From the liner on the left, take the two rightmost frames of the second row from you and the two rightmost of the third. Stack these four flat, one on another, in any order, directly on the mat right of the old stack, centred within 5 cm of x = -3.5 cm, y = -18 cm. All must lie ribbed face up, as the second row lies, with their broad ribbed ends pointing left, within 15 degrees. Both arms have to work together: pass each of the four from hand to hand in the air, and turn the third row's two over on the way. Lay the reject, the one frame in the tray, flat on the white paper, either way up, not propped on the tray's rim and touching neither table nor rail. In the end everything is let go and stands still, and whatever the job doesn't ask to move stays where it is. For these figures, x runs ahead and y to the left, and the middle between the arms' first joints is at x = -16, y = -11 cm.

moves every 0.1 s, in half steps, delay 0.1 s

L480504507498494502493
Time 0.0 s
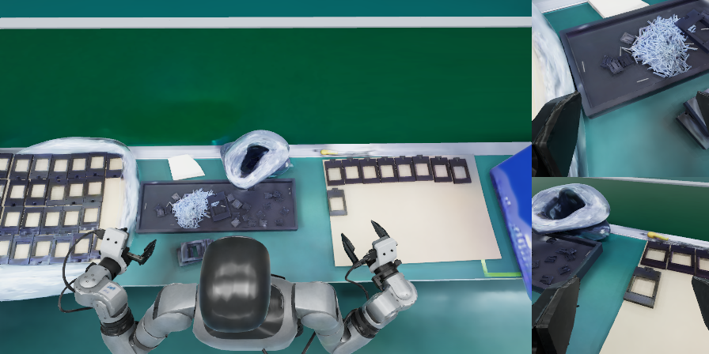C570 R561715297460525588591503541080e549723231 L424720292532559574593495464080e427717230

L459508516496488502493
L424514528494480504482
L400520535492472508486
L384526540490466507478e466472530
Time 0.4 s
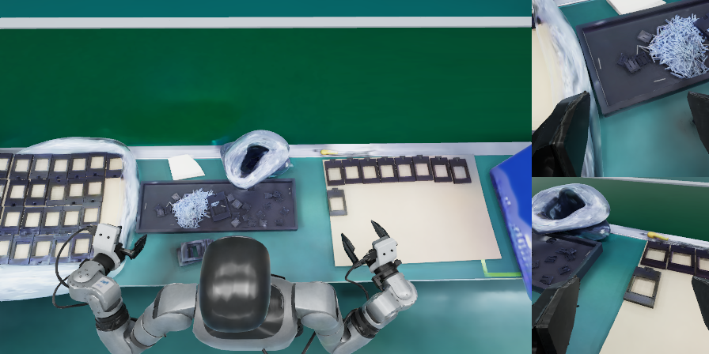C570 R561715297460525588591503541080e549723231 L417722296526561575595495471064e424716232

L378526542488464507484e466470538
L384524540490468505479
L390522538492470506486
L411520525492474508487
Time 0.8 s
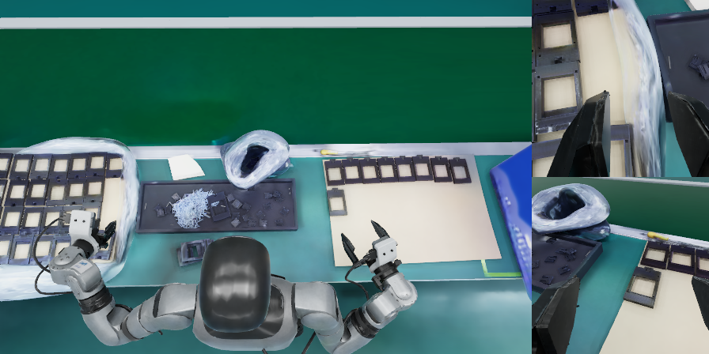C570 R561715297460525588591503541080e549723231 L397726304510566574599496490036e418711239

L431516518492480506493
L459506510496490506500
L478498505498496506500
L492492502
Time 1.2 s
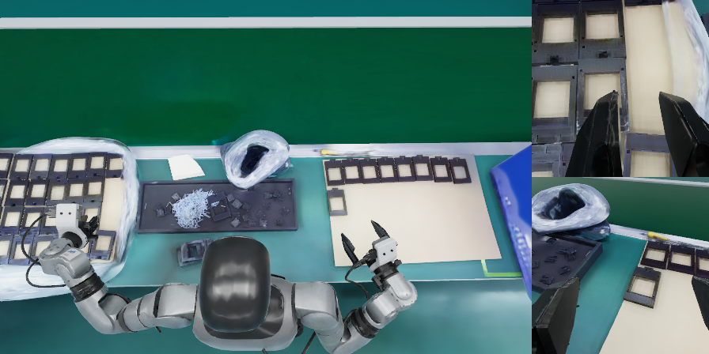C570 R561715297460525588591503541080e549723231 L387730306502570572600497500027e416709245

L494488504
L494488504
L494488504
L496490504
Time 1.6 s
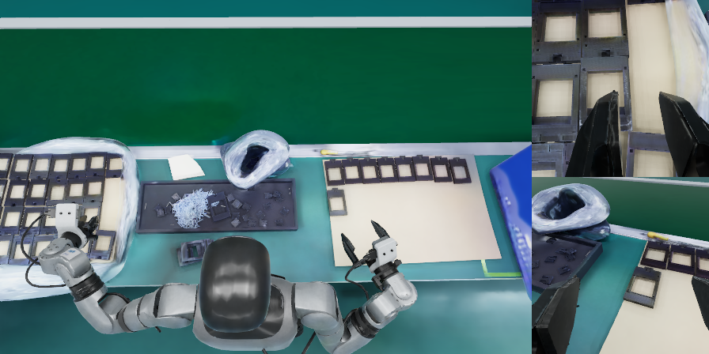C570 R561715297460525588591503541080e549723231 L386730306501570571600498501027e416709245

L498492502
L500494502
L500496502
hold
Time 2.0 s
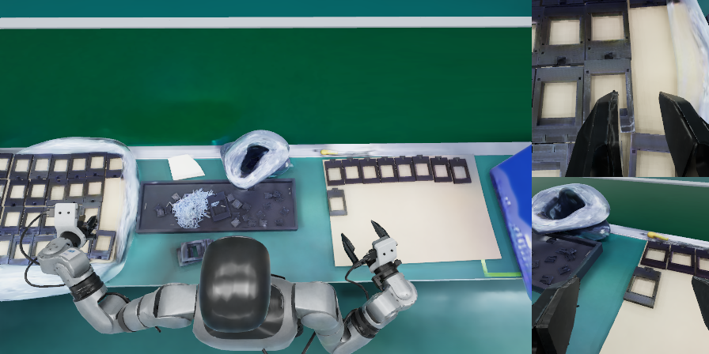C570 R561715297460525588591503541080e549723231 L386729307500570572600499501027e416709245

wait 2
L497514510500498500500
L495530518
L493552524500496498500
Re505486478 L493566522498496498500
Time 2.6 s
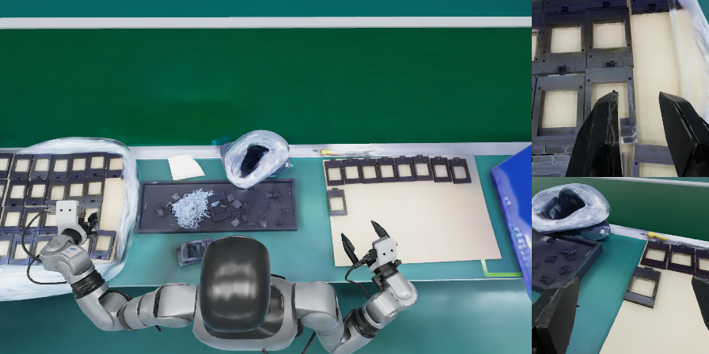C570 R561715297460525588591503541080e549723231 L385731309499568573600500501027e416710246

Re507482474 L495562516
R496498500 L498554508
R468496506502486498500 L500542502
R440500507498474492500 L502530500
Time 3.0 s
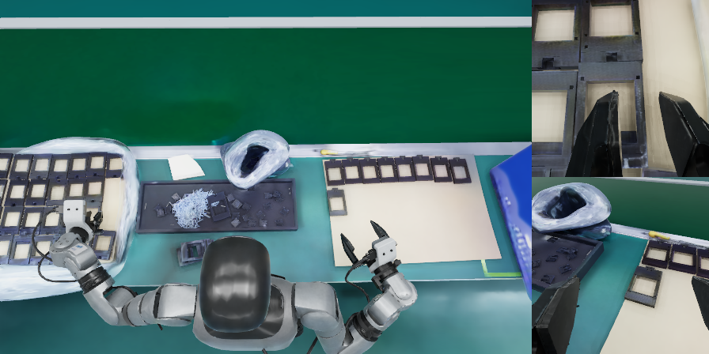C570 R561715297459525588591503542080e550721229 L384740312498569573600500503027e418713249

R397504511495456486500 L502522500
R371504513493444482500e536478504 L504518500
R357508515491436480500e553474521 L504512500498500498474
R349508514491434483500 L504508500498500498474
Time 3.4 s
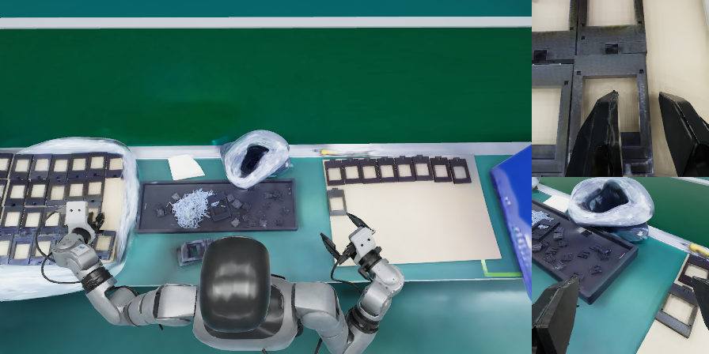C570 R544715300440532573576495564080e553720232 L384743312497569572600501503020e419714249

R347510512489436485500 L504504500498500498488
R347514508487436485500 L504502498498500498495
R351518506483436483495 L504502498498500498495
R354524504481438481495 L504502500498500498495
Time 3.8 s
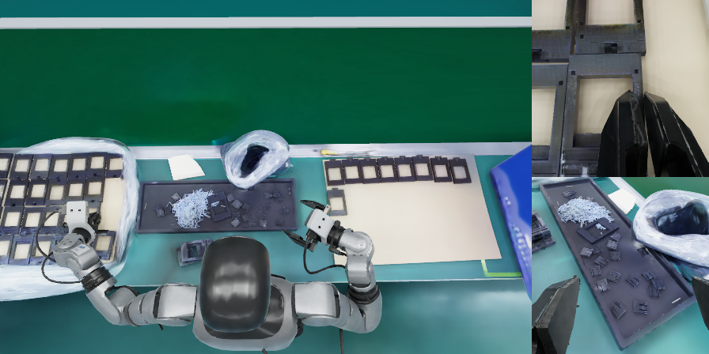C570 R517713304420541544543488590079e563717250 L384743312497569572600500503006e419714249

R358530503477438479500e479456669 L510482499
R362534503477440477500e448450657 L518460497
R364536505477440475500 L544430492
R365536509479442475500 L567412491
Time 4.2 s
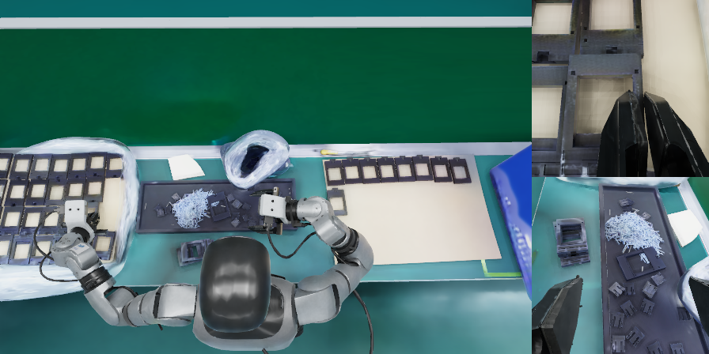C570 R490713306415552506501490599076e557709281 L385738311496570571600501504006e418713248

R371534517485444475500 L591422487500520496495
R375530521489446475500 L603442483498540496495
R401526525493456480500 L621466478496556496495
R423520526495468486500 L633474477496564496495
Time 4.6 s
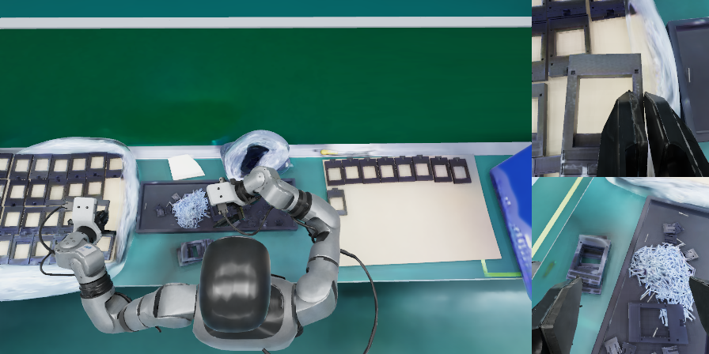C570 R465716306428562470462500592076e537699298 L399726309506571570599501490006e416710244

R463514524496486492500 L637484475496568496495
R485504519 L631490475496568496495
R499498514 L628494475496570496495
R496494508 L626498473496570498495
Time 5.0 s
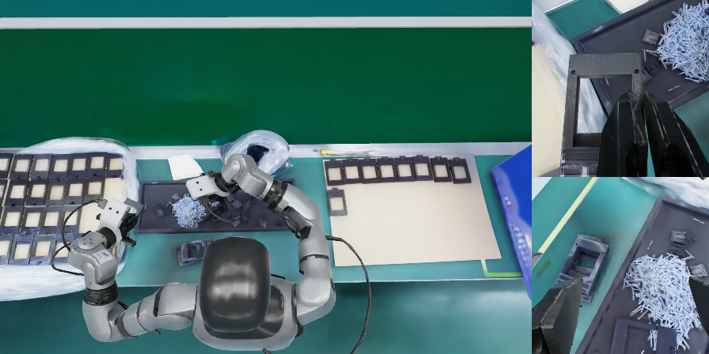C570 R459719309436565460452506588076e525695301 L422722305533572561588500452006e416708241

R494492506504500504500 L626502471494570498495
R494492506504502504500 L624500468492568496495
R494494506 L604502473492558496495e487476521
R496496502 L583504474490546495495e489474519
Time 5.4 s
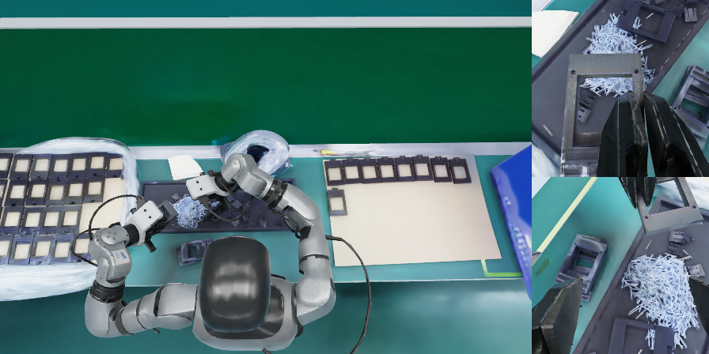C570 R459718309435565461452505588076e525694301 L443721301554573542560501420006e415706244

R498496500 L549506483492526494495
R498496500e504490502 L524504491494510492495
L506504496496500494495
L504502498
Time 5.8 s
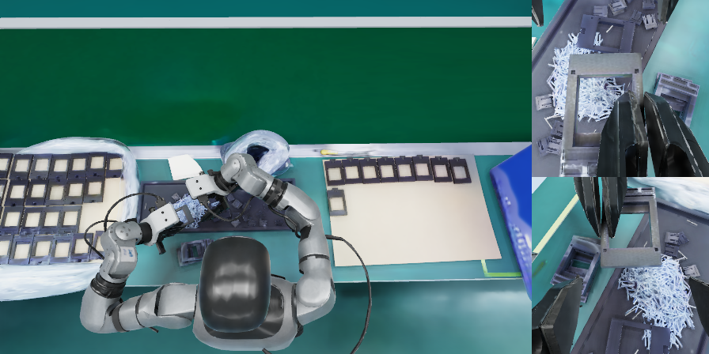C570 R458718309435565462453504588076e525694301 L451721299560574530547498412006e414703246

hold
hold
hold
hold
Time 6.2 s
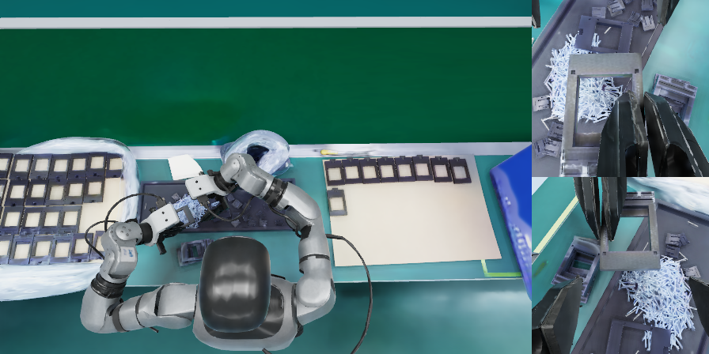C570 R458718309435565462452504588076e525693301 L451721298561573530547497412006e414703246

hold
hold
hold
R492510494
R485520487
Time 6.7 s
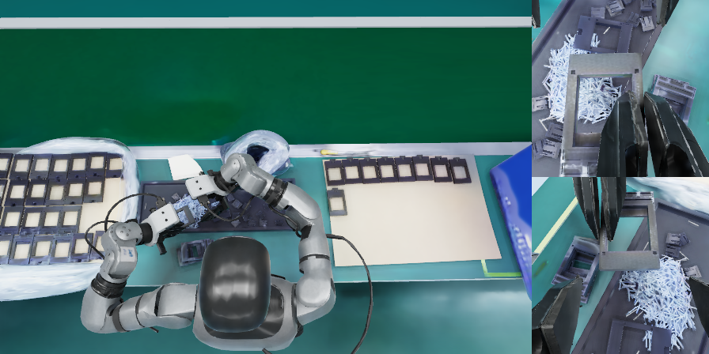C570 R458718309435565462453504588076e525693301 L451721298562573530547496412006e414703246

R477528481500498500493
R475528479502496498493
R483522485502498498492
R490516493502500498495
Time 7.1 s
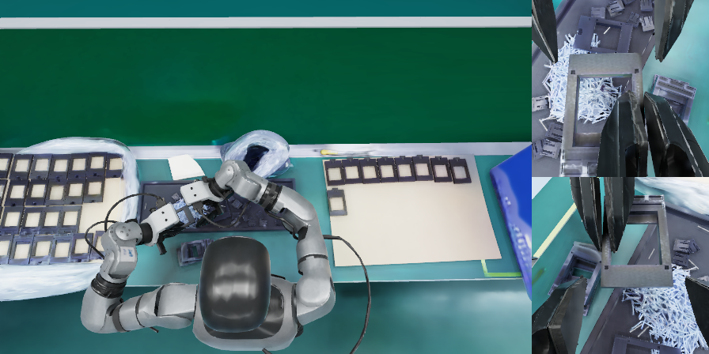C570 R454722306435565460451505587069e523695300 L451721298562573530547496412006e414703246

R496510498 Le498488494
R496504498 Le498490494
R500500500502500498476
R500498500502500500476
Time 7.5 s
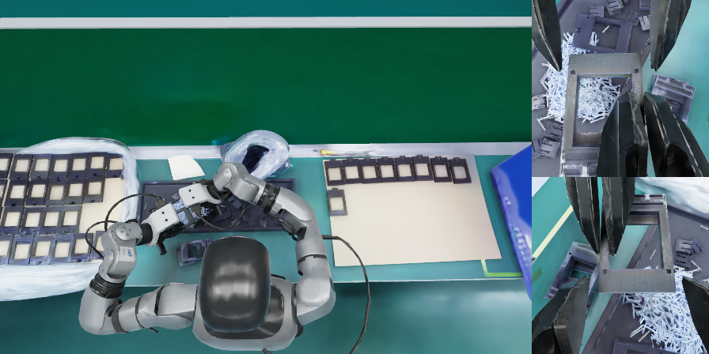C570 R454723305435565461452505587061e522696300 L451721298562573529547495412006e413702245

R500496500502500500486
R500492500502500500491
R500494500502500500491 L498500500500500500521
R500494500502500498491 L496500500500500502521
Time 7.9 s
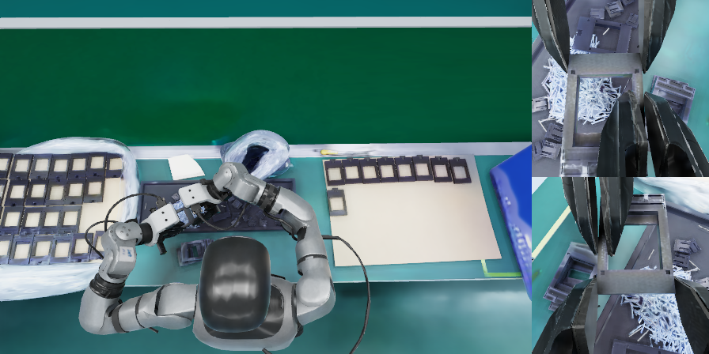C570 R454723306435565462452504588051e522696300 L451721298562573530547496412011e413702245

R498494500 L498500500500500502515
R498496500
R498496498 L488480495
R498496498 L474460491
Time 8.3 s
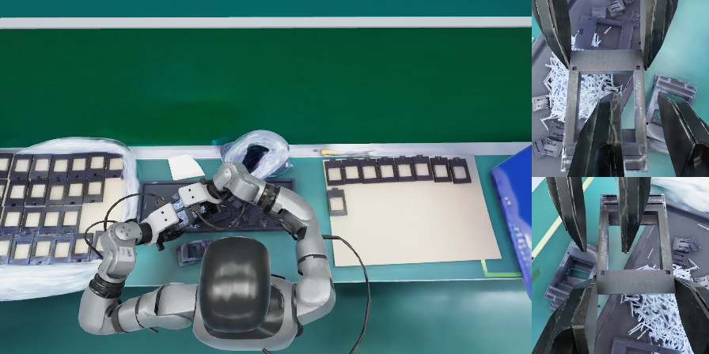C570 R454723306435566462453504588051e523696300 L451721298561573530547497412025e413701245

R520498499 L434462497502478498500
R542498500 L402476505504458498500e505488452
R570506494500502502490 L371494515506440500500e509494446
R583510484498506500490 L359502521510434503500
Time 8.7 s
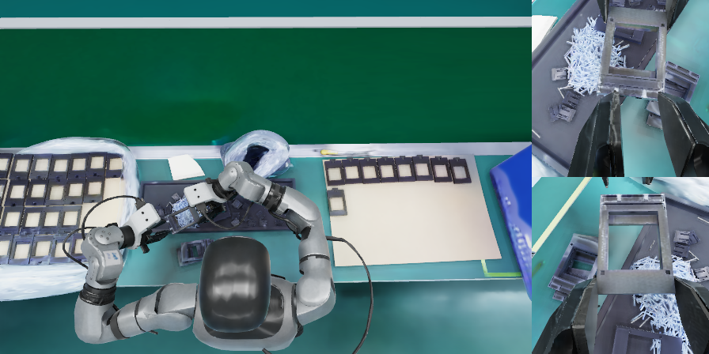C570 R459723307435567463453503588051e528697300 L439717297557573538560494420025e414700240

R598518473500516500490 L351506524512430505500
R604524463502524500490 L349514518508428504500
R612530456502528500490 L349516516504430504500
R610528456504526500490 L349518514504430502500
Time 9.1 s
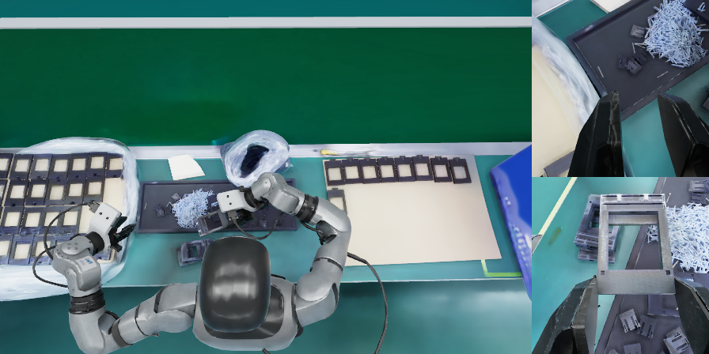C570 R478728303432568472465504594051e547701293 L414719301535571561587498452025e415700236

R610528458504528500490 L349526512502432502500
R608528460504528502490e592508379 L351532510502434502500
R602524463506526502490e577496370 L361540509500448502500
R598520473510524503490 L374544505500464502500
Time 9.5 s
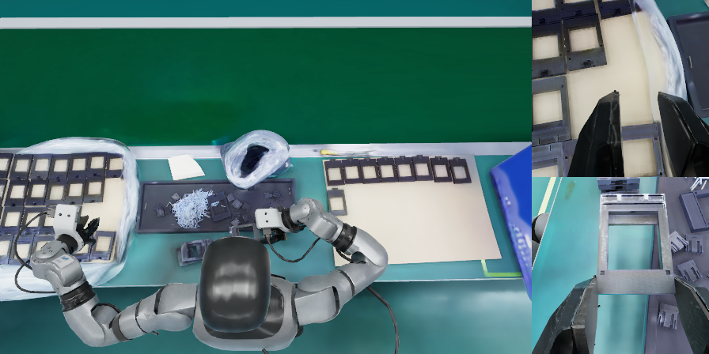C570 R502736295429569487488507599051e567703272 L385724305505568573600498495025e414701241

R579514484512520501490 L402542501498482502500
R559508489510514501490 L430538498496492504500
R528500499510506503490 L464524496494500504500
R514500501 L486512497
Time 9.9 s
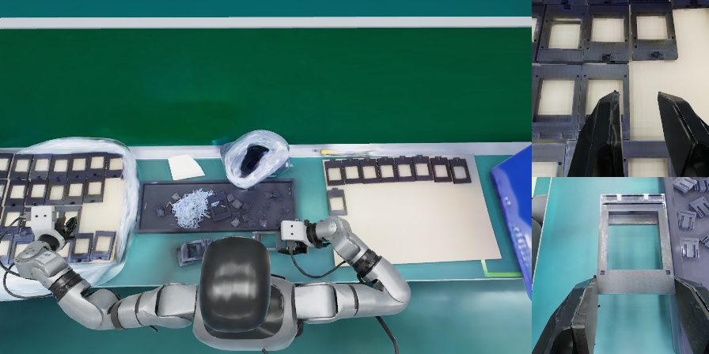C570 R514738292428569496497503600051e574699257 L372730305498568573600498504025e413700248

R504502500
R504506494 L502496502
R504508494 L502492504
R504508492 L502492504
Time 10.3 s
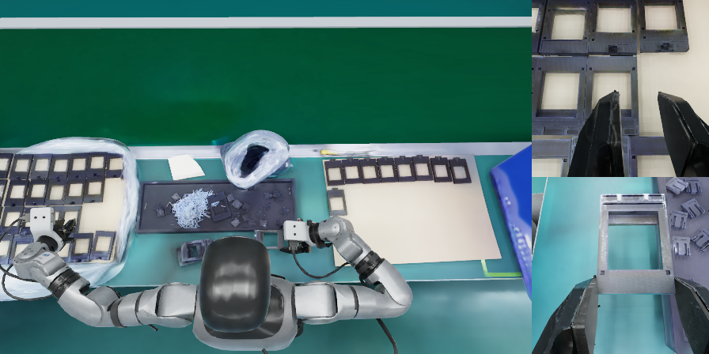C570 R514737292427569499498500600051e574698256 L371731304498570572600499504025e413700249

R504506494 L504494504
R502506496 L502496504
hold
hold
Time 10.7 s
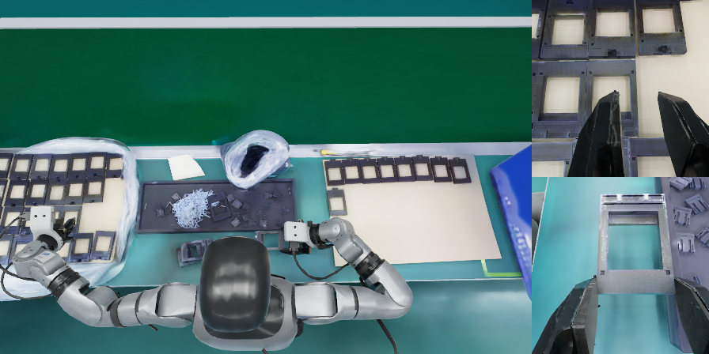C570 R515738292428569498498501600051e574698255 L371730305498570572600500503025e413699249

hold
hold
R503512488 L498514506
R505522478 L497526514
R508534470 L497540518
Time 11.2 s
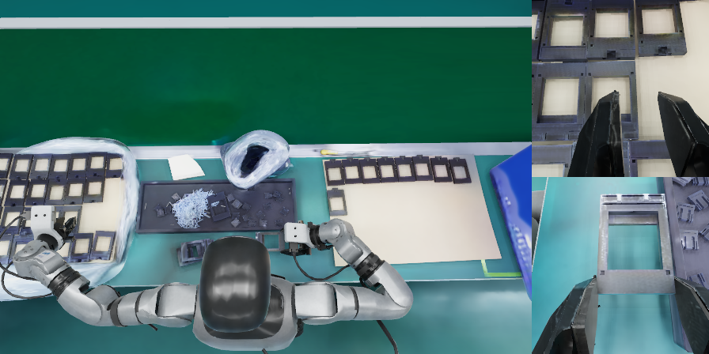C570 R515740291428569498499501600051e574698254 L371731306499569572600500502025e413700250

R506538470502500498490 L495554514
R503540478 L496554508
R501536486 L498548502
R498528492 L500540498
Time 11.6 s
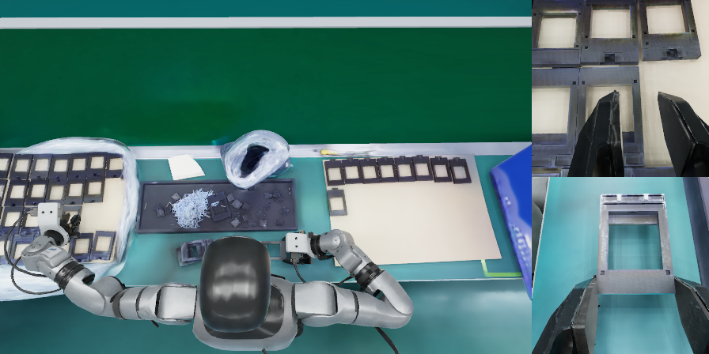C570 R517746286429570499499501600051e574699250 L370738309499569573600500502025e413702255

R498522492 L500530498
R498512494 L500522500
R498506496 L502518500
R498502496 L502512500500500498475
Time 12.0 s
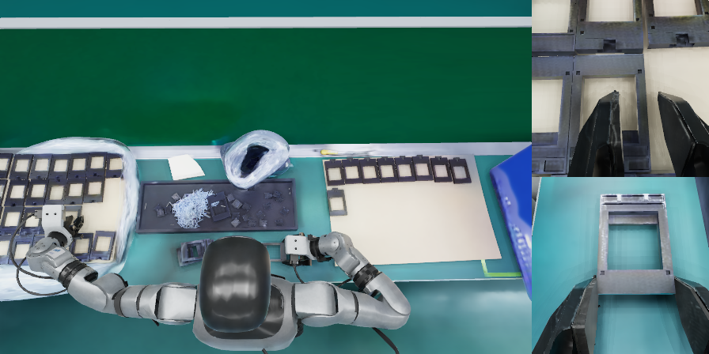C570 R517750286429570499499500600051e573701249 L370742309498569572600500502025e414703257

R496500496 L502506500500500498475
R498502496498500502521 L502502500500500498488
R498502496498500502521 L502502500498500500495
R498502496498500502515 L502502500498500500495
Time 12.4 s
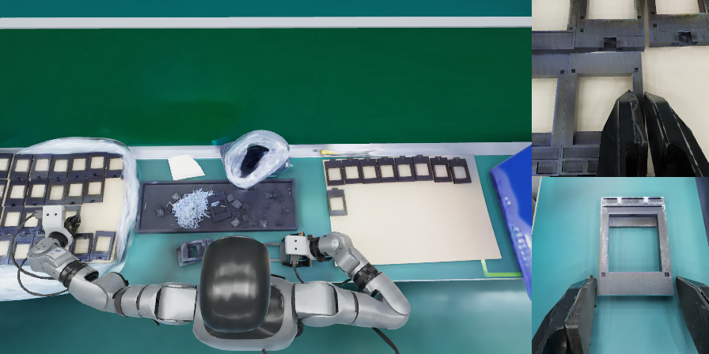C570 R517750286429570499499500600063e573701249 L370743309498569572600500503006e414703257

L502502500498502500495
R506486498 L512478499
R514472499 L518454497
R510444505 L550420501
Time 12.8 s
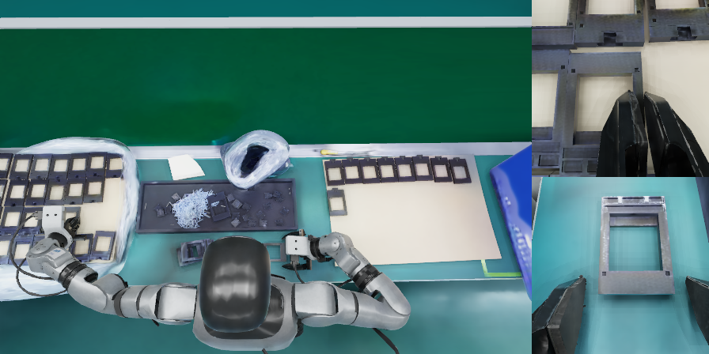C570 R518749285429570499499501600071e574700249 L371742307498571570600500502006e414703255

R497424510 L574394510508500498495
R457416524502490504500 L610404506508524498495
R420416534500482504500 L632424501506546496495
R390436536494476504500 L645450494504558496495
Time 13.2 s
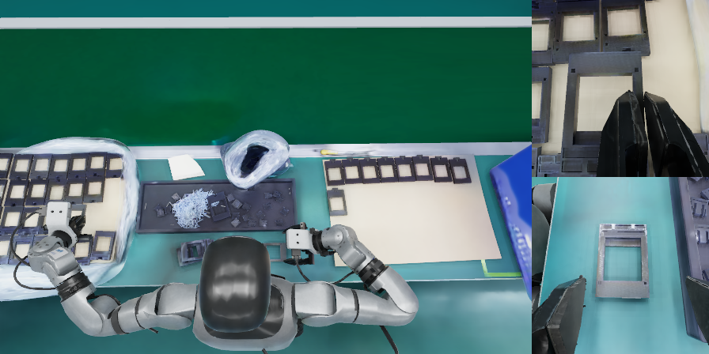C570 R512733292428569499493494600071e573697259 L386727306506572569600500491006e414701243

R385464524484476501500 L651466490504558498495
R385480524482474497500 L655478486502562498495
R390484534484476493500 L655484482500566498495
R390480542488476493500 L653488480500568498495
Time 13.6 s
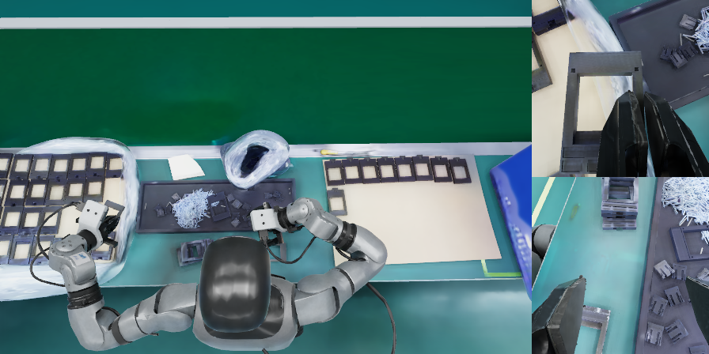C570 R491726296427566483476498597071e562702282 L410723304529572563591499458006e415701237

R387478552492478496500 L651492478498568498495
R389474556494478498500 L649496476496566498495
R391470558498478500500 L645496476496564496495
R413474554500484500500 L617498478496550496495
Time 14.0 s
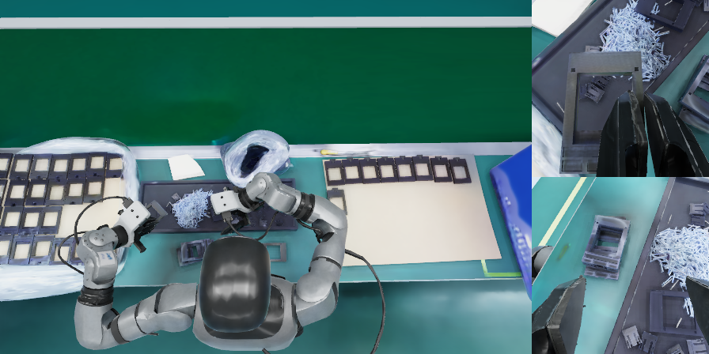C570 R467720304433565465457505590071e538698298 L440721301554573541561499421006e414700239

R432478544502488502500 L591502483494538496495
R464484530502494502500 L549504489494520496495
R485486519 L520504493496508496495
R497486510 L504502498
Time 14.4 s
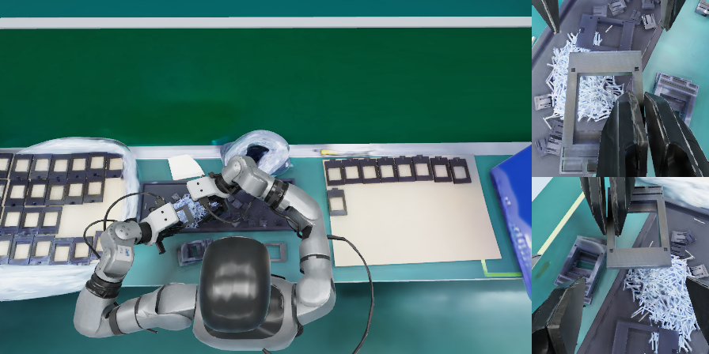C570 R459719309435564461453506588071e526694301 L451721299561574529546497411006e413699244

R494484504506498502500
R494484504506498502500
R494484504506498502500
R496488502
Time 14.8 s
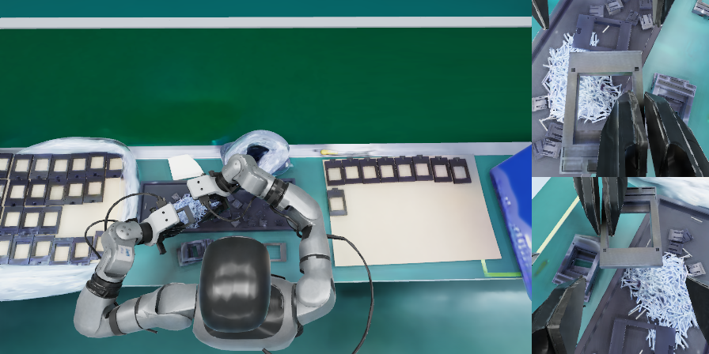C570 R459719309435565461453505588071e526694301 L451721298562573529546496411006e413699244

R496492502
R498494500
R498496500
hold
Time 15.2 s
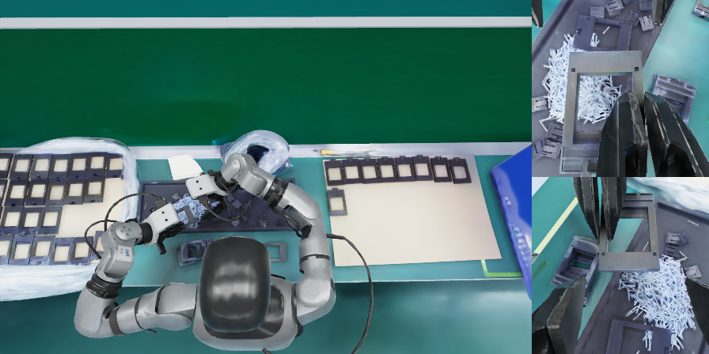C570 R458718309434565462452504588071e525693301 L451721298562573529546496411006e413699244

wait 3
R492510494
R485520487502500498500
R481530483
R481536481500500494500
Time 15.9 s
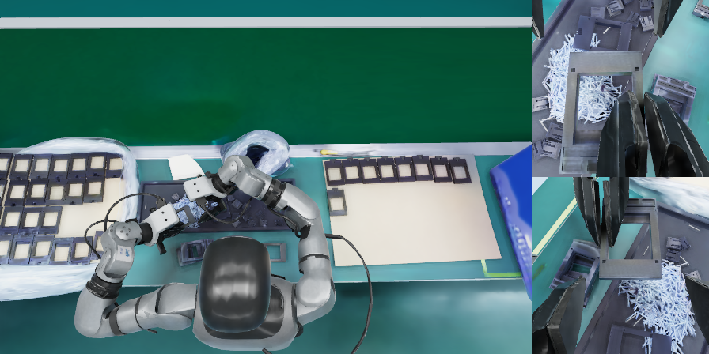C570 R456719308434565462452503588071e524694301 L451721298562573529546496412006e413699244

R487530487500500496494
R492522492500502496494
R500516498
R502510498
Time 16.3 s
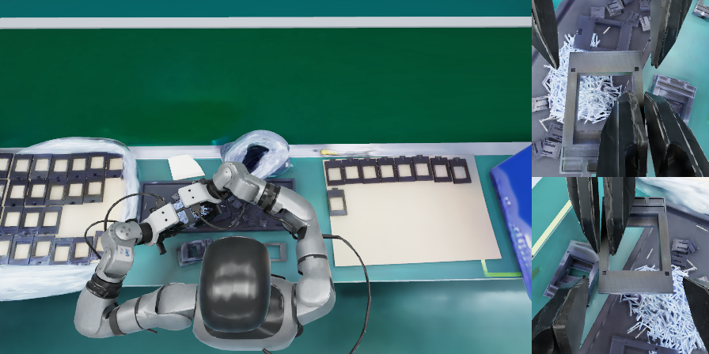C570 R454722306435566463452503588066e522695300 L451721298562573529546496412006e413699244

R502506496498500500476
R502504498498500500476
R502500498498500500486
R502498498498500498491
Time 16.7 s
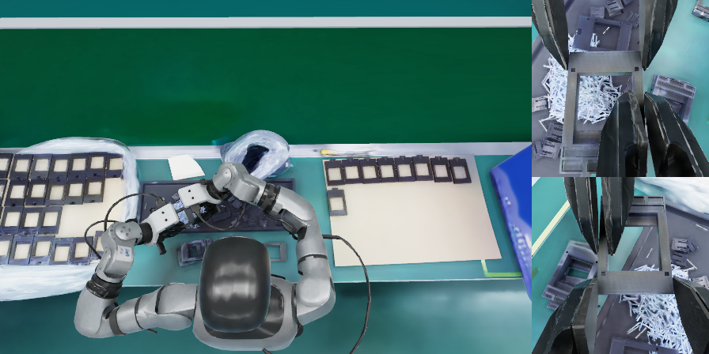C570 R454722306435567463452502588051e522695300 L451721298562573529546496412006e413699244

R502498500498500498491 L498498500500500500521
R502498500500500498491 L498498500500500500521e498488494
L498498500500500500515e498488494
hold
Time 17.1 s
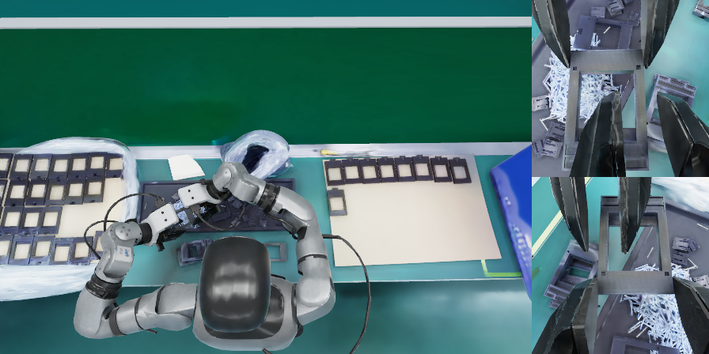C570 R454722306436567463452503588051e522695300 L451721298562573529546496412025e413698243

L488478497
L474460495
R522500501 L441464509500476502500
R544502500 L414478528502454502500
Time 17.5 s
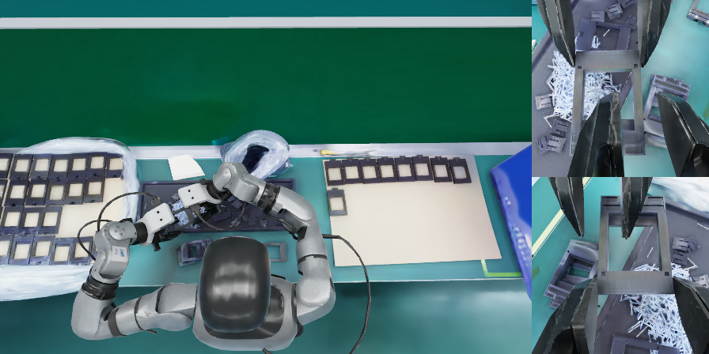C570 R454722306436567463453503588051e524695300 L448717298562572530547496412025e413697243

R569506492498504502490 L394498544504438502500
R579508480496506502490 L381510552504432502500
R596514469498514502490 L375518556504428502500
R604520461500522500490 L375522556502428502500
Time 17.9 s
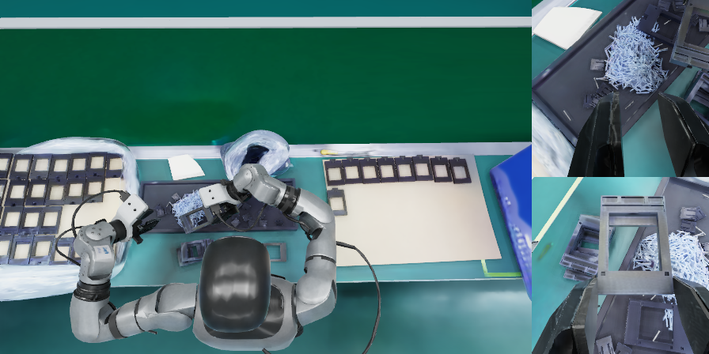C570 R468724306435568467457503590051e537698298 L431716306548571551575498434025e413698242

R610526456502526500490 L373524555502428502500
R609524454502526502490 L371526553500430502500
R608524456502528502490 L369532551500430504500
R606522458504528502490e594508379 L369538549498428504500
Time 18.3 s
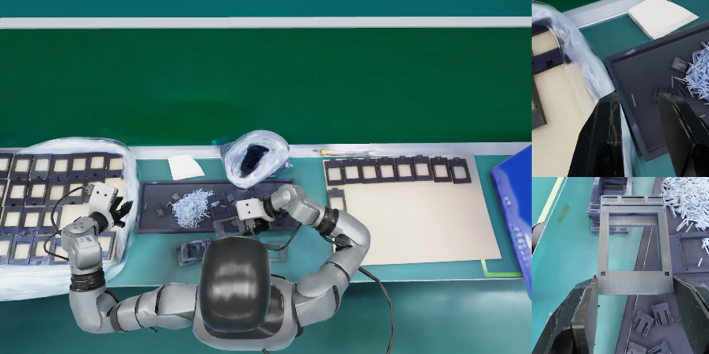C570 R490731300431570480476504597051e558702286 L410719317522569569596498471025e413700247

R600518463506526504490e579494372 L378544544498446504500
R596516471508524504490 L386552536496462502500
R577510484510518503490 L409550523494480506500
R557506489510514503490 L431536518496492508500
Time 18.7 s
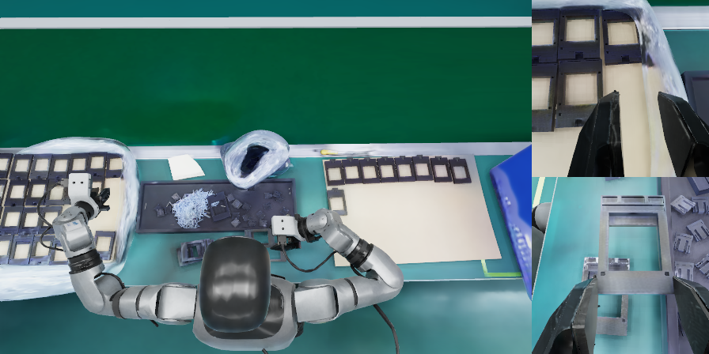C570 R509736293429570492494505600051e572701264 L391727326501568573600496502025e413701256

R528500497508506502490 L460520506496498508500
R514500501 L476508499496500508500
L490498495498502506500
R504504496 L492490500
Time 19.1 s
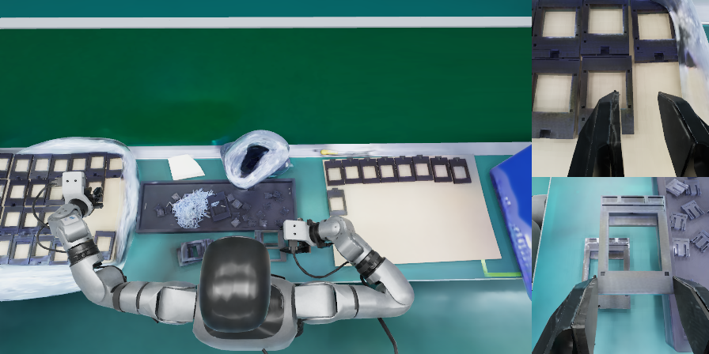C570 R514736292428569498498500600051e575697256 L385732327499570571600497504025e414700260

R504506494 L494488500
R504506494 L494488500
R504506494 L496490502
R502504496 L500492502
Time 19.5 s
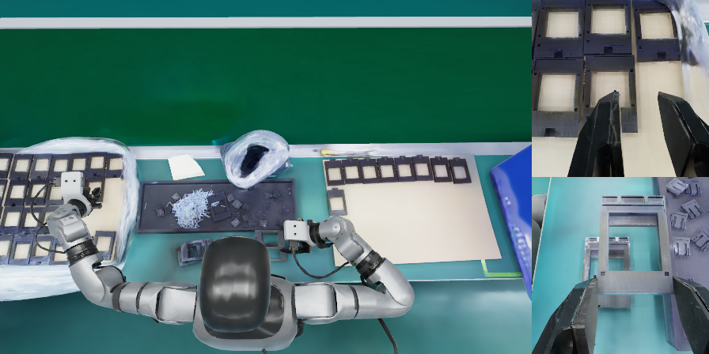C570 R515736292428569498498501600051e575697256 L384731327498570571600499504025e413699260

L500496502
hold
hold
hold
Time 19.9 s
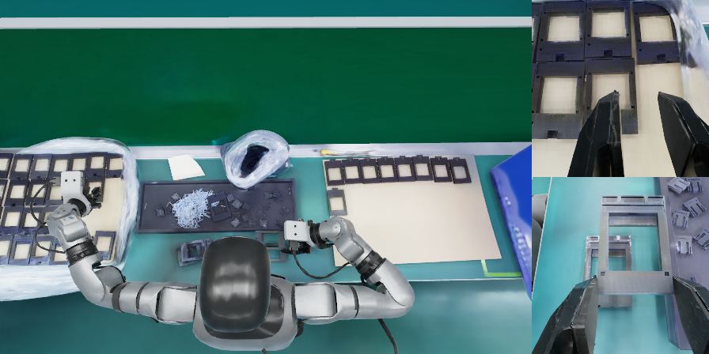C570 R515736292428569498498501600051e575697256 L384730327498570572600499503025e413699261

R503512488 L498512508
R505524476 L497524518
R504536470 L493540520
R502540470 L493556516
R499540478504498500490 L495554510
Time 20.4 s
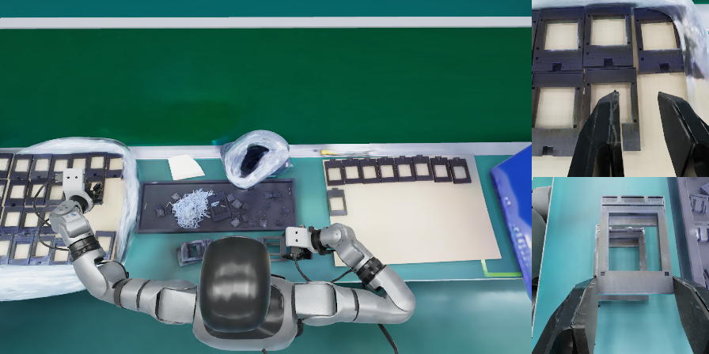C570 R516741288428570498499502600051e575697252 L384733331498568573600500503025e414701263

R501536488 L498548506
R498526494 L498538500
R496520494 L500530500
R496512494 L502522498
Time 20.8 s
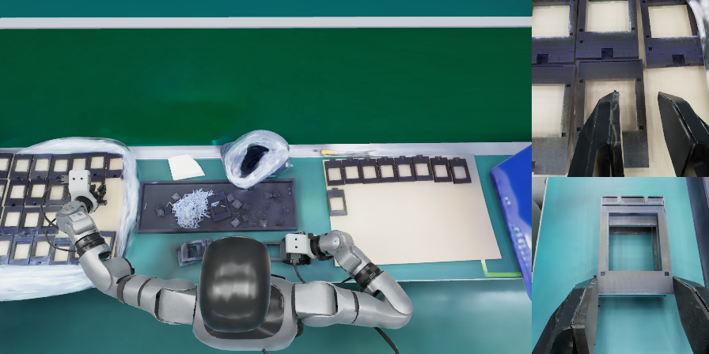C570 R517747286429570499499500600051e574700250 L383740332498569572600500503025e416703266

R496506496 L504516500
R496502498 L502512500498498500475
R496502498 L502510498498498500475
R496502496498500500521 L502506498498500500488
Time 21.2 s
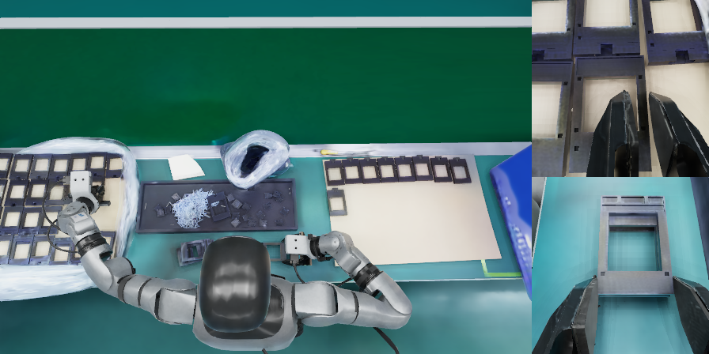C570 R517748286429570499498500600051e574700250 L383742332497569572600500503009e416704266

R496504496498500500521 L504504498498500498496
R498502498498500500515 L504504498
L504504500498500498496
R504484500 L510484497
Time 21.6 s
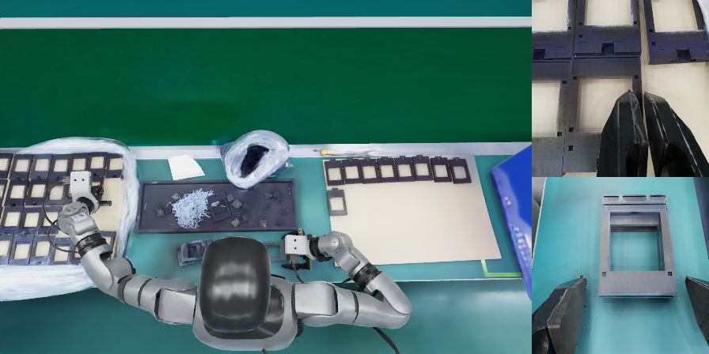C570 R516748286429570498499501600071e574700250 L383742332497569572600500504006e416703265

R512470501 L516462495
R508442504 L542432492
R500424508 L565412491
R489422515518488507500 L585420486499510482496
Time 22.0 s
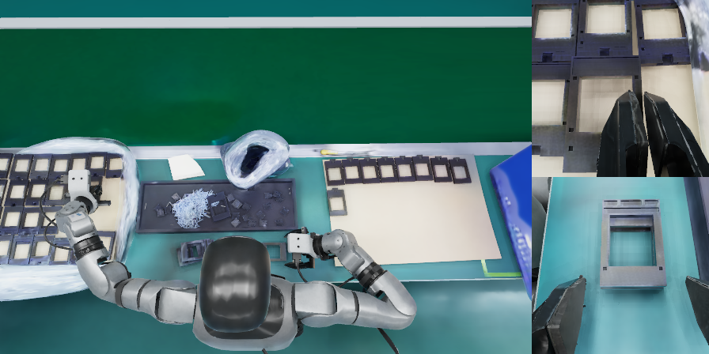C570 R518743286430571499499500600071e575696250 L386734330496570571600501505006e415702263

R481428521534478510500 L593432485500520466496
R476436529551468513500 L599452477497526450496
R474442533559464513500 L610464474493532442496
R474446539563462513500 L616470472493534438496
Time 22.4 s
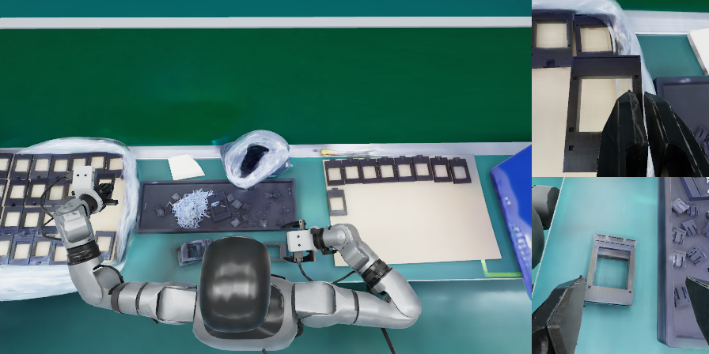C570 R515731290425567503486480597071e576694251 L401723327517570569598482493006e413697259

R474448543563462511500 L620474470493534438496
R476454539562462509500 L616478470491534437496
R476460533560462509500 L612474470493534438496
R478464531558464509500 L608478470491534437496
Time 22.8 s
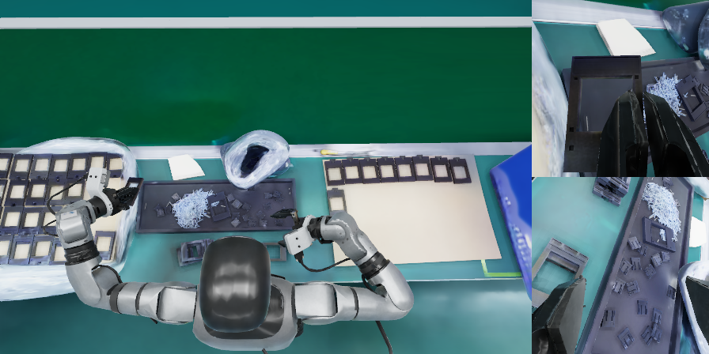C570 R509721297419558509468443576071e574699256 L420718322554560559582449476006e413696259

R478464531558464509500 L606478471491534437496
R478464533558462509500 L608478470491536435496
R478464533559462511500 L606476469491536435496
R478464533559462511500e463532560 L604474469491536435496e507526510
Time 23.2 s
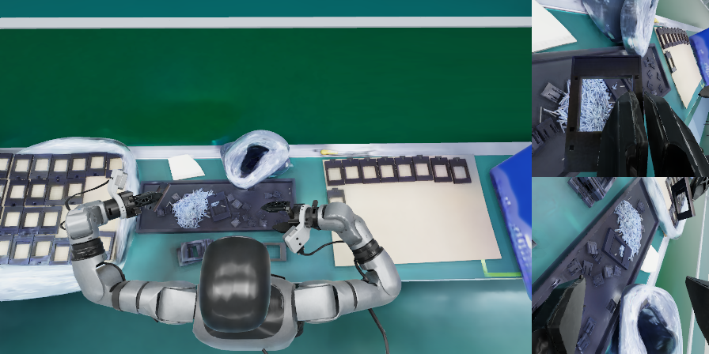C570 R504714303413548510459418541071e570705264 L438714318582537543553423465006e414699261

R478466531560464509500 L604472469493536438496e511528513
R476468531560464509500 L604472469493536436495
R474474529560464509500 L604468471493534436495
R465482526552468509500 L600468469493536438495
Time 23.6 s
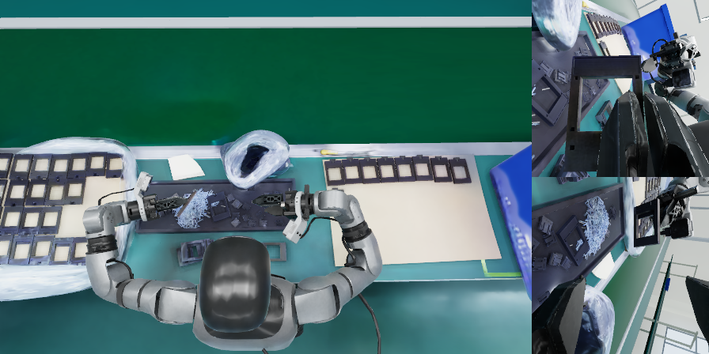C570 R498706309407538504462408493071e561709277 L458710312598500521508408462006e417707264

R455488524546472506500 L598468467491536439495
R451498517528484503500 L582474472493532448495e529536520
R451506511512494501500 L567476475494526456495e523524515
R470504508 L539484486497516474495
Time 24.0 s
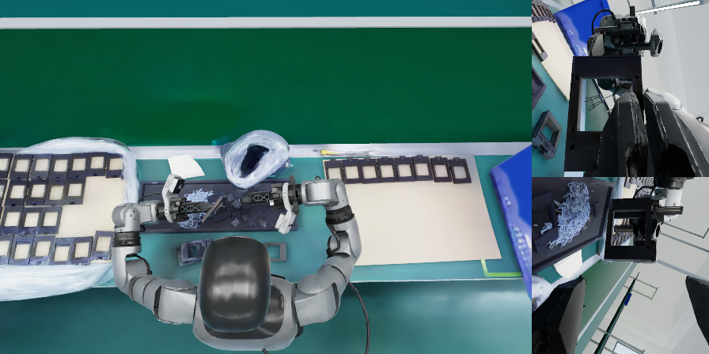C570 R491706312406535499467410471071e553711285 L471707309596474505477409467006e422715268

R486496507 L520484491499508482495
R496492502 L508490496500504492495
R496492500 L504490496500504492495
R496490500 L504492496498504494495
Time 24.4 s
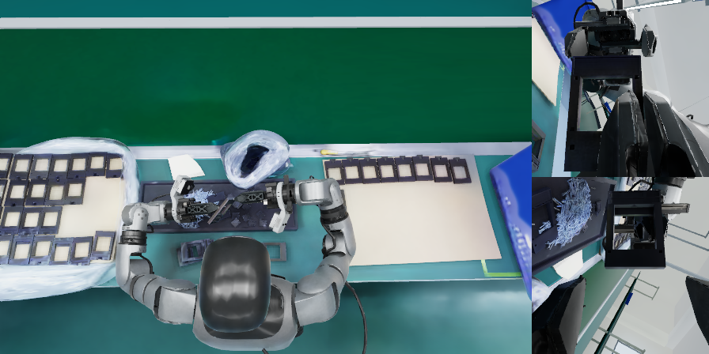C570 R488707313406535500466410471071e551712286 L474706307594467502469410468006e423716268

R496490500 L504492498498502494495
R496492498 L504494498
R498496498 L502494500
R498496498
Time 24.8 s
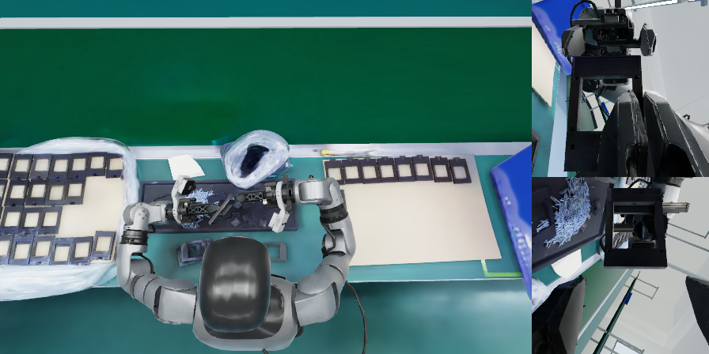C570 R488706313406535500466411470071e551712286 L475705307594465501467411469006e424716268

hold
hold
hold
hold
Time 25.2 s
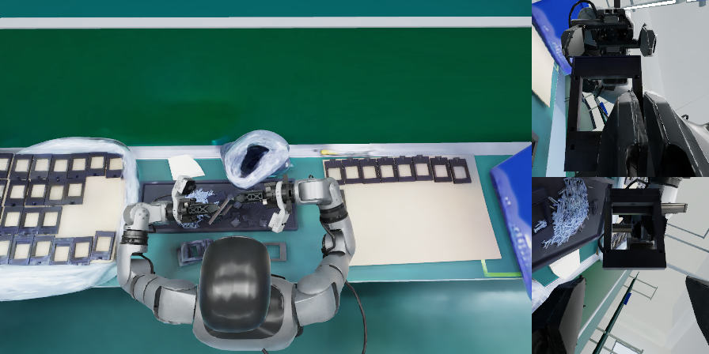C570 R488706313406535500467410470071e550712286 L475705307593464501466411469006e424716268

hold
R490504497
R478510495
R472516497
R474520499
R482518499500504498494
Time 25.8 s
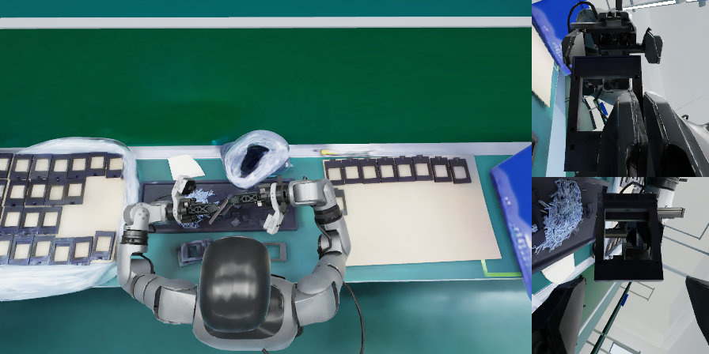C570 R484706312406533499469410470071e548714286 L475705307593464501466411469006e424716268

R488514499500504498494 Le492488500
R496510502 Le492488500
R500506504
R502506502500502498476
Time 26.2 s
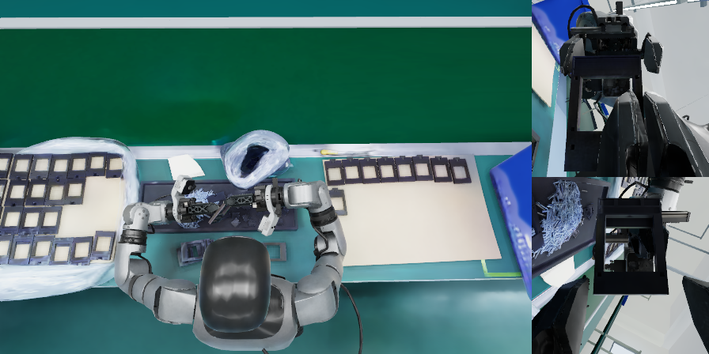C570 R482708311406533499468410470066e546715286 L475705307593464501466411469006e423715268

R502506502500502498476
R502506502500502498486
R502504502500502500491
R502502502500500500491
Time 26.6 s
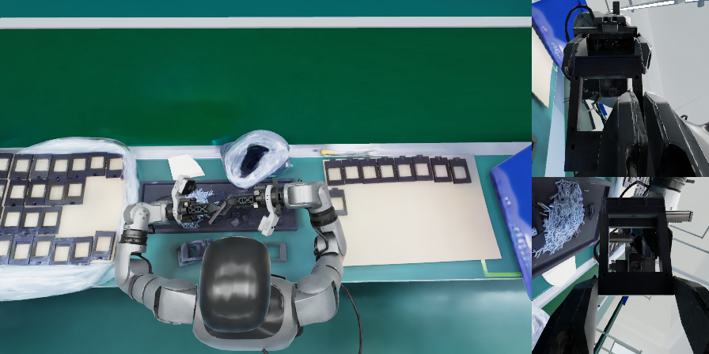C570 R482708311406534500468410470051e546715286 L475705307593464501466411469006e423715268

R502502502500500500491
hold
hold
L498500500502500500521
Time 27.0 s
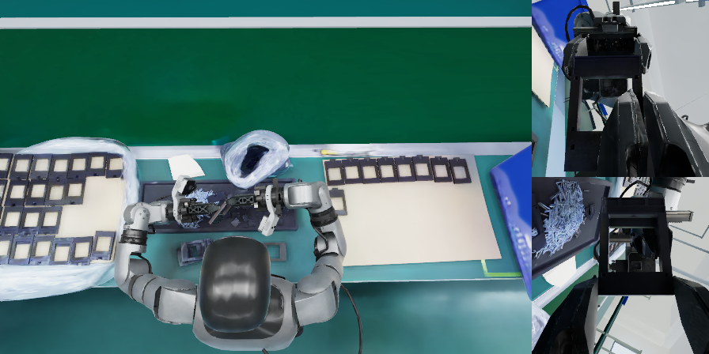C570 R482708311406533500468410470051e546715286 L475705307593464501466411469006e423715268

L496502500502500500521
L498502500500500502515
hold
L478508507
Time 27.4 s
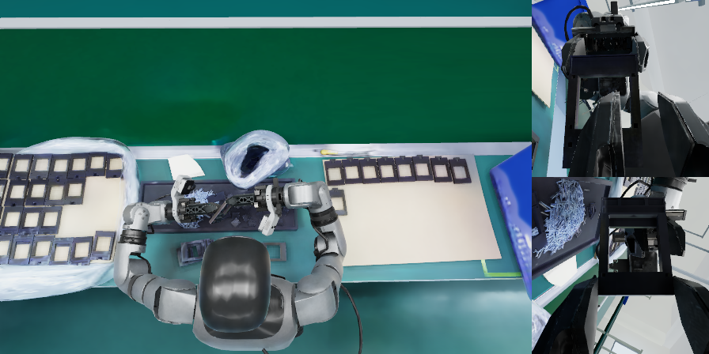C570 R482708312406534500468410470051e546715286 L475705307593464501466411469025e422714268

L453510514
R524494497 L427524522499488518507
R550490495 L415530526500476536507
R559494485482508499490 L407528523501466550508
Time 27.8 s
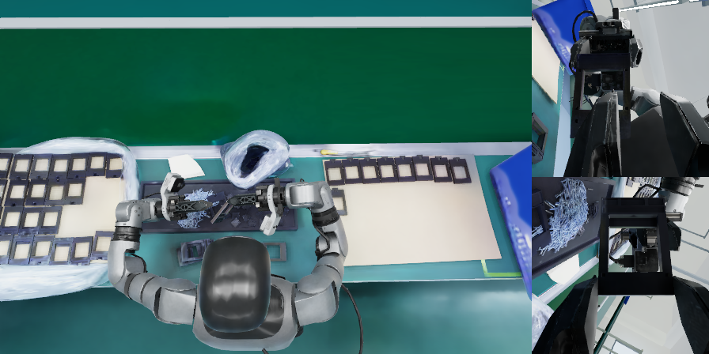C570 R485708312406535501466411470051e548715285 L466707309595470504472410467030e420710269

R553502479466518498490 L405526525503462554505
R541510476450528495490 L403524525505460556506
R533516474442532495490 L400524527505458558500
R527524473436534493490 L398524527505456560506
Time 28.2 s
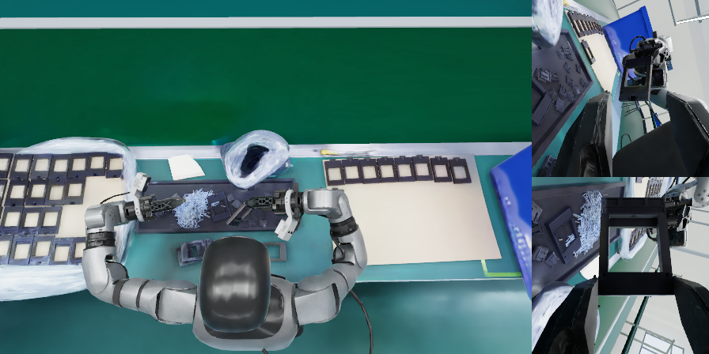C570 R495711309408540506460409493051e558713277 L449711313597502524511408464038e414699263

R527530473436536493490 L396522527505456560505
R527530473436538493490 L394518529507456560507
R529532474438540491490 L392514528509458559505
R529532474438538491490e519498451 L390512528509458559506
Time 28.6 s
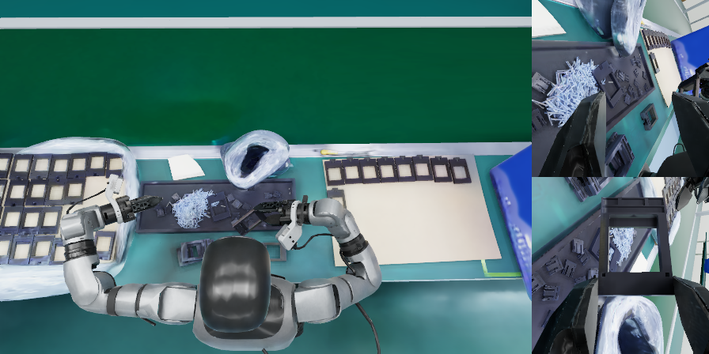C570 R500717305413548509458417538051e565713267 L432715316581535546552420470046e412691257

R529534474438538491490e514496455 L388512528509456561500
R529536476436540491490 L386512528509456565506
R531538474437540489490 L386508528509456565505
R531540474437540489490 L384510526509458563507
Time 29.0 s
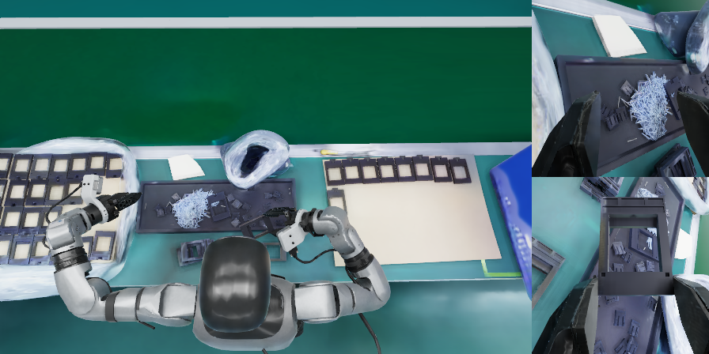C570 R506723300419558509467441574051e568711259 L415719320550557565582446484053e412689254

R534540472437538489490 L377516524507456562505
R534542472435540489490 L377522520505456564506
R534542470435540489490 L379524518505456564500
R530536472444534491490 L383528518503466552500
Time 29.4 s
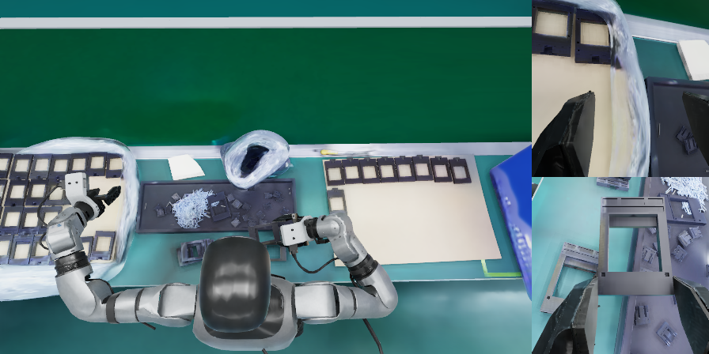C570 R511730296425566504484476596051e570708255 L396722325511566575598479505061e412692253

R525530477452528491490 L385534516500474540500
R515520485472518495490 L398538507497484524500
R509512490486510497490 L414544495493490514500
R502506494494504498490 L445536487492494508500
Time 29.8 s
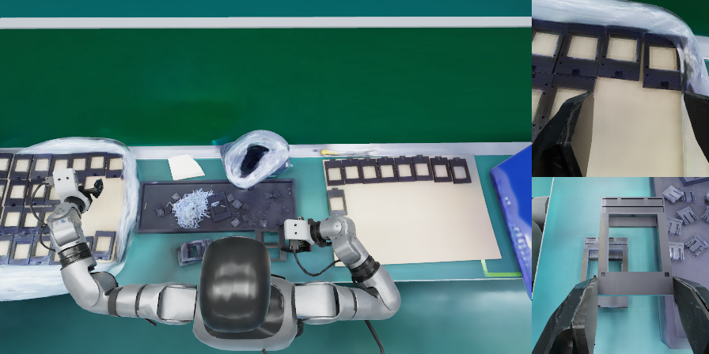C570 R515734293428569499497499600051e571707255 L381725330490562578599496516062e412694258

R502504496 L465528480490496507500
R502502496 L481516481492498506500
R502504494 L487508489494498504500
R502504496 L487506489494496504500
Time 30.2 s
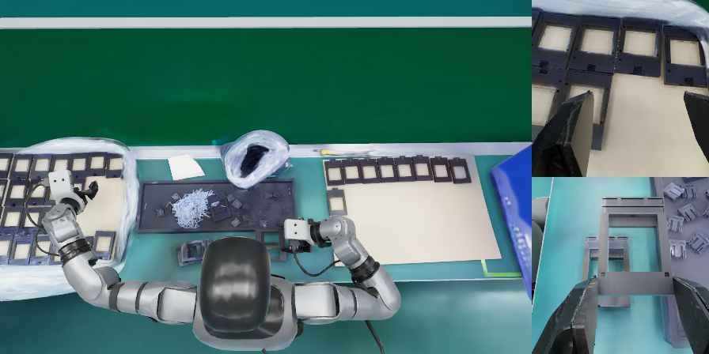C570 R515734292428569498498501600051e571707255 L377729329488563577599498517062e413695261

L489506489496496504500
L492504492
L496498498
L500494502
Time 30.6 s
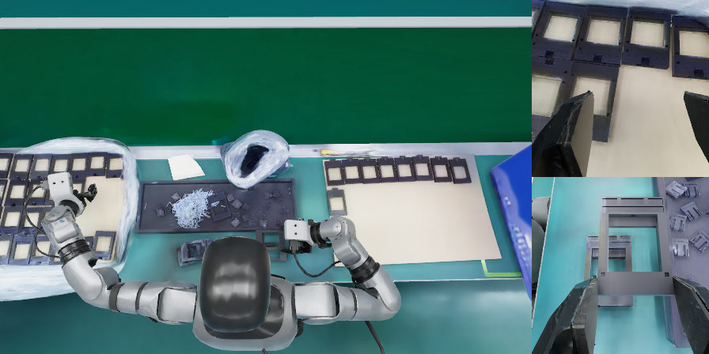C570 R515734292428569498499501600051e571707254 L376730328487565575598499518062e413695261

L498496502
hold
hold
L498504496
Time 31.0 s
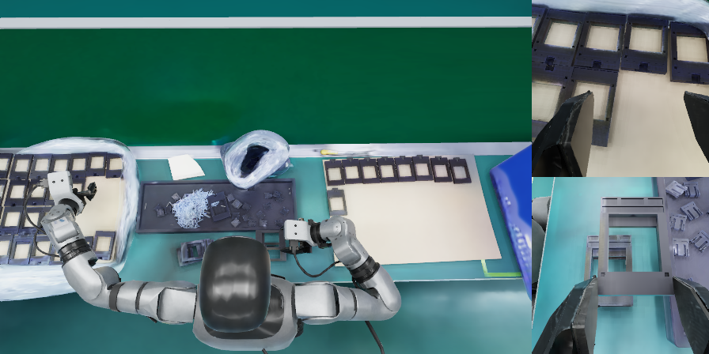C570 R515734292428569498499501600051e571707254 L376729329487564576598500518062e413695261

L498502496
hold
hold
hold
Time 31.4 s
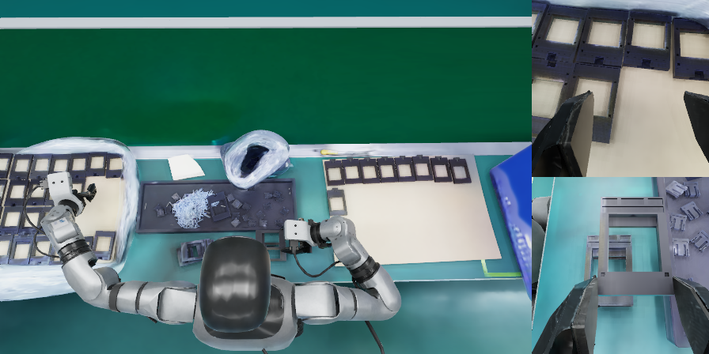C570 R515734292428569498499501600051e571707254 L375730328486565575598500518062e413695261

hold
R501512488 L497514510
R503524478502500502490 L495530518
R504534470 L489546519498498502500
R499536472506496502490 L487562513494496502500
R499536482506498502490 L490558507494498502500
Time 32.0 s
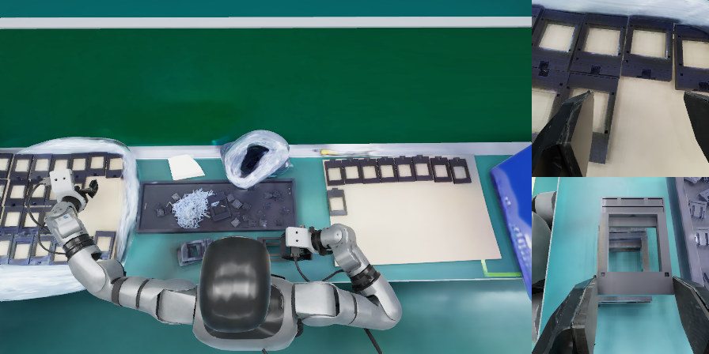C570 R516739287428569498500503600051e571707248 L375733332486563577598499519062e414697265

R499534490 L492552500494498504500
R498526496 L496542494494500504500
R496518498 L502530498
R496510498 L502522500
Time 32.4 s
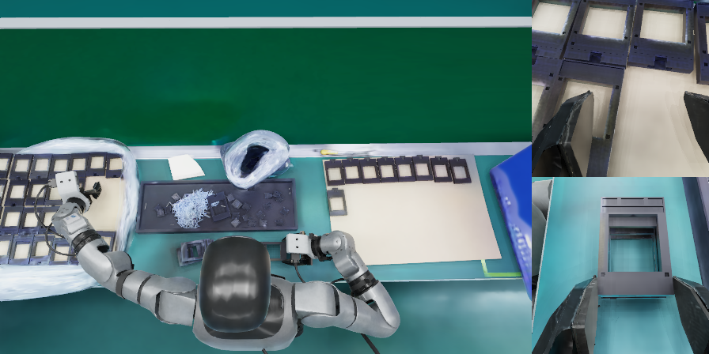C570 R516745286428569499500501600051e570708245 L373741332484564575598500521062e416700270

R496504498 L506516502
R496502496 L506512502498502500460
R496502496 L506508502498504500460
R496502496498500500521 L506506502498504500460
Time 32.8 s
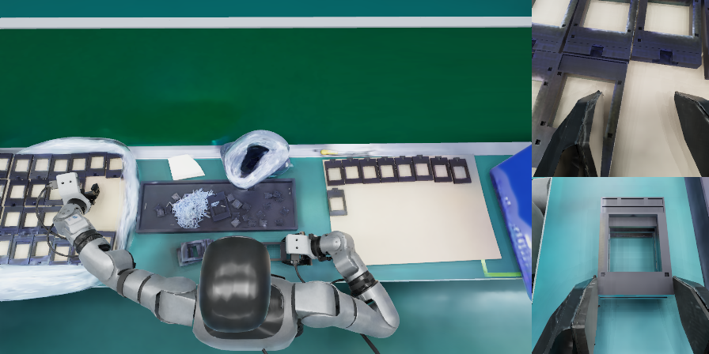C570 R516746286427569499499500600051e570709244 L373742332484564575598500521039e417700271

R496502496498500500521 L506506502498502500471
R498502498498500500515 L508506502498502500485
L508504502498502500495
R504482502 L506504502498502498495
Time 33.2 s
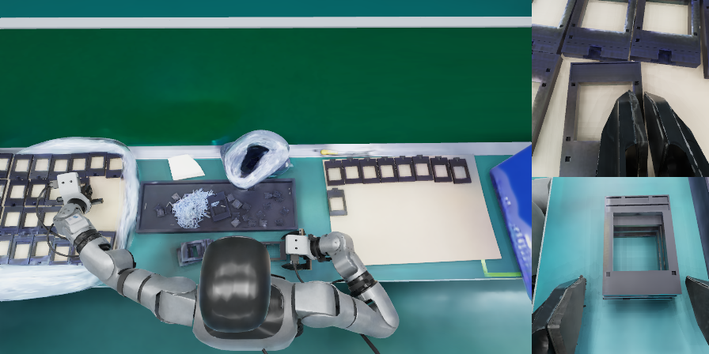C570 R516747285428569499499501600071e570709244 L373742332484564575598501520006e417700271

R512466503 L506504502500502498495
R510442507 L502504500
R504426508
R491424516518488505500 L508480496
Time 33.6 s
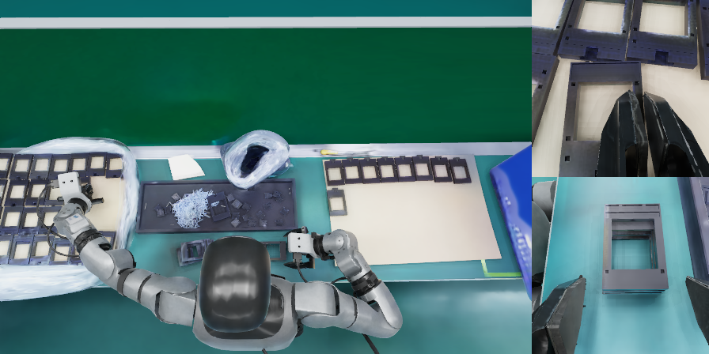C570 R518740286428569499499500600071e571707245 L374742333485564575598501519006e417700271

R485432521534478508500 L516458495
R478440529550470511500 L548426497
R476444533557464513500 L572396504506502496495
R474448537563462511500e499506528 L598400501507514478495
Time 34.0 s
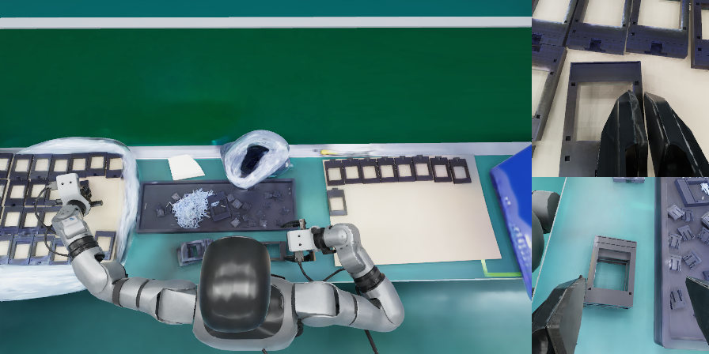C570 R514729290424565503486480597071e572706249 L376737329483568571598503521006e414698263

R476452543564464509500e498506536 L608410504510524460495
R474456539562464509500 L614428494509530448495e497480484
R476460537559464511500 L623438486507534440495e499490488
R476464535559464511500 L625446481505536438495
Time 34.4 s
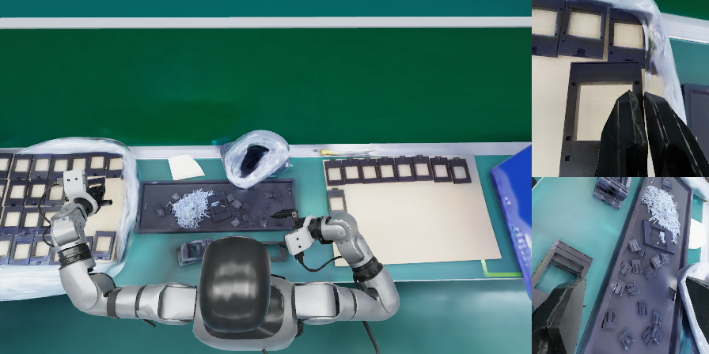C570 R509720297419557509468444576071e570708255 L394725327508569572598481508006e412692256

R478464535559462511500 L621454476505536440495
R478464535560462509500 L617458478505538440495
R478466533560464509500 L617458480505538438495
R478466533560464509500 L613462478503536438495
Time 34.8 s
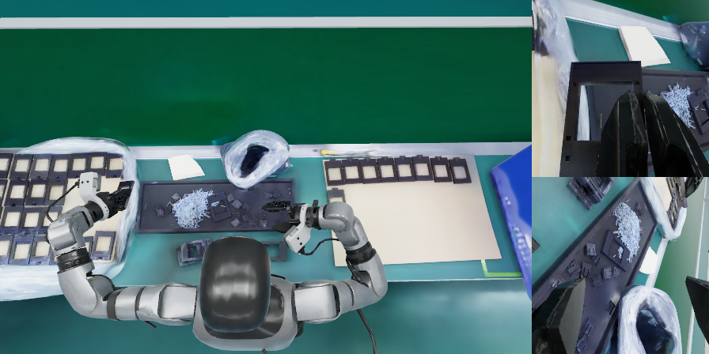C570 R505713303413548509460418541071e566712265 L415720322547558566584447488006e412693255

R476466535560464509500 L613462476503536438495
R474470533560464509500 L614464474501538438495
R472476529559464511500e462490566 L614462474501538438495
R463484526554468509500e455490562 L612464474501538436495
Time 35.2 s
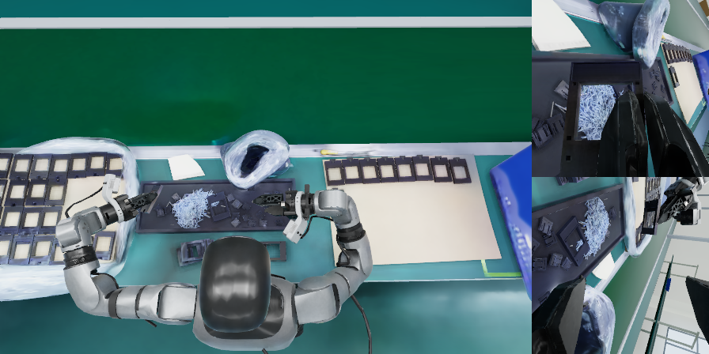C570 R499706309407538504462408494071e558713278 L437715317581532550550418472006e413697257

R453486524548470507500 L612464472501538436495
R447496517528482503500 L610462472501538438495e515542519
R449506513512494501500 L610460470501538438495e519548521
R468506508 L608460472501536438495
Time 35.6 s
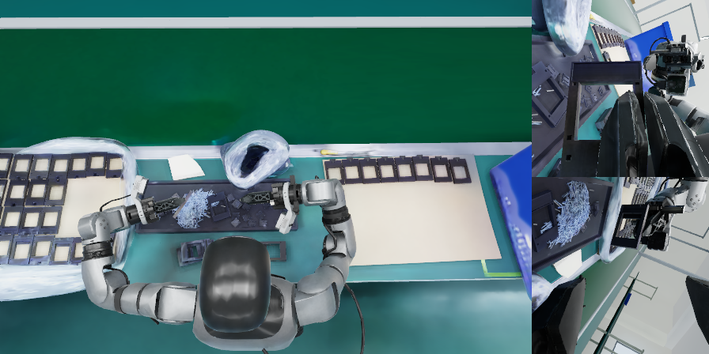C570 R491706312406534499467410471071e551713285 L454711313595504532515407466006e415705260

R486496507 L606462471501536436495
R498490504 L587466477501530448495
R496488502 L571470482502526456495
R496488502 L539478490503514474495
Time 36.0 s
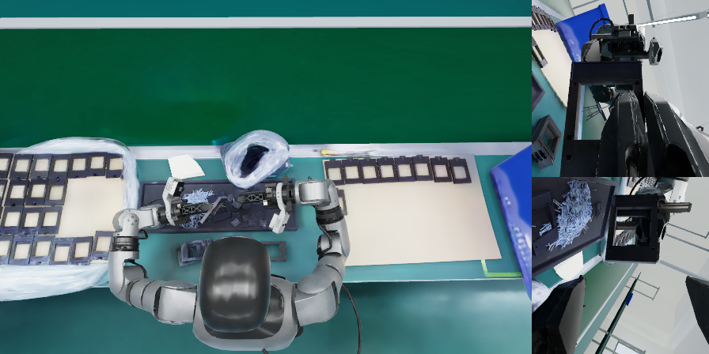C570 R488707312406535500466410471071e548714286 L472707309595471512476408469006e421715264

R498488502 L514484495503506486495
R498490500 L500490500
R500494500 L500488500
R500496500 L500488500
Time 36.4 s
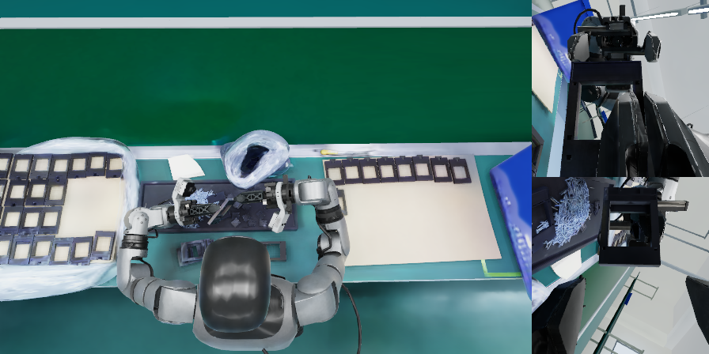C570 R488706313406535500466411470071e548714286 L476706308593464508468410470006e424717266

L498488500
L498488502
L498492502
L500494500
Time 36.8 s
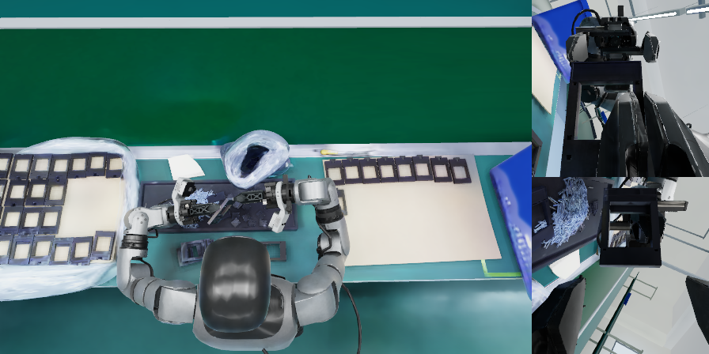C570 R488706313406535500467410470071e548714286 L476706308593463507467411470006e424717266

hold
hold
hold
hold
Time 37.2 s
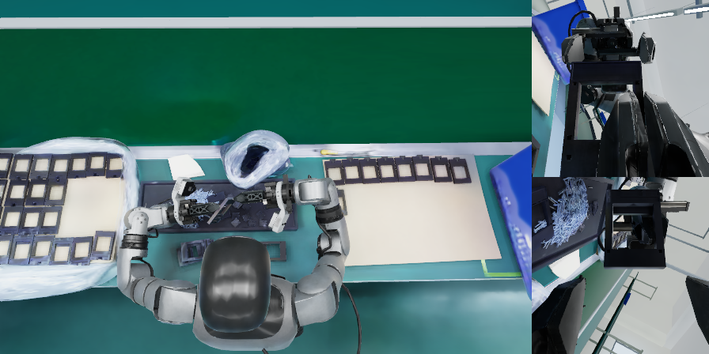C570 R488706313406535500467410470071e547714286 L476705308592462507466411469006e424717266

R488504497
R476510497
R466514496
R466518496
R476516499498502498493
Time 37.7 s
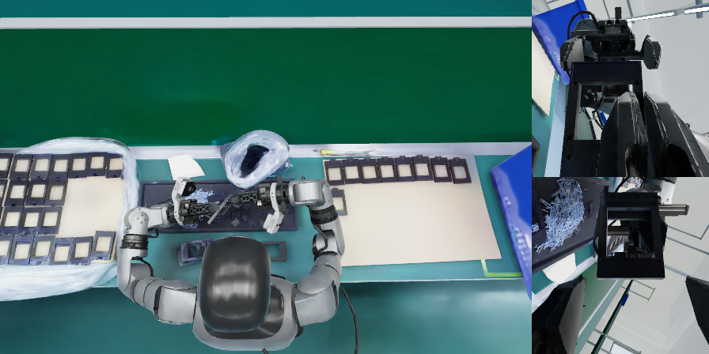C570 R484706312406533499468410470071e544715286 L476705308592462507466411469006e424717266

R486514499498502498493
R494510500
R496508500
R498508500498502498476
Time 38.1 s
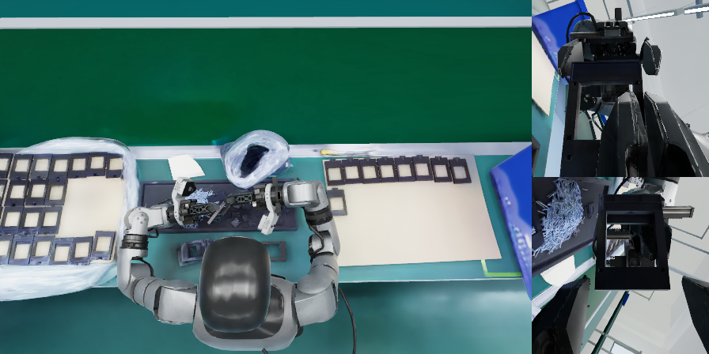C570 R481708312406534499468410470065e542717286 L476705308592462507466411469006e424717266

R498508498498500498476
R498506498500500498487
R496504498500500498491
R496504498500500498491
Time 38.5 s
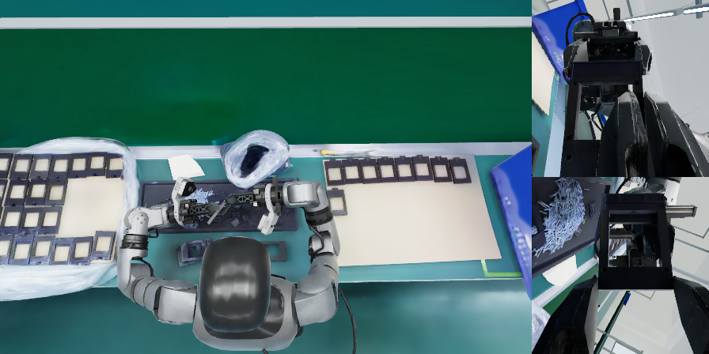C570 R481708312406534500467410470051e542717286 L476705308592462507466411469006e424717266

R498504498500500498491
R498504498
R498504498
L500500502500500500521
L498502502500500500521
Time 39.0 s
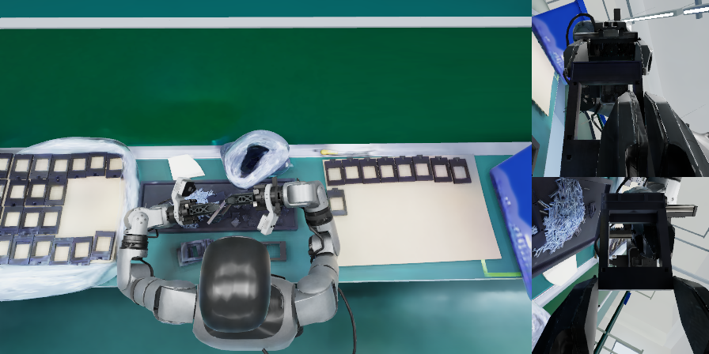C570 R481708312406535500467410471051e542717286 L475705308592462507466411469008e424717266

L498502500500500500515
R504498502
R502496502 L478510507
R502496502 L457520512
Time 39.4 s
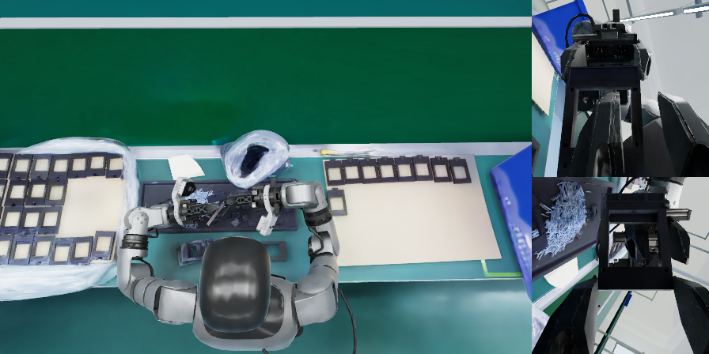C570 R481709311406535500466411471051e542717286 L475705308592462507465412469025e423717266

R526492499 L457532512511502519500
R552488495 L470538506522506535500
R561494487484508499490 L484540503531508550500
R555500481468516498490 L490540501535508554500
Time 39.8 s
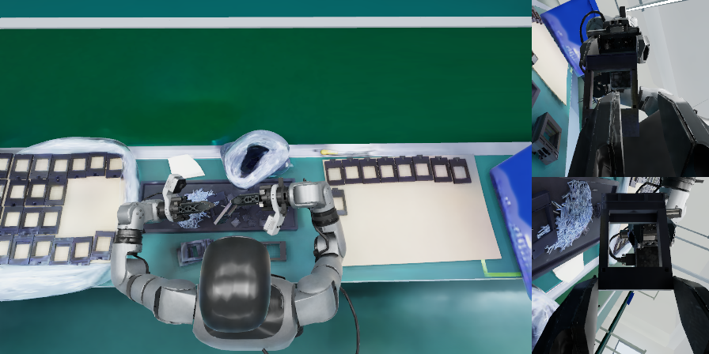C570 R487709312407537501464411472051e547716284 L469709309596472502475411461025e421712268

R543508480450528495490 L496542500537510556505
R535512480442534493490 L498540498539512556505
R531520478440538493490 L500542498539510556500
R531524478440538491490 L498542498539510556500
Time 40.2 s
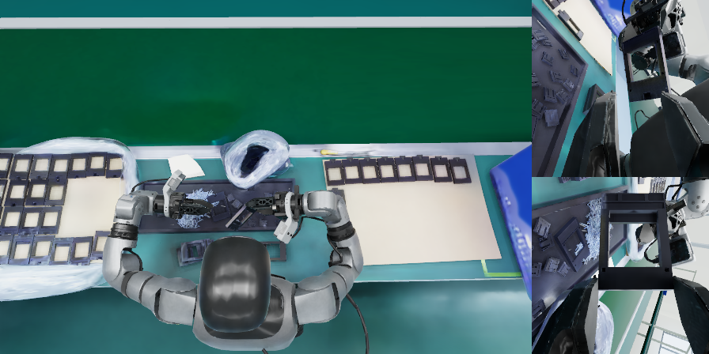C570 R495712308409542505458409505051e557716275 L469715309600505493500418443030e419706270

R531528478438538491490e545486444 L498540500541510558500
R531530478438540491490e545478448 L498538504541510558500
R531532476438540491490 L496540504541510558500
R527532475438540493490 L496540504541510558500
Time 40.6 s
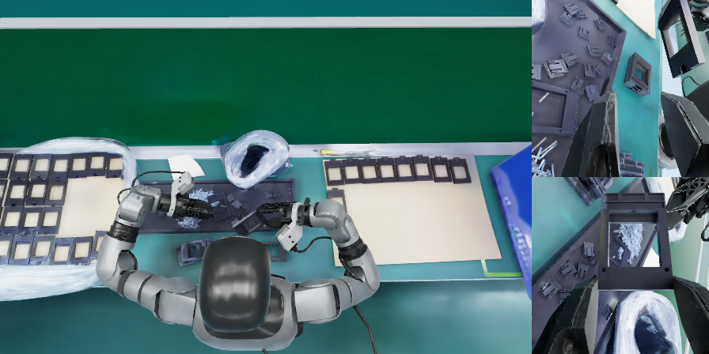C570 R501718303415552509458423548051e564714265 L469721308591540491520438424030e417702271

R531530480438540491490 L494540504543510558500
R533534478439540489490 L494538506543508558500
R535536478439540489490 L492538508541508556500
R535538476437542489490 L490536507541508556500
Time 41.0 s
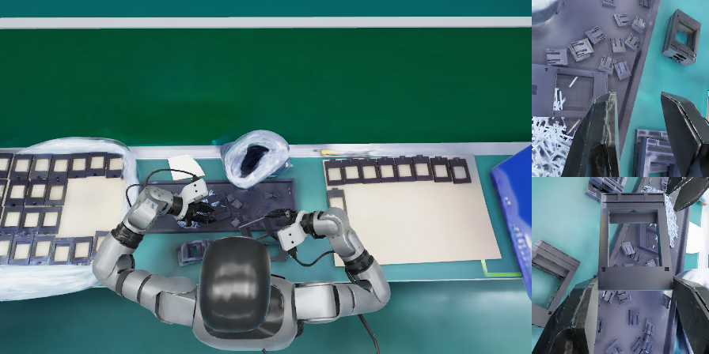C570 R507724298421561506471454584051e568711258 L470728307570572500530471409030e417699272

R535536476437542487490e519470481 L487532509536506548500
R537538476437540487490e519470487 L489526509530504542500
R533534480446536489490 L491516510519500525500
R527528483454530492490 L489508509509498513500
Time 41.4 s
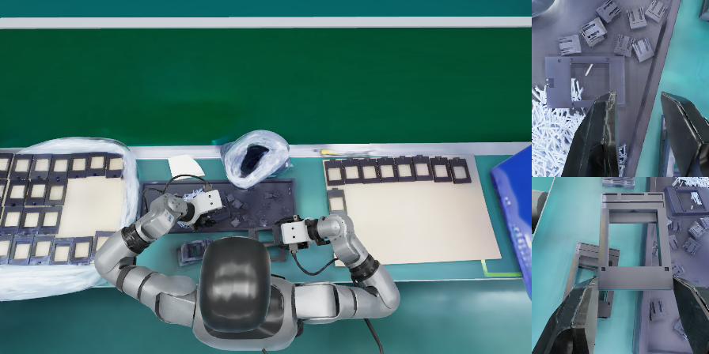C570 R512730294426567501488486598051e571707256 L470733307553585509529492405030e418699274

R518516491474518495490 L489502509504496504500
R510508497488510495490 L491500510504496502500
R506504502498506498490 L491500510502494502500e496490498
R506504502 L493500510e496490498
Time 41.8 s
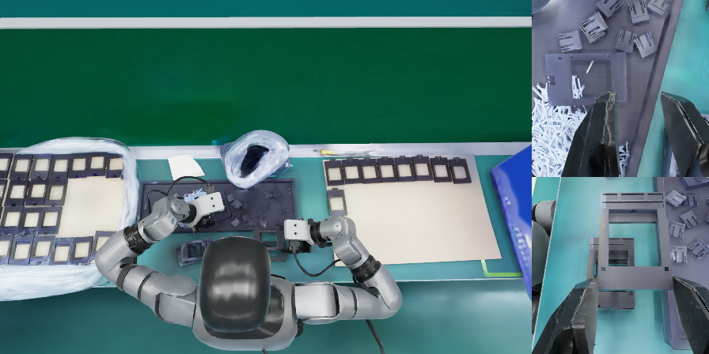C570 R514732292427569497497501600051e572706255 L469733307550586511529495404030e418698275

R506502502 L498500506
R506502502 L498500506
R504502504 L498498504
R504502502
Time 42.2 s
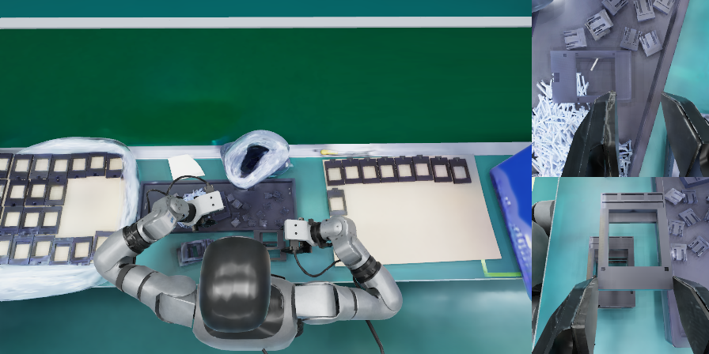C570 R515732292427569498498501600051e572706255 L469733308549586512530496405030e418697275

R502502502
hold
hold
hold
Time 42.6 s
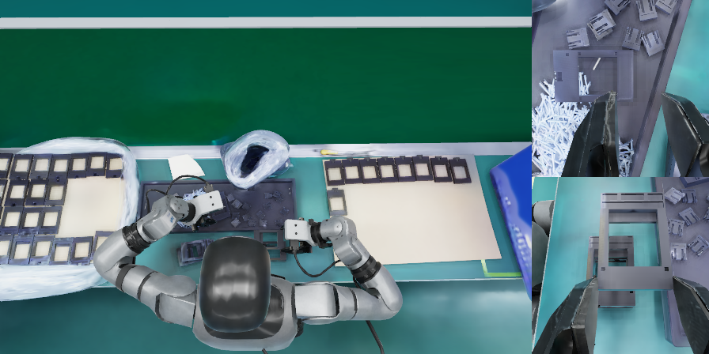C570 R515732292427569498498501600051e572706254 L469733308549586512531496405030e418697275

hold
R505512490 L508514506504502502500
R507526478 L513528513506502502500
R509538472500498502490 L519542517508500502500
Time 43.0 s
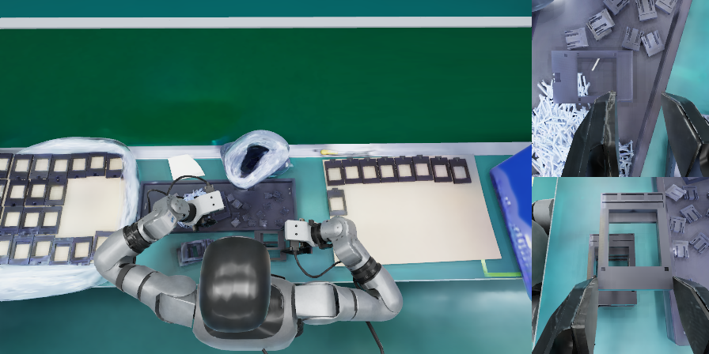C570 R515734291428569498499502600051e572706253 L470734308549586512530496405030e418698275

R507540474 L517548521510500505500
R503540480 L513546515506500504500
R499536486 L505542510
R496526492 L502532504
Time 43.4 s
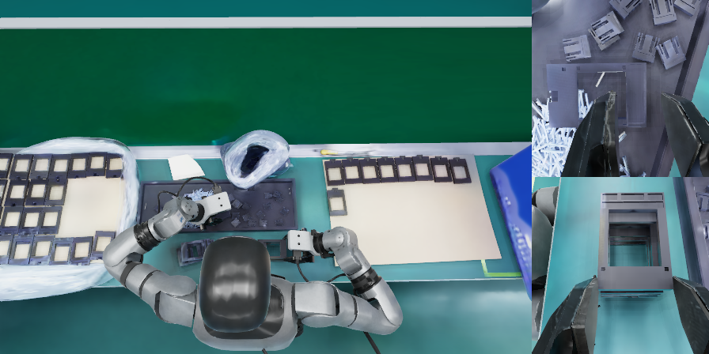C570 R517741287428569498499502600051e571707246 L473742311548587515530500405030e421703277

R496520494 L502522502
R496510496 L504514500
R496506496 L502512500
R496502494 L502508500
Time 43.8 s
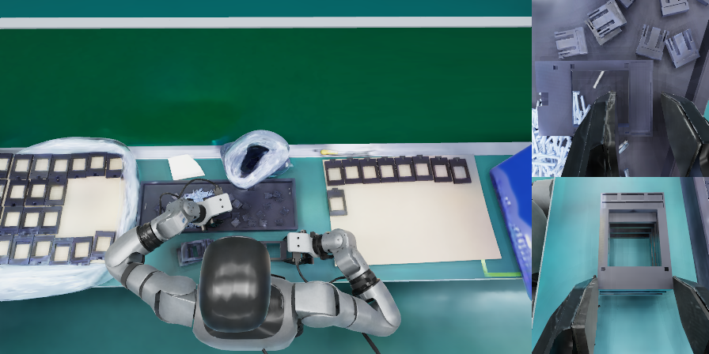C570 R517744286428569498498501600051e570708245 L473746311547587516530501405030e421704276

R496502496 L502504500
R496504496496500502521 L502504498500500500478
R496504494496500502521 L502502498500500500478
R496504494498500500515 L500502498500500500489
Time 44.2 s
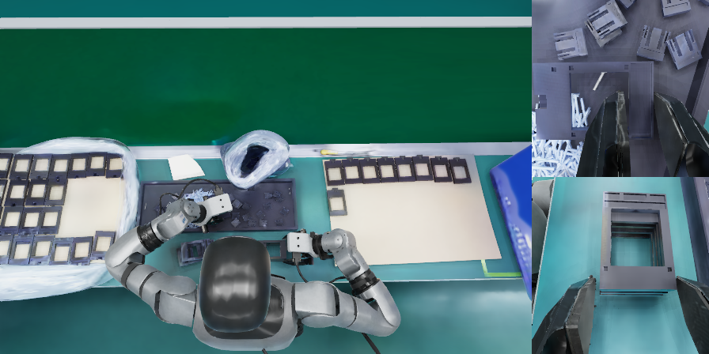C570 R517744286427569498498501600063e570708245 L473746312548587516530501405017e421705276

R496500498 L500500498500500500493
R504486496 L500500498500500500493
R512472497 L500500498500500500493
R528458499
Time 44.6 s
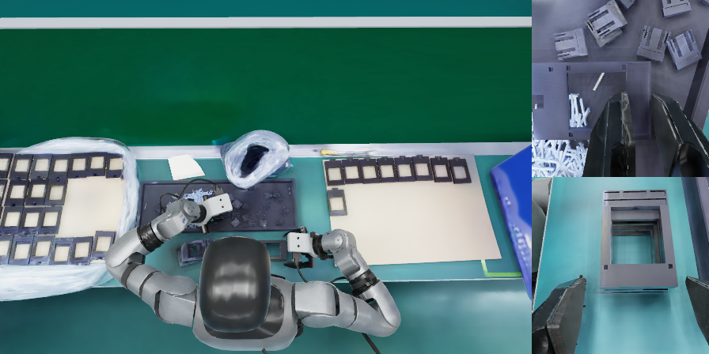C570 R518744286428570498499501600071e570707245 L473746312548586516530501405015e421705276

R534452500
R554440503502506506500 L498484500
R570432508502514508500e512450467 L498466504
R581424516505534512500e505452448 L495452512507490486490
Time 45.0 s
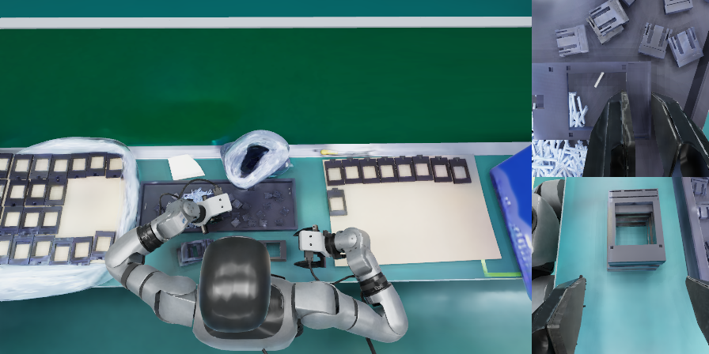C570 R526737286428569499502503600071e572703241 L472745312547587517531501405015e421705275

R583420524509550517500 L493448518511480473490
R581422530513558519500 L491452524518470459490
R581426530511558519500 L492448536524464453490
R565442523507548514500e492476468 L477450557515458473490
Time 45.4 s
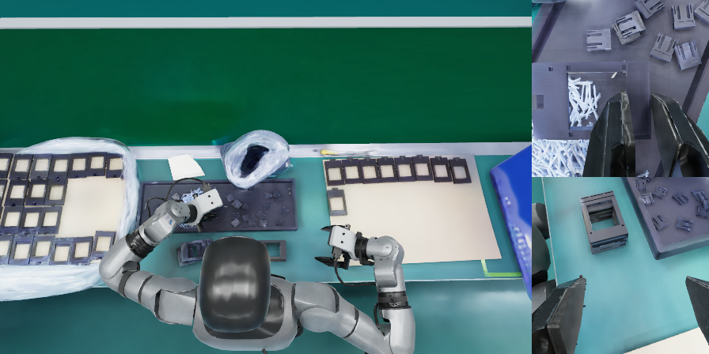C570 R540725289426563523530501595071e571697232 L469740314556578527545499411015e418705271

R551454517505538512500e495472474 L464448576504454492490
R528470509504520506500 L441470591485452509490
R512480509506510504500 L425496592473452515490
R504490502 L421512594469452518490
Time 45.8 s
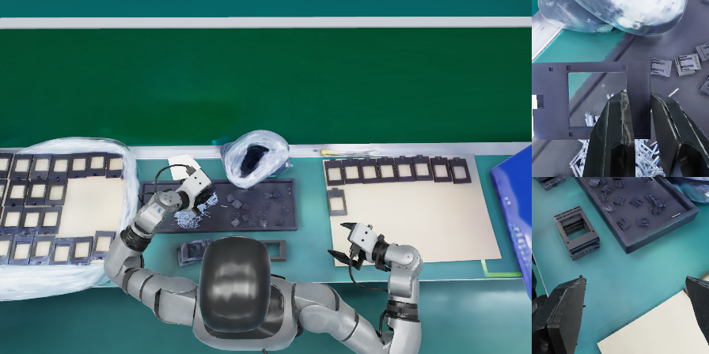C570 R548719291428558538548501588071e570694228 L463732328550575544567500425015e421705274

R502494500 L421522588469450520490
R502496500 L434524567473460519490
R502496500e502480496 L443520549477468515490e530456544
Re502480496 L465512526487482509490e515470523
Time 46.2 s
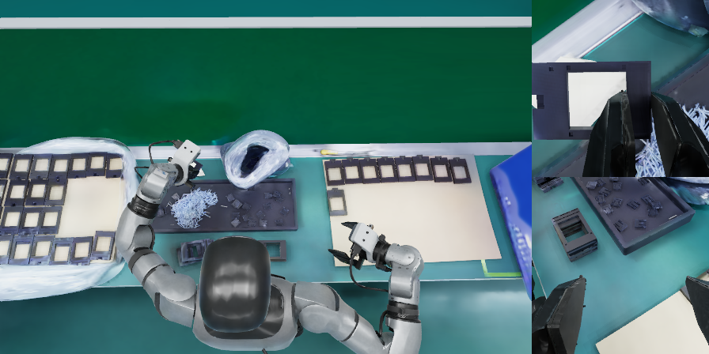C570 R548718291428558539549501587071e570693228 L452734343529586541584498446015e427698287

L487504511496492504490
R500496504
L506494504
L506492504
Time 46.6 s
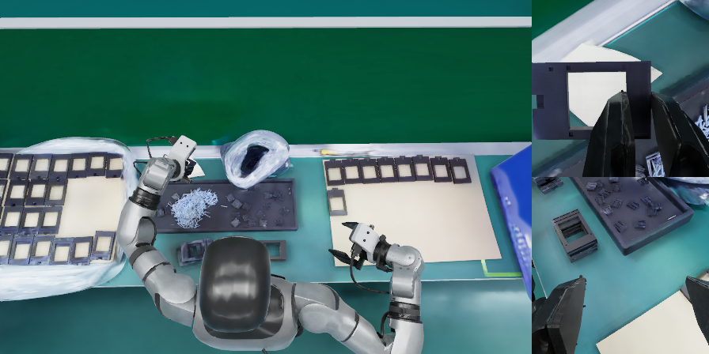C570 R548718291428557540549501587071e570691228 L448735345523589539587499451015e429696289

L506492504
L506492504
L504492504
L502494504
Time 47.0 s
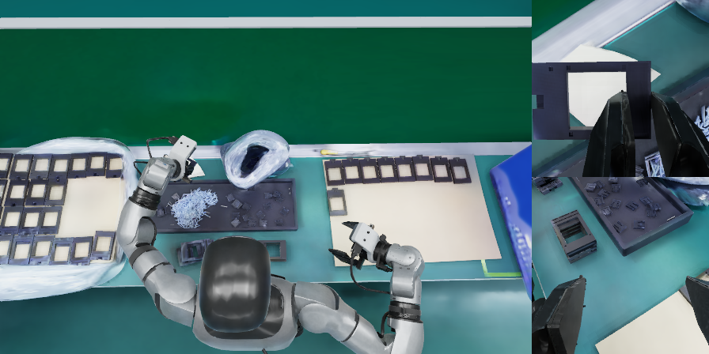C570 R549718291428557540549501587071e570691228 L449735345524589539587498451015e429695289

L500496502
hold
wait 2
L500514508500490500490
L499528516500482500490
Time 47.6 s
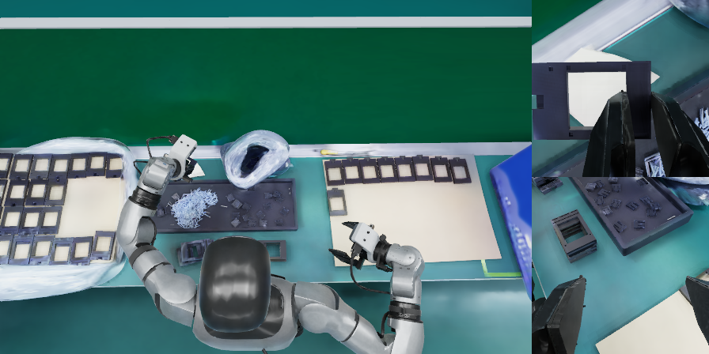C570 R549718291428557540549501587071e570691228 L449735346524588540587499451015e429696289

L497544520498472500490
L491550520498468500490
L489546513498478500490
L485540509500488502490
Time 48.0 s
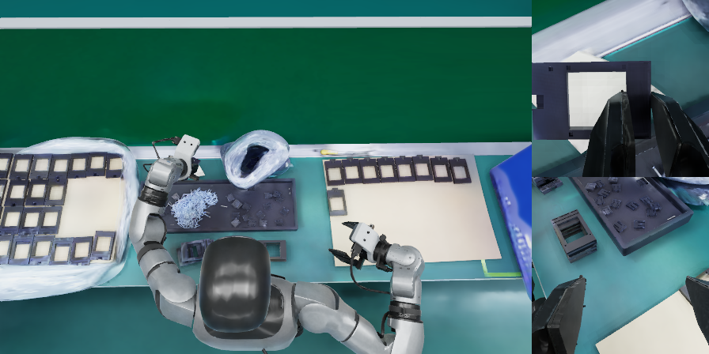C570 R549718291428557540549501587071e570691228 L450742349520588542593497463015e433701291

L490528505
L496524502
L498516498
L498512498
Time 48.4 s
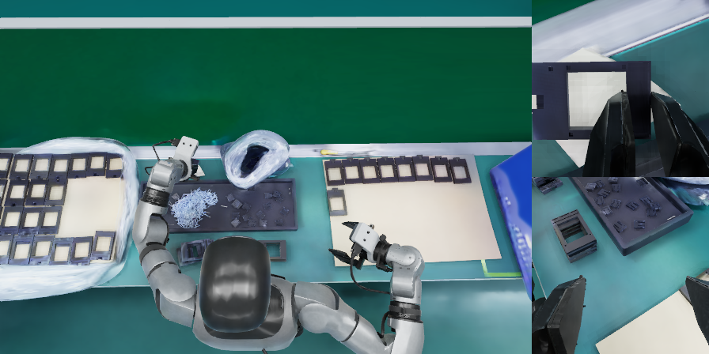C570 R549718291428557540549501587071e570691228 L449746350519588544594497467015e434703291

L498510498e494494500
L498508498e494492500
L502508496498502502514
L504506498500502502513
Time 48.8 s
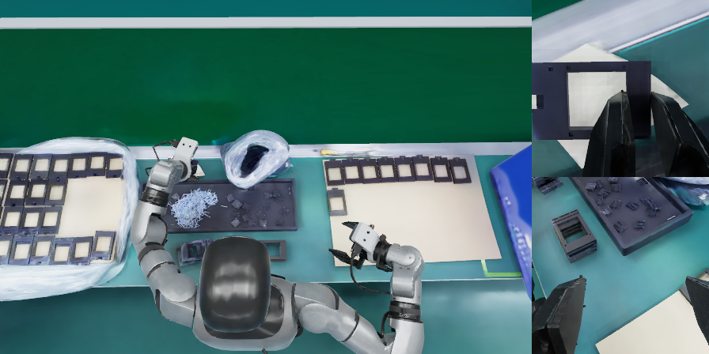C570 R549718291428557540549501587071e570691228 L449747350517588543594498467016e434702291

L500502498500500502509
hold
L500478494500502500500
L503456488502502498500
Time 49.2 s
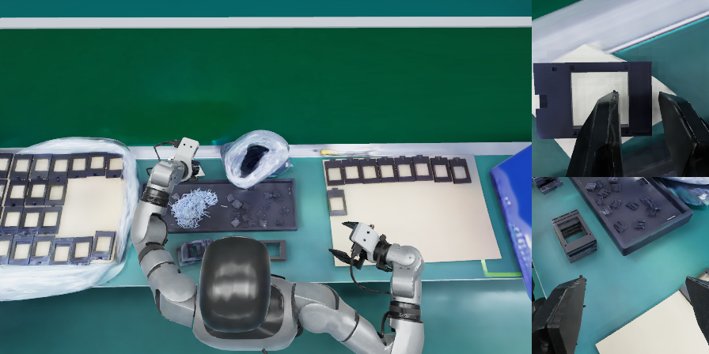C570 R549718291428557540549501587071e570691228 L449747350517588544594499467026e433702290

L504424462514512493500
L507404440527520485500
L512394423535528482500
L522386419537530480500e427478408
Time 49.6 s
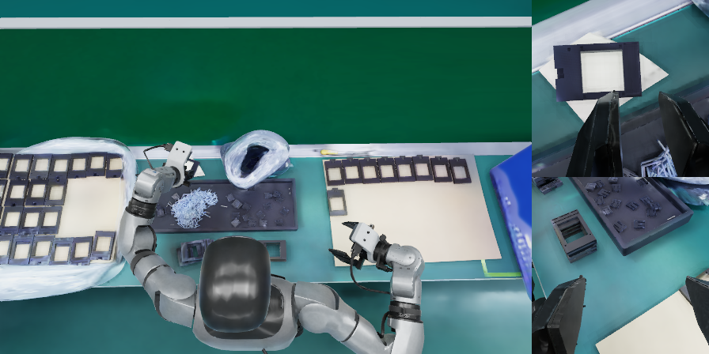C570 R549718291428557540549501587071e570691228 L447736342523584549592498461026e426702283

L519402435533524484500e440464419
L525422449525522483500
L525456475515514487500
L511474491508506492500
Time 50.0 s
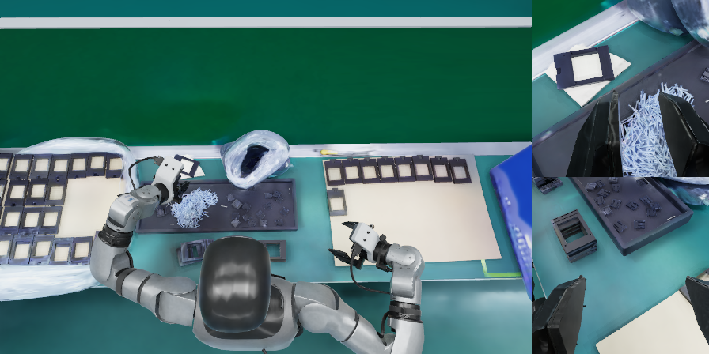C570 R549718291428557540549501587071e570691228 L449721331536573558586499449026e416698271

L504490500
hold
L496500500
L494502500
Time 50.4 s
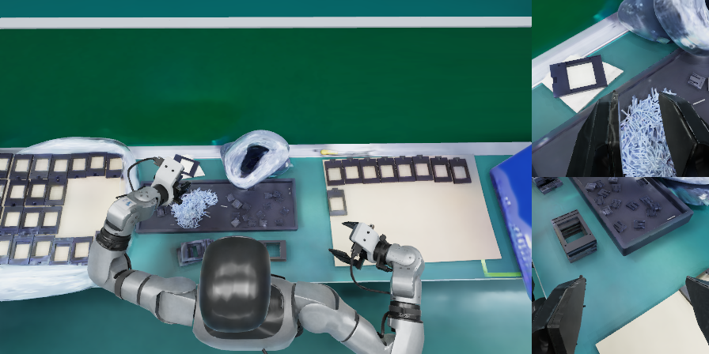C570 R549718291428557540549501587071e570691228 L450719330540570559584498446026e415697269

L494502500
hold
hold
hold
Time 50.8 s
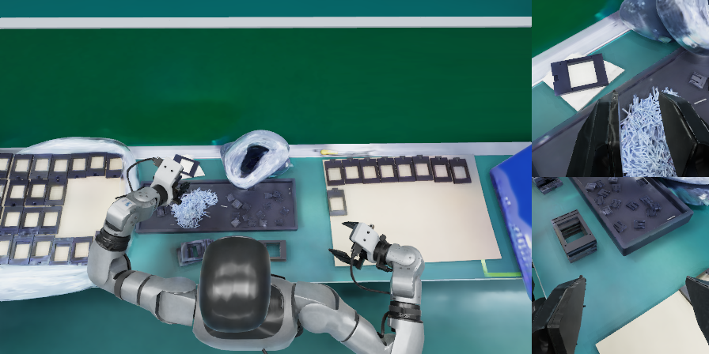C570 R549718291428557540549501587071e570691228 L450719330539570560585498447026e415697269

hold
hold
hold
hold
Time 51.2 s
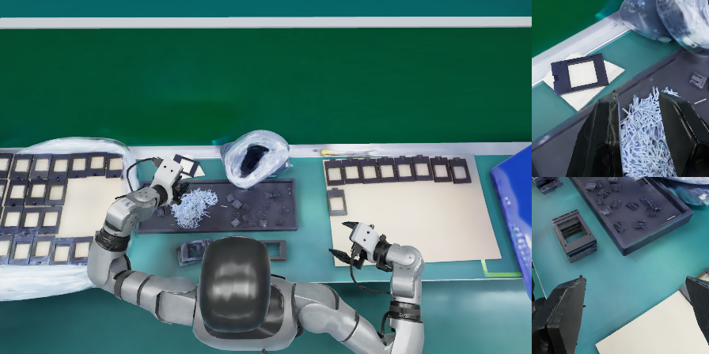C570 R549718291428557540549501587071e570691228 L450719330539570560585498447026e415697269

hold
hold
hold
hold
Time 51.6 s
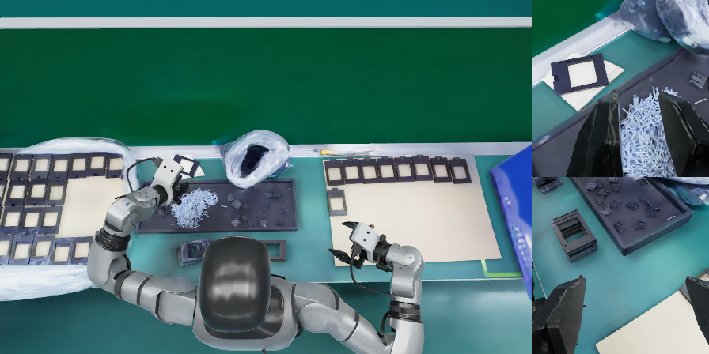C570 R549718291428557540549501587071e570691228 L450719330539570560585498447026e415697269

hold
hold
hold
hold
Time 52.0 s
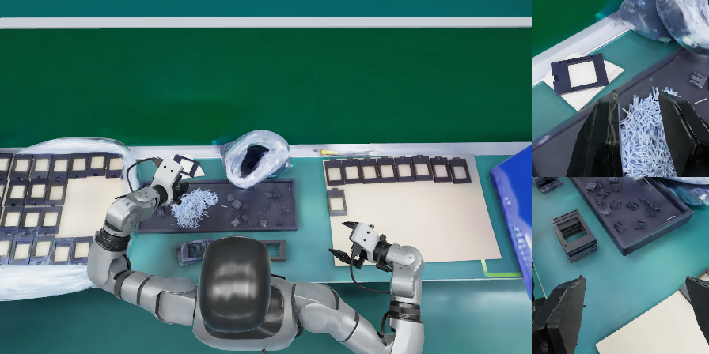C570 R549718291428557540549501587071e570691228 L450719330539570560585498447026e415697269

done
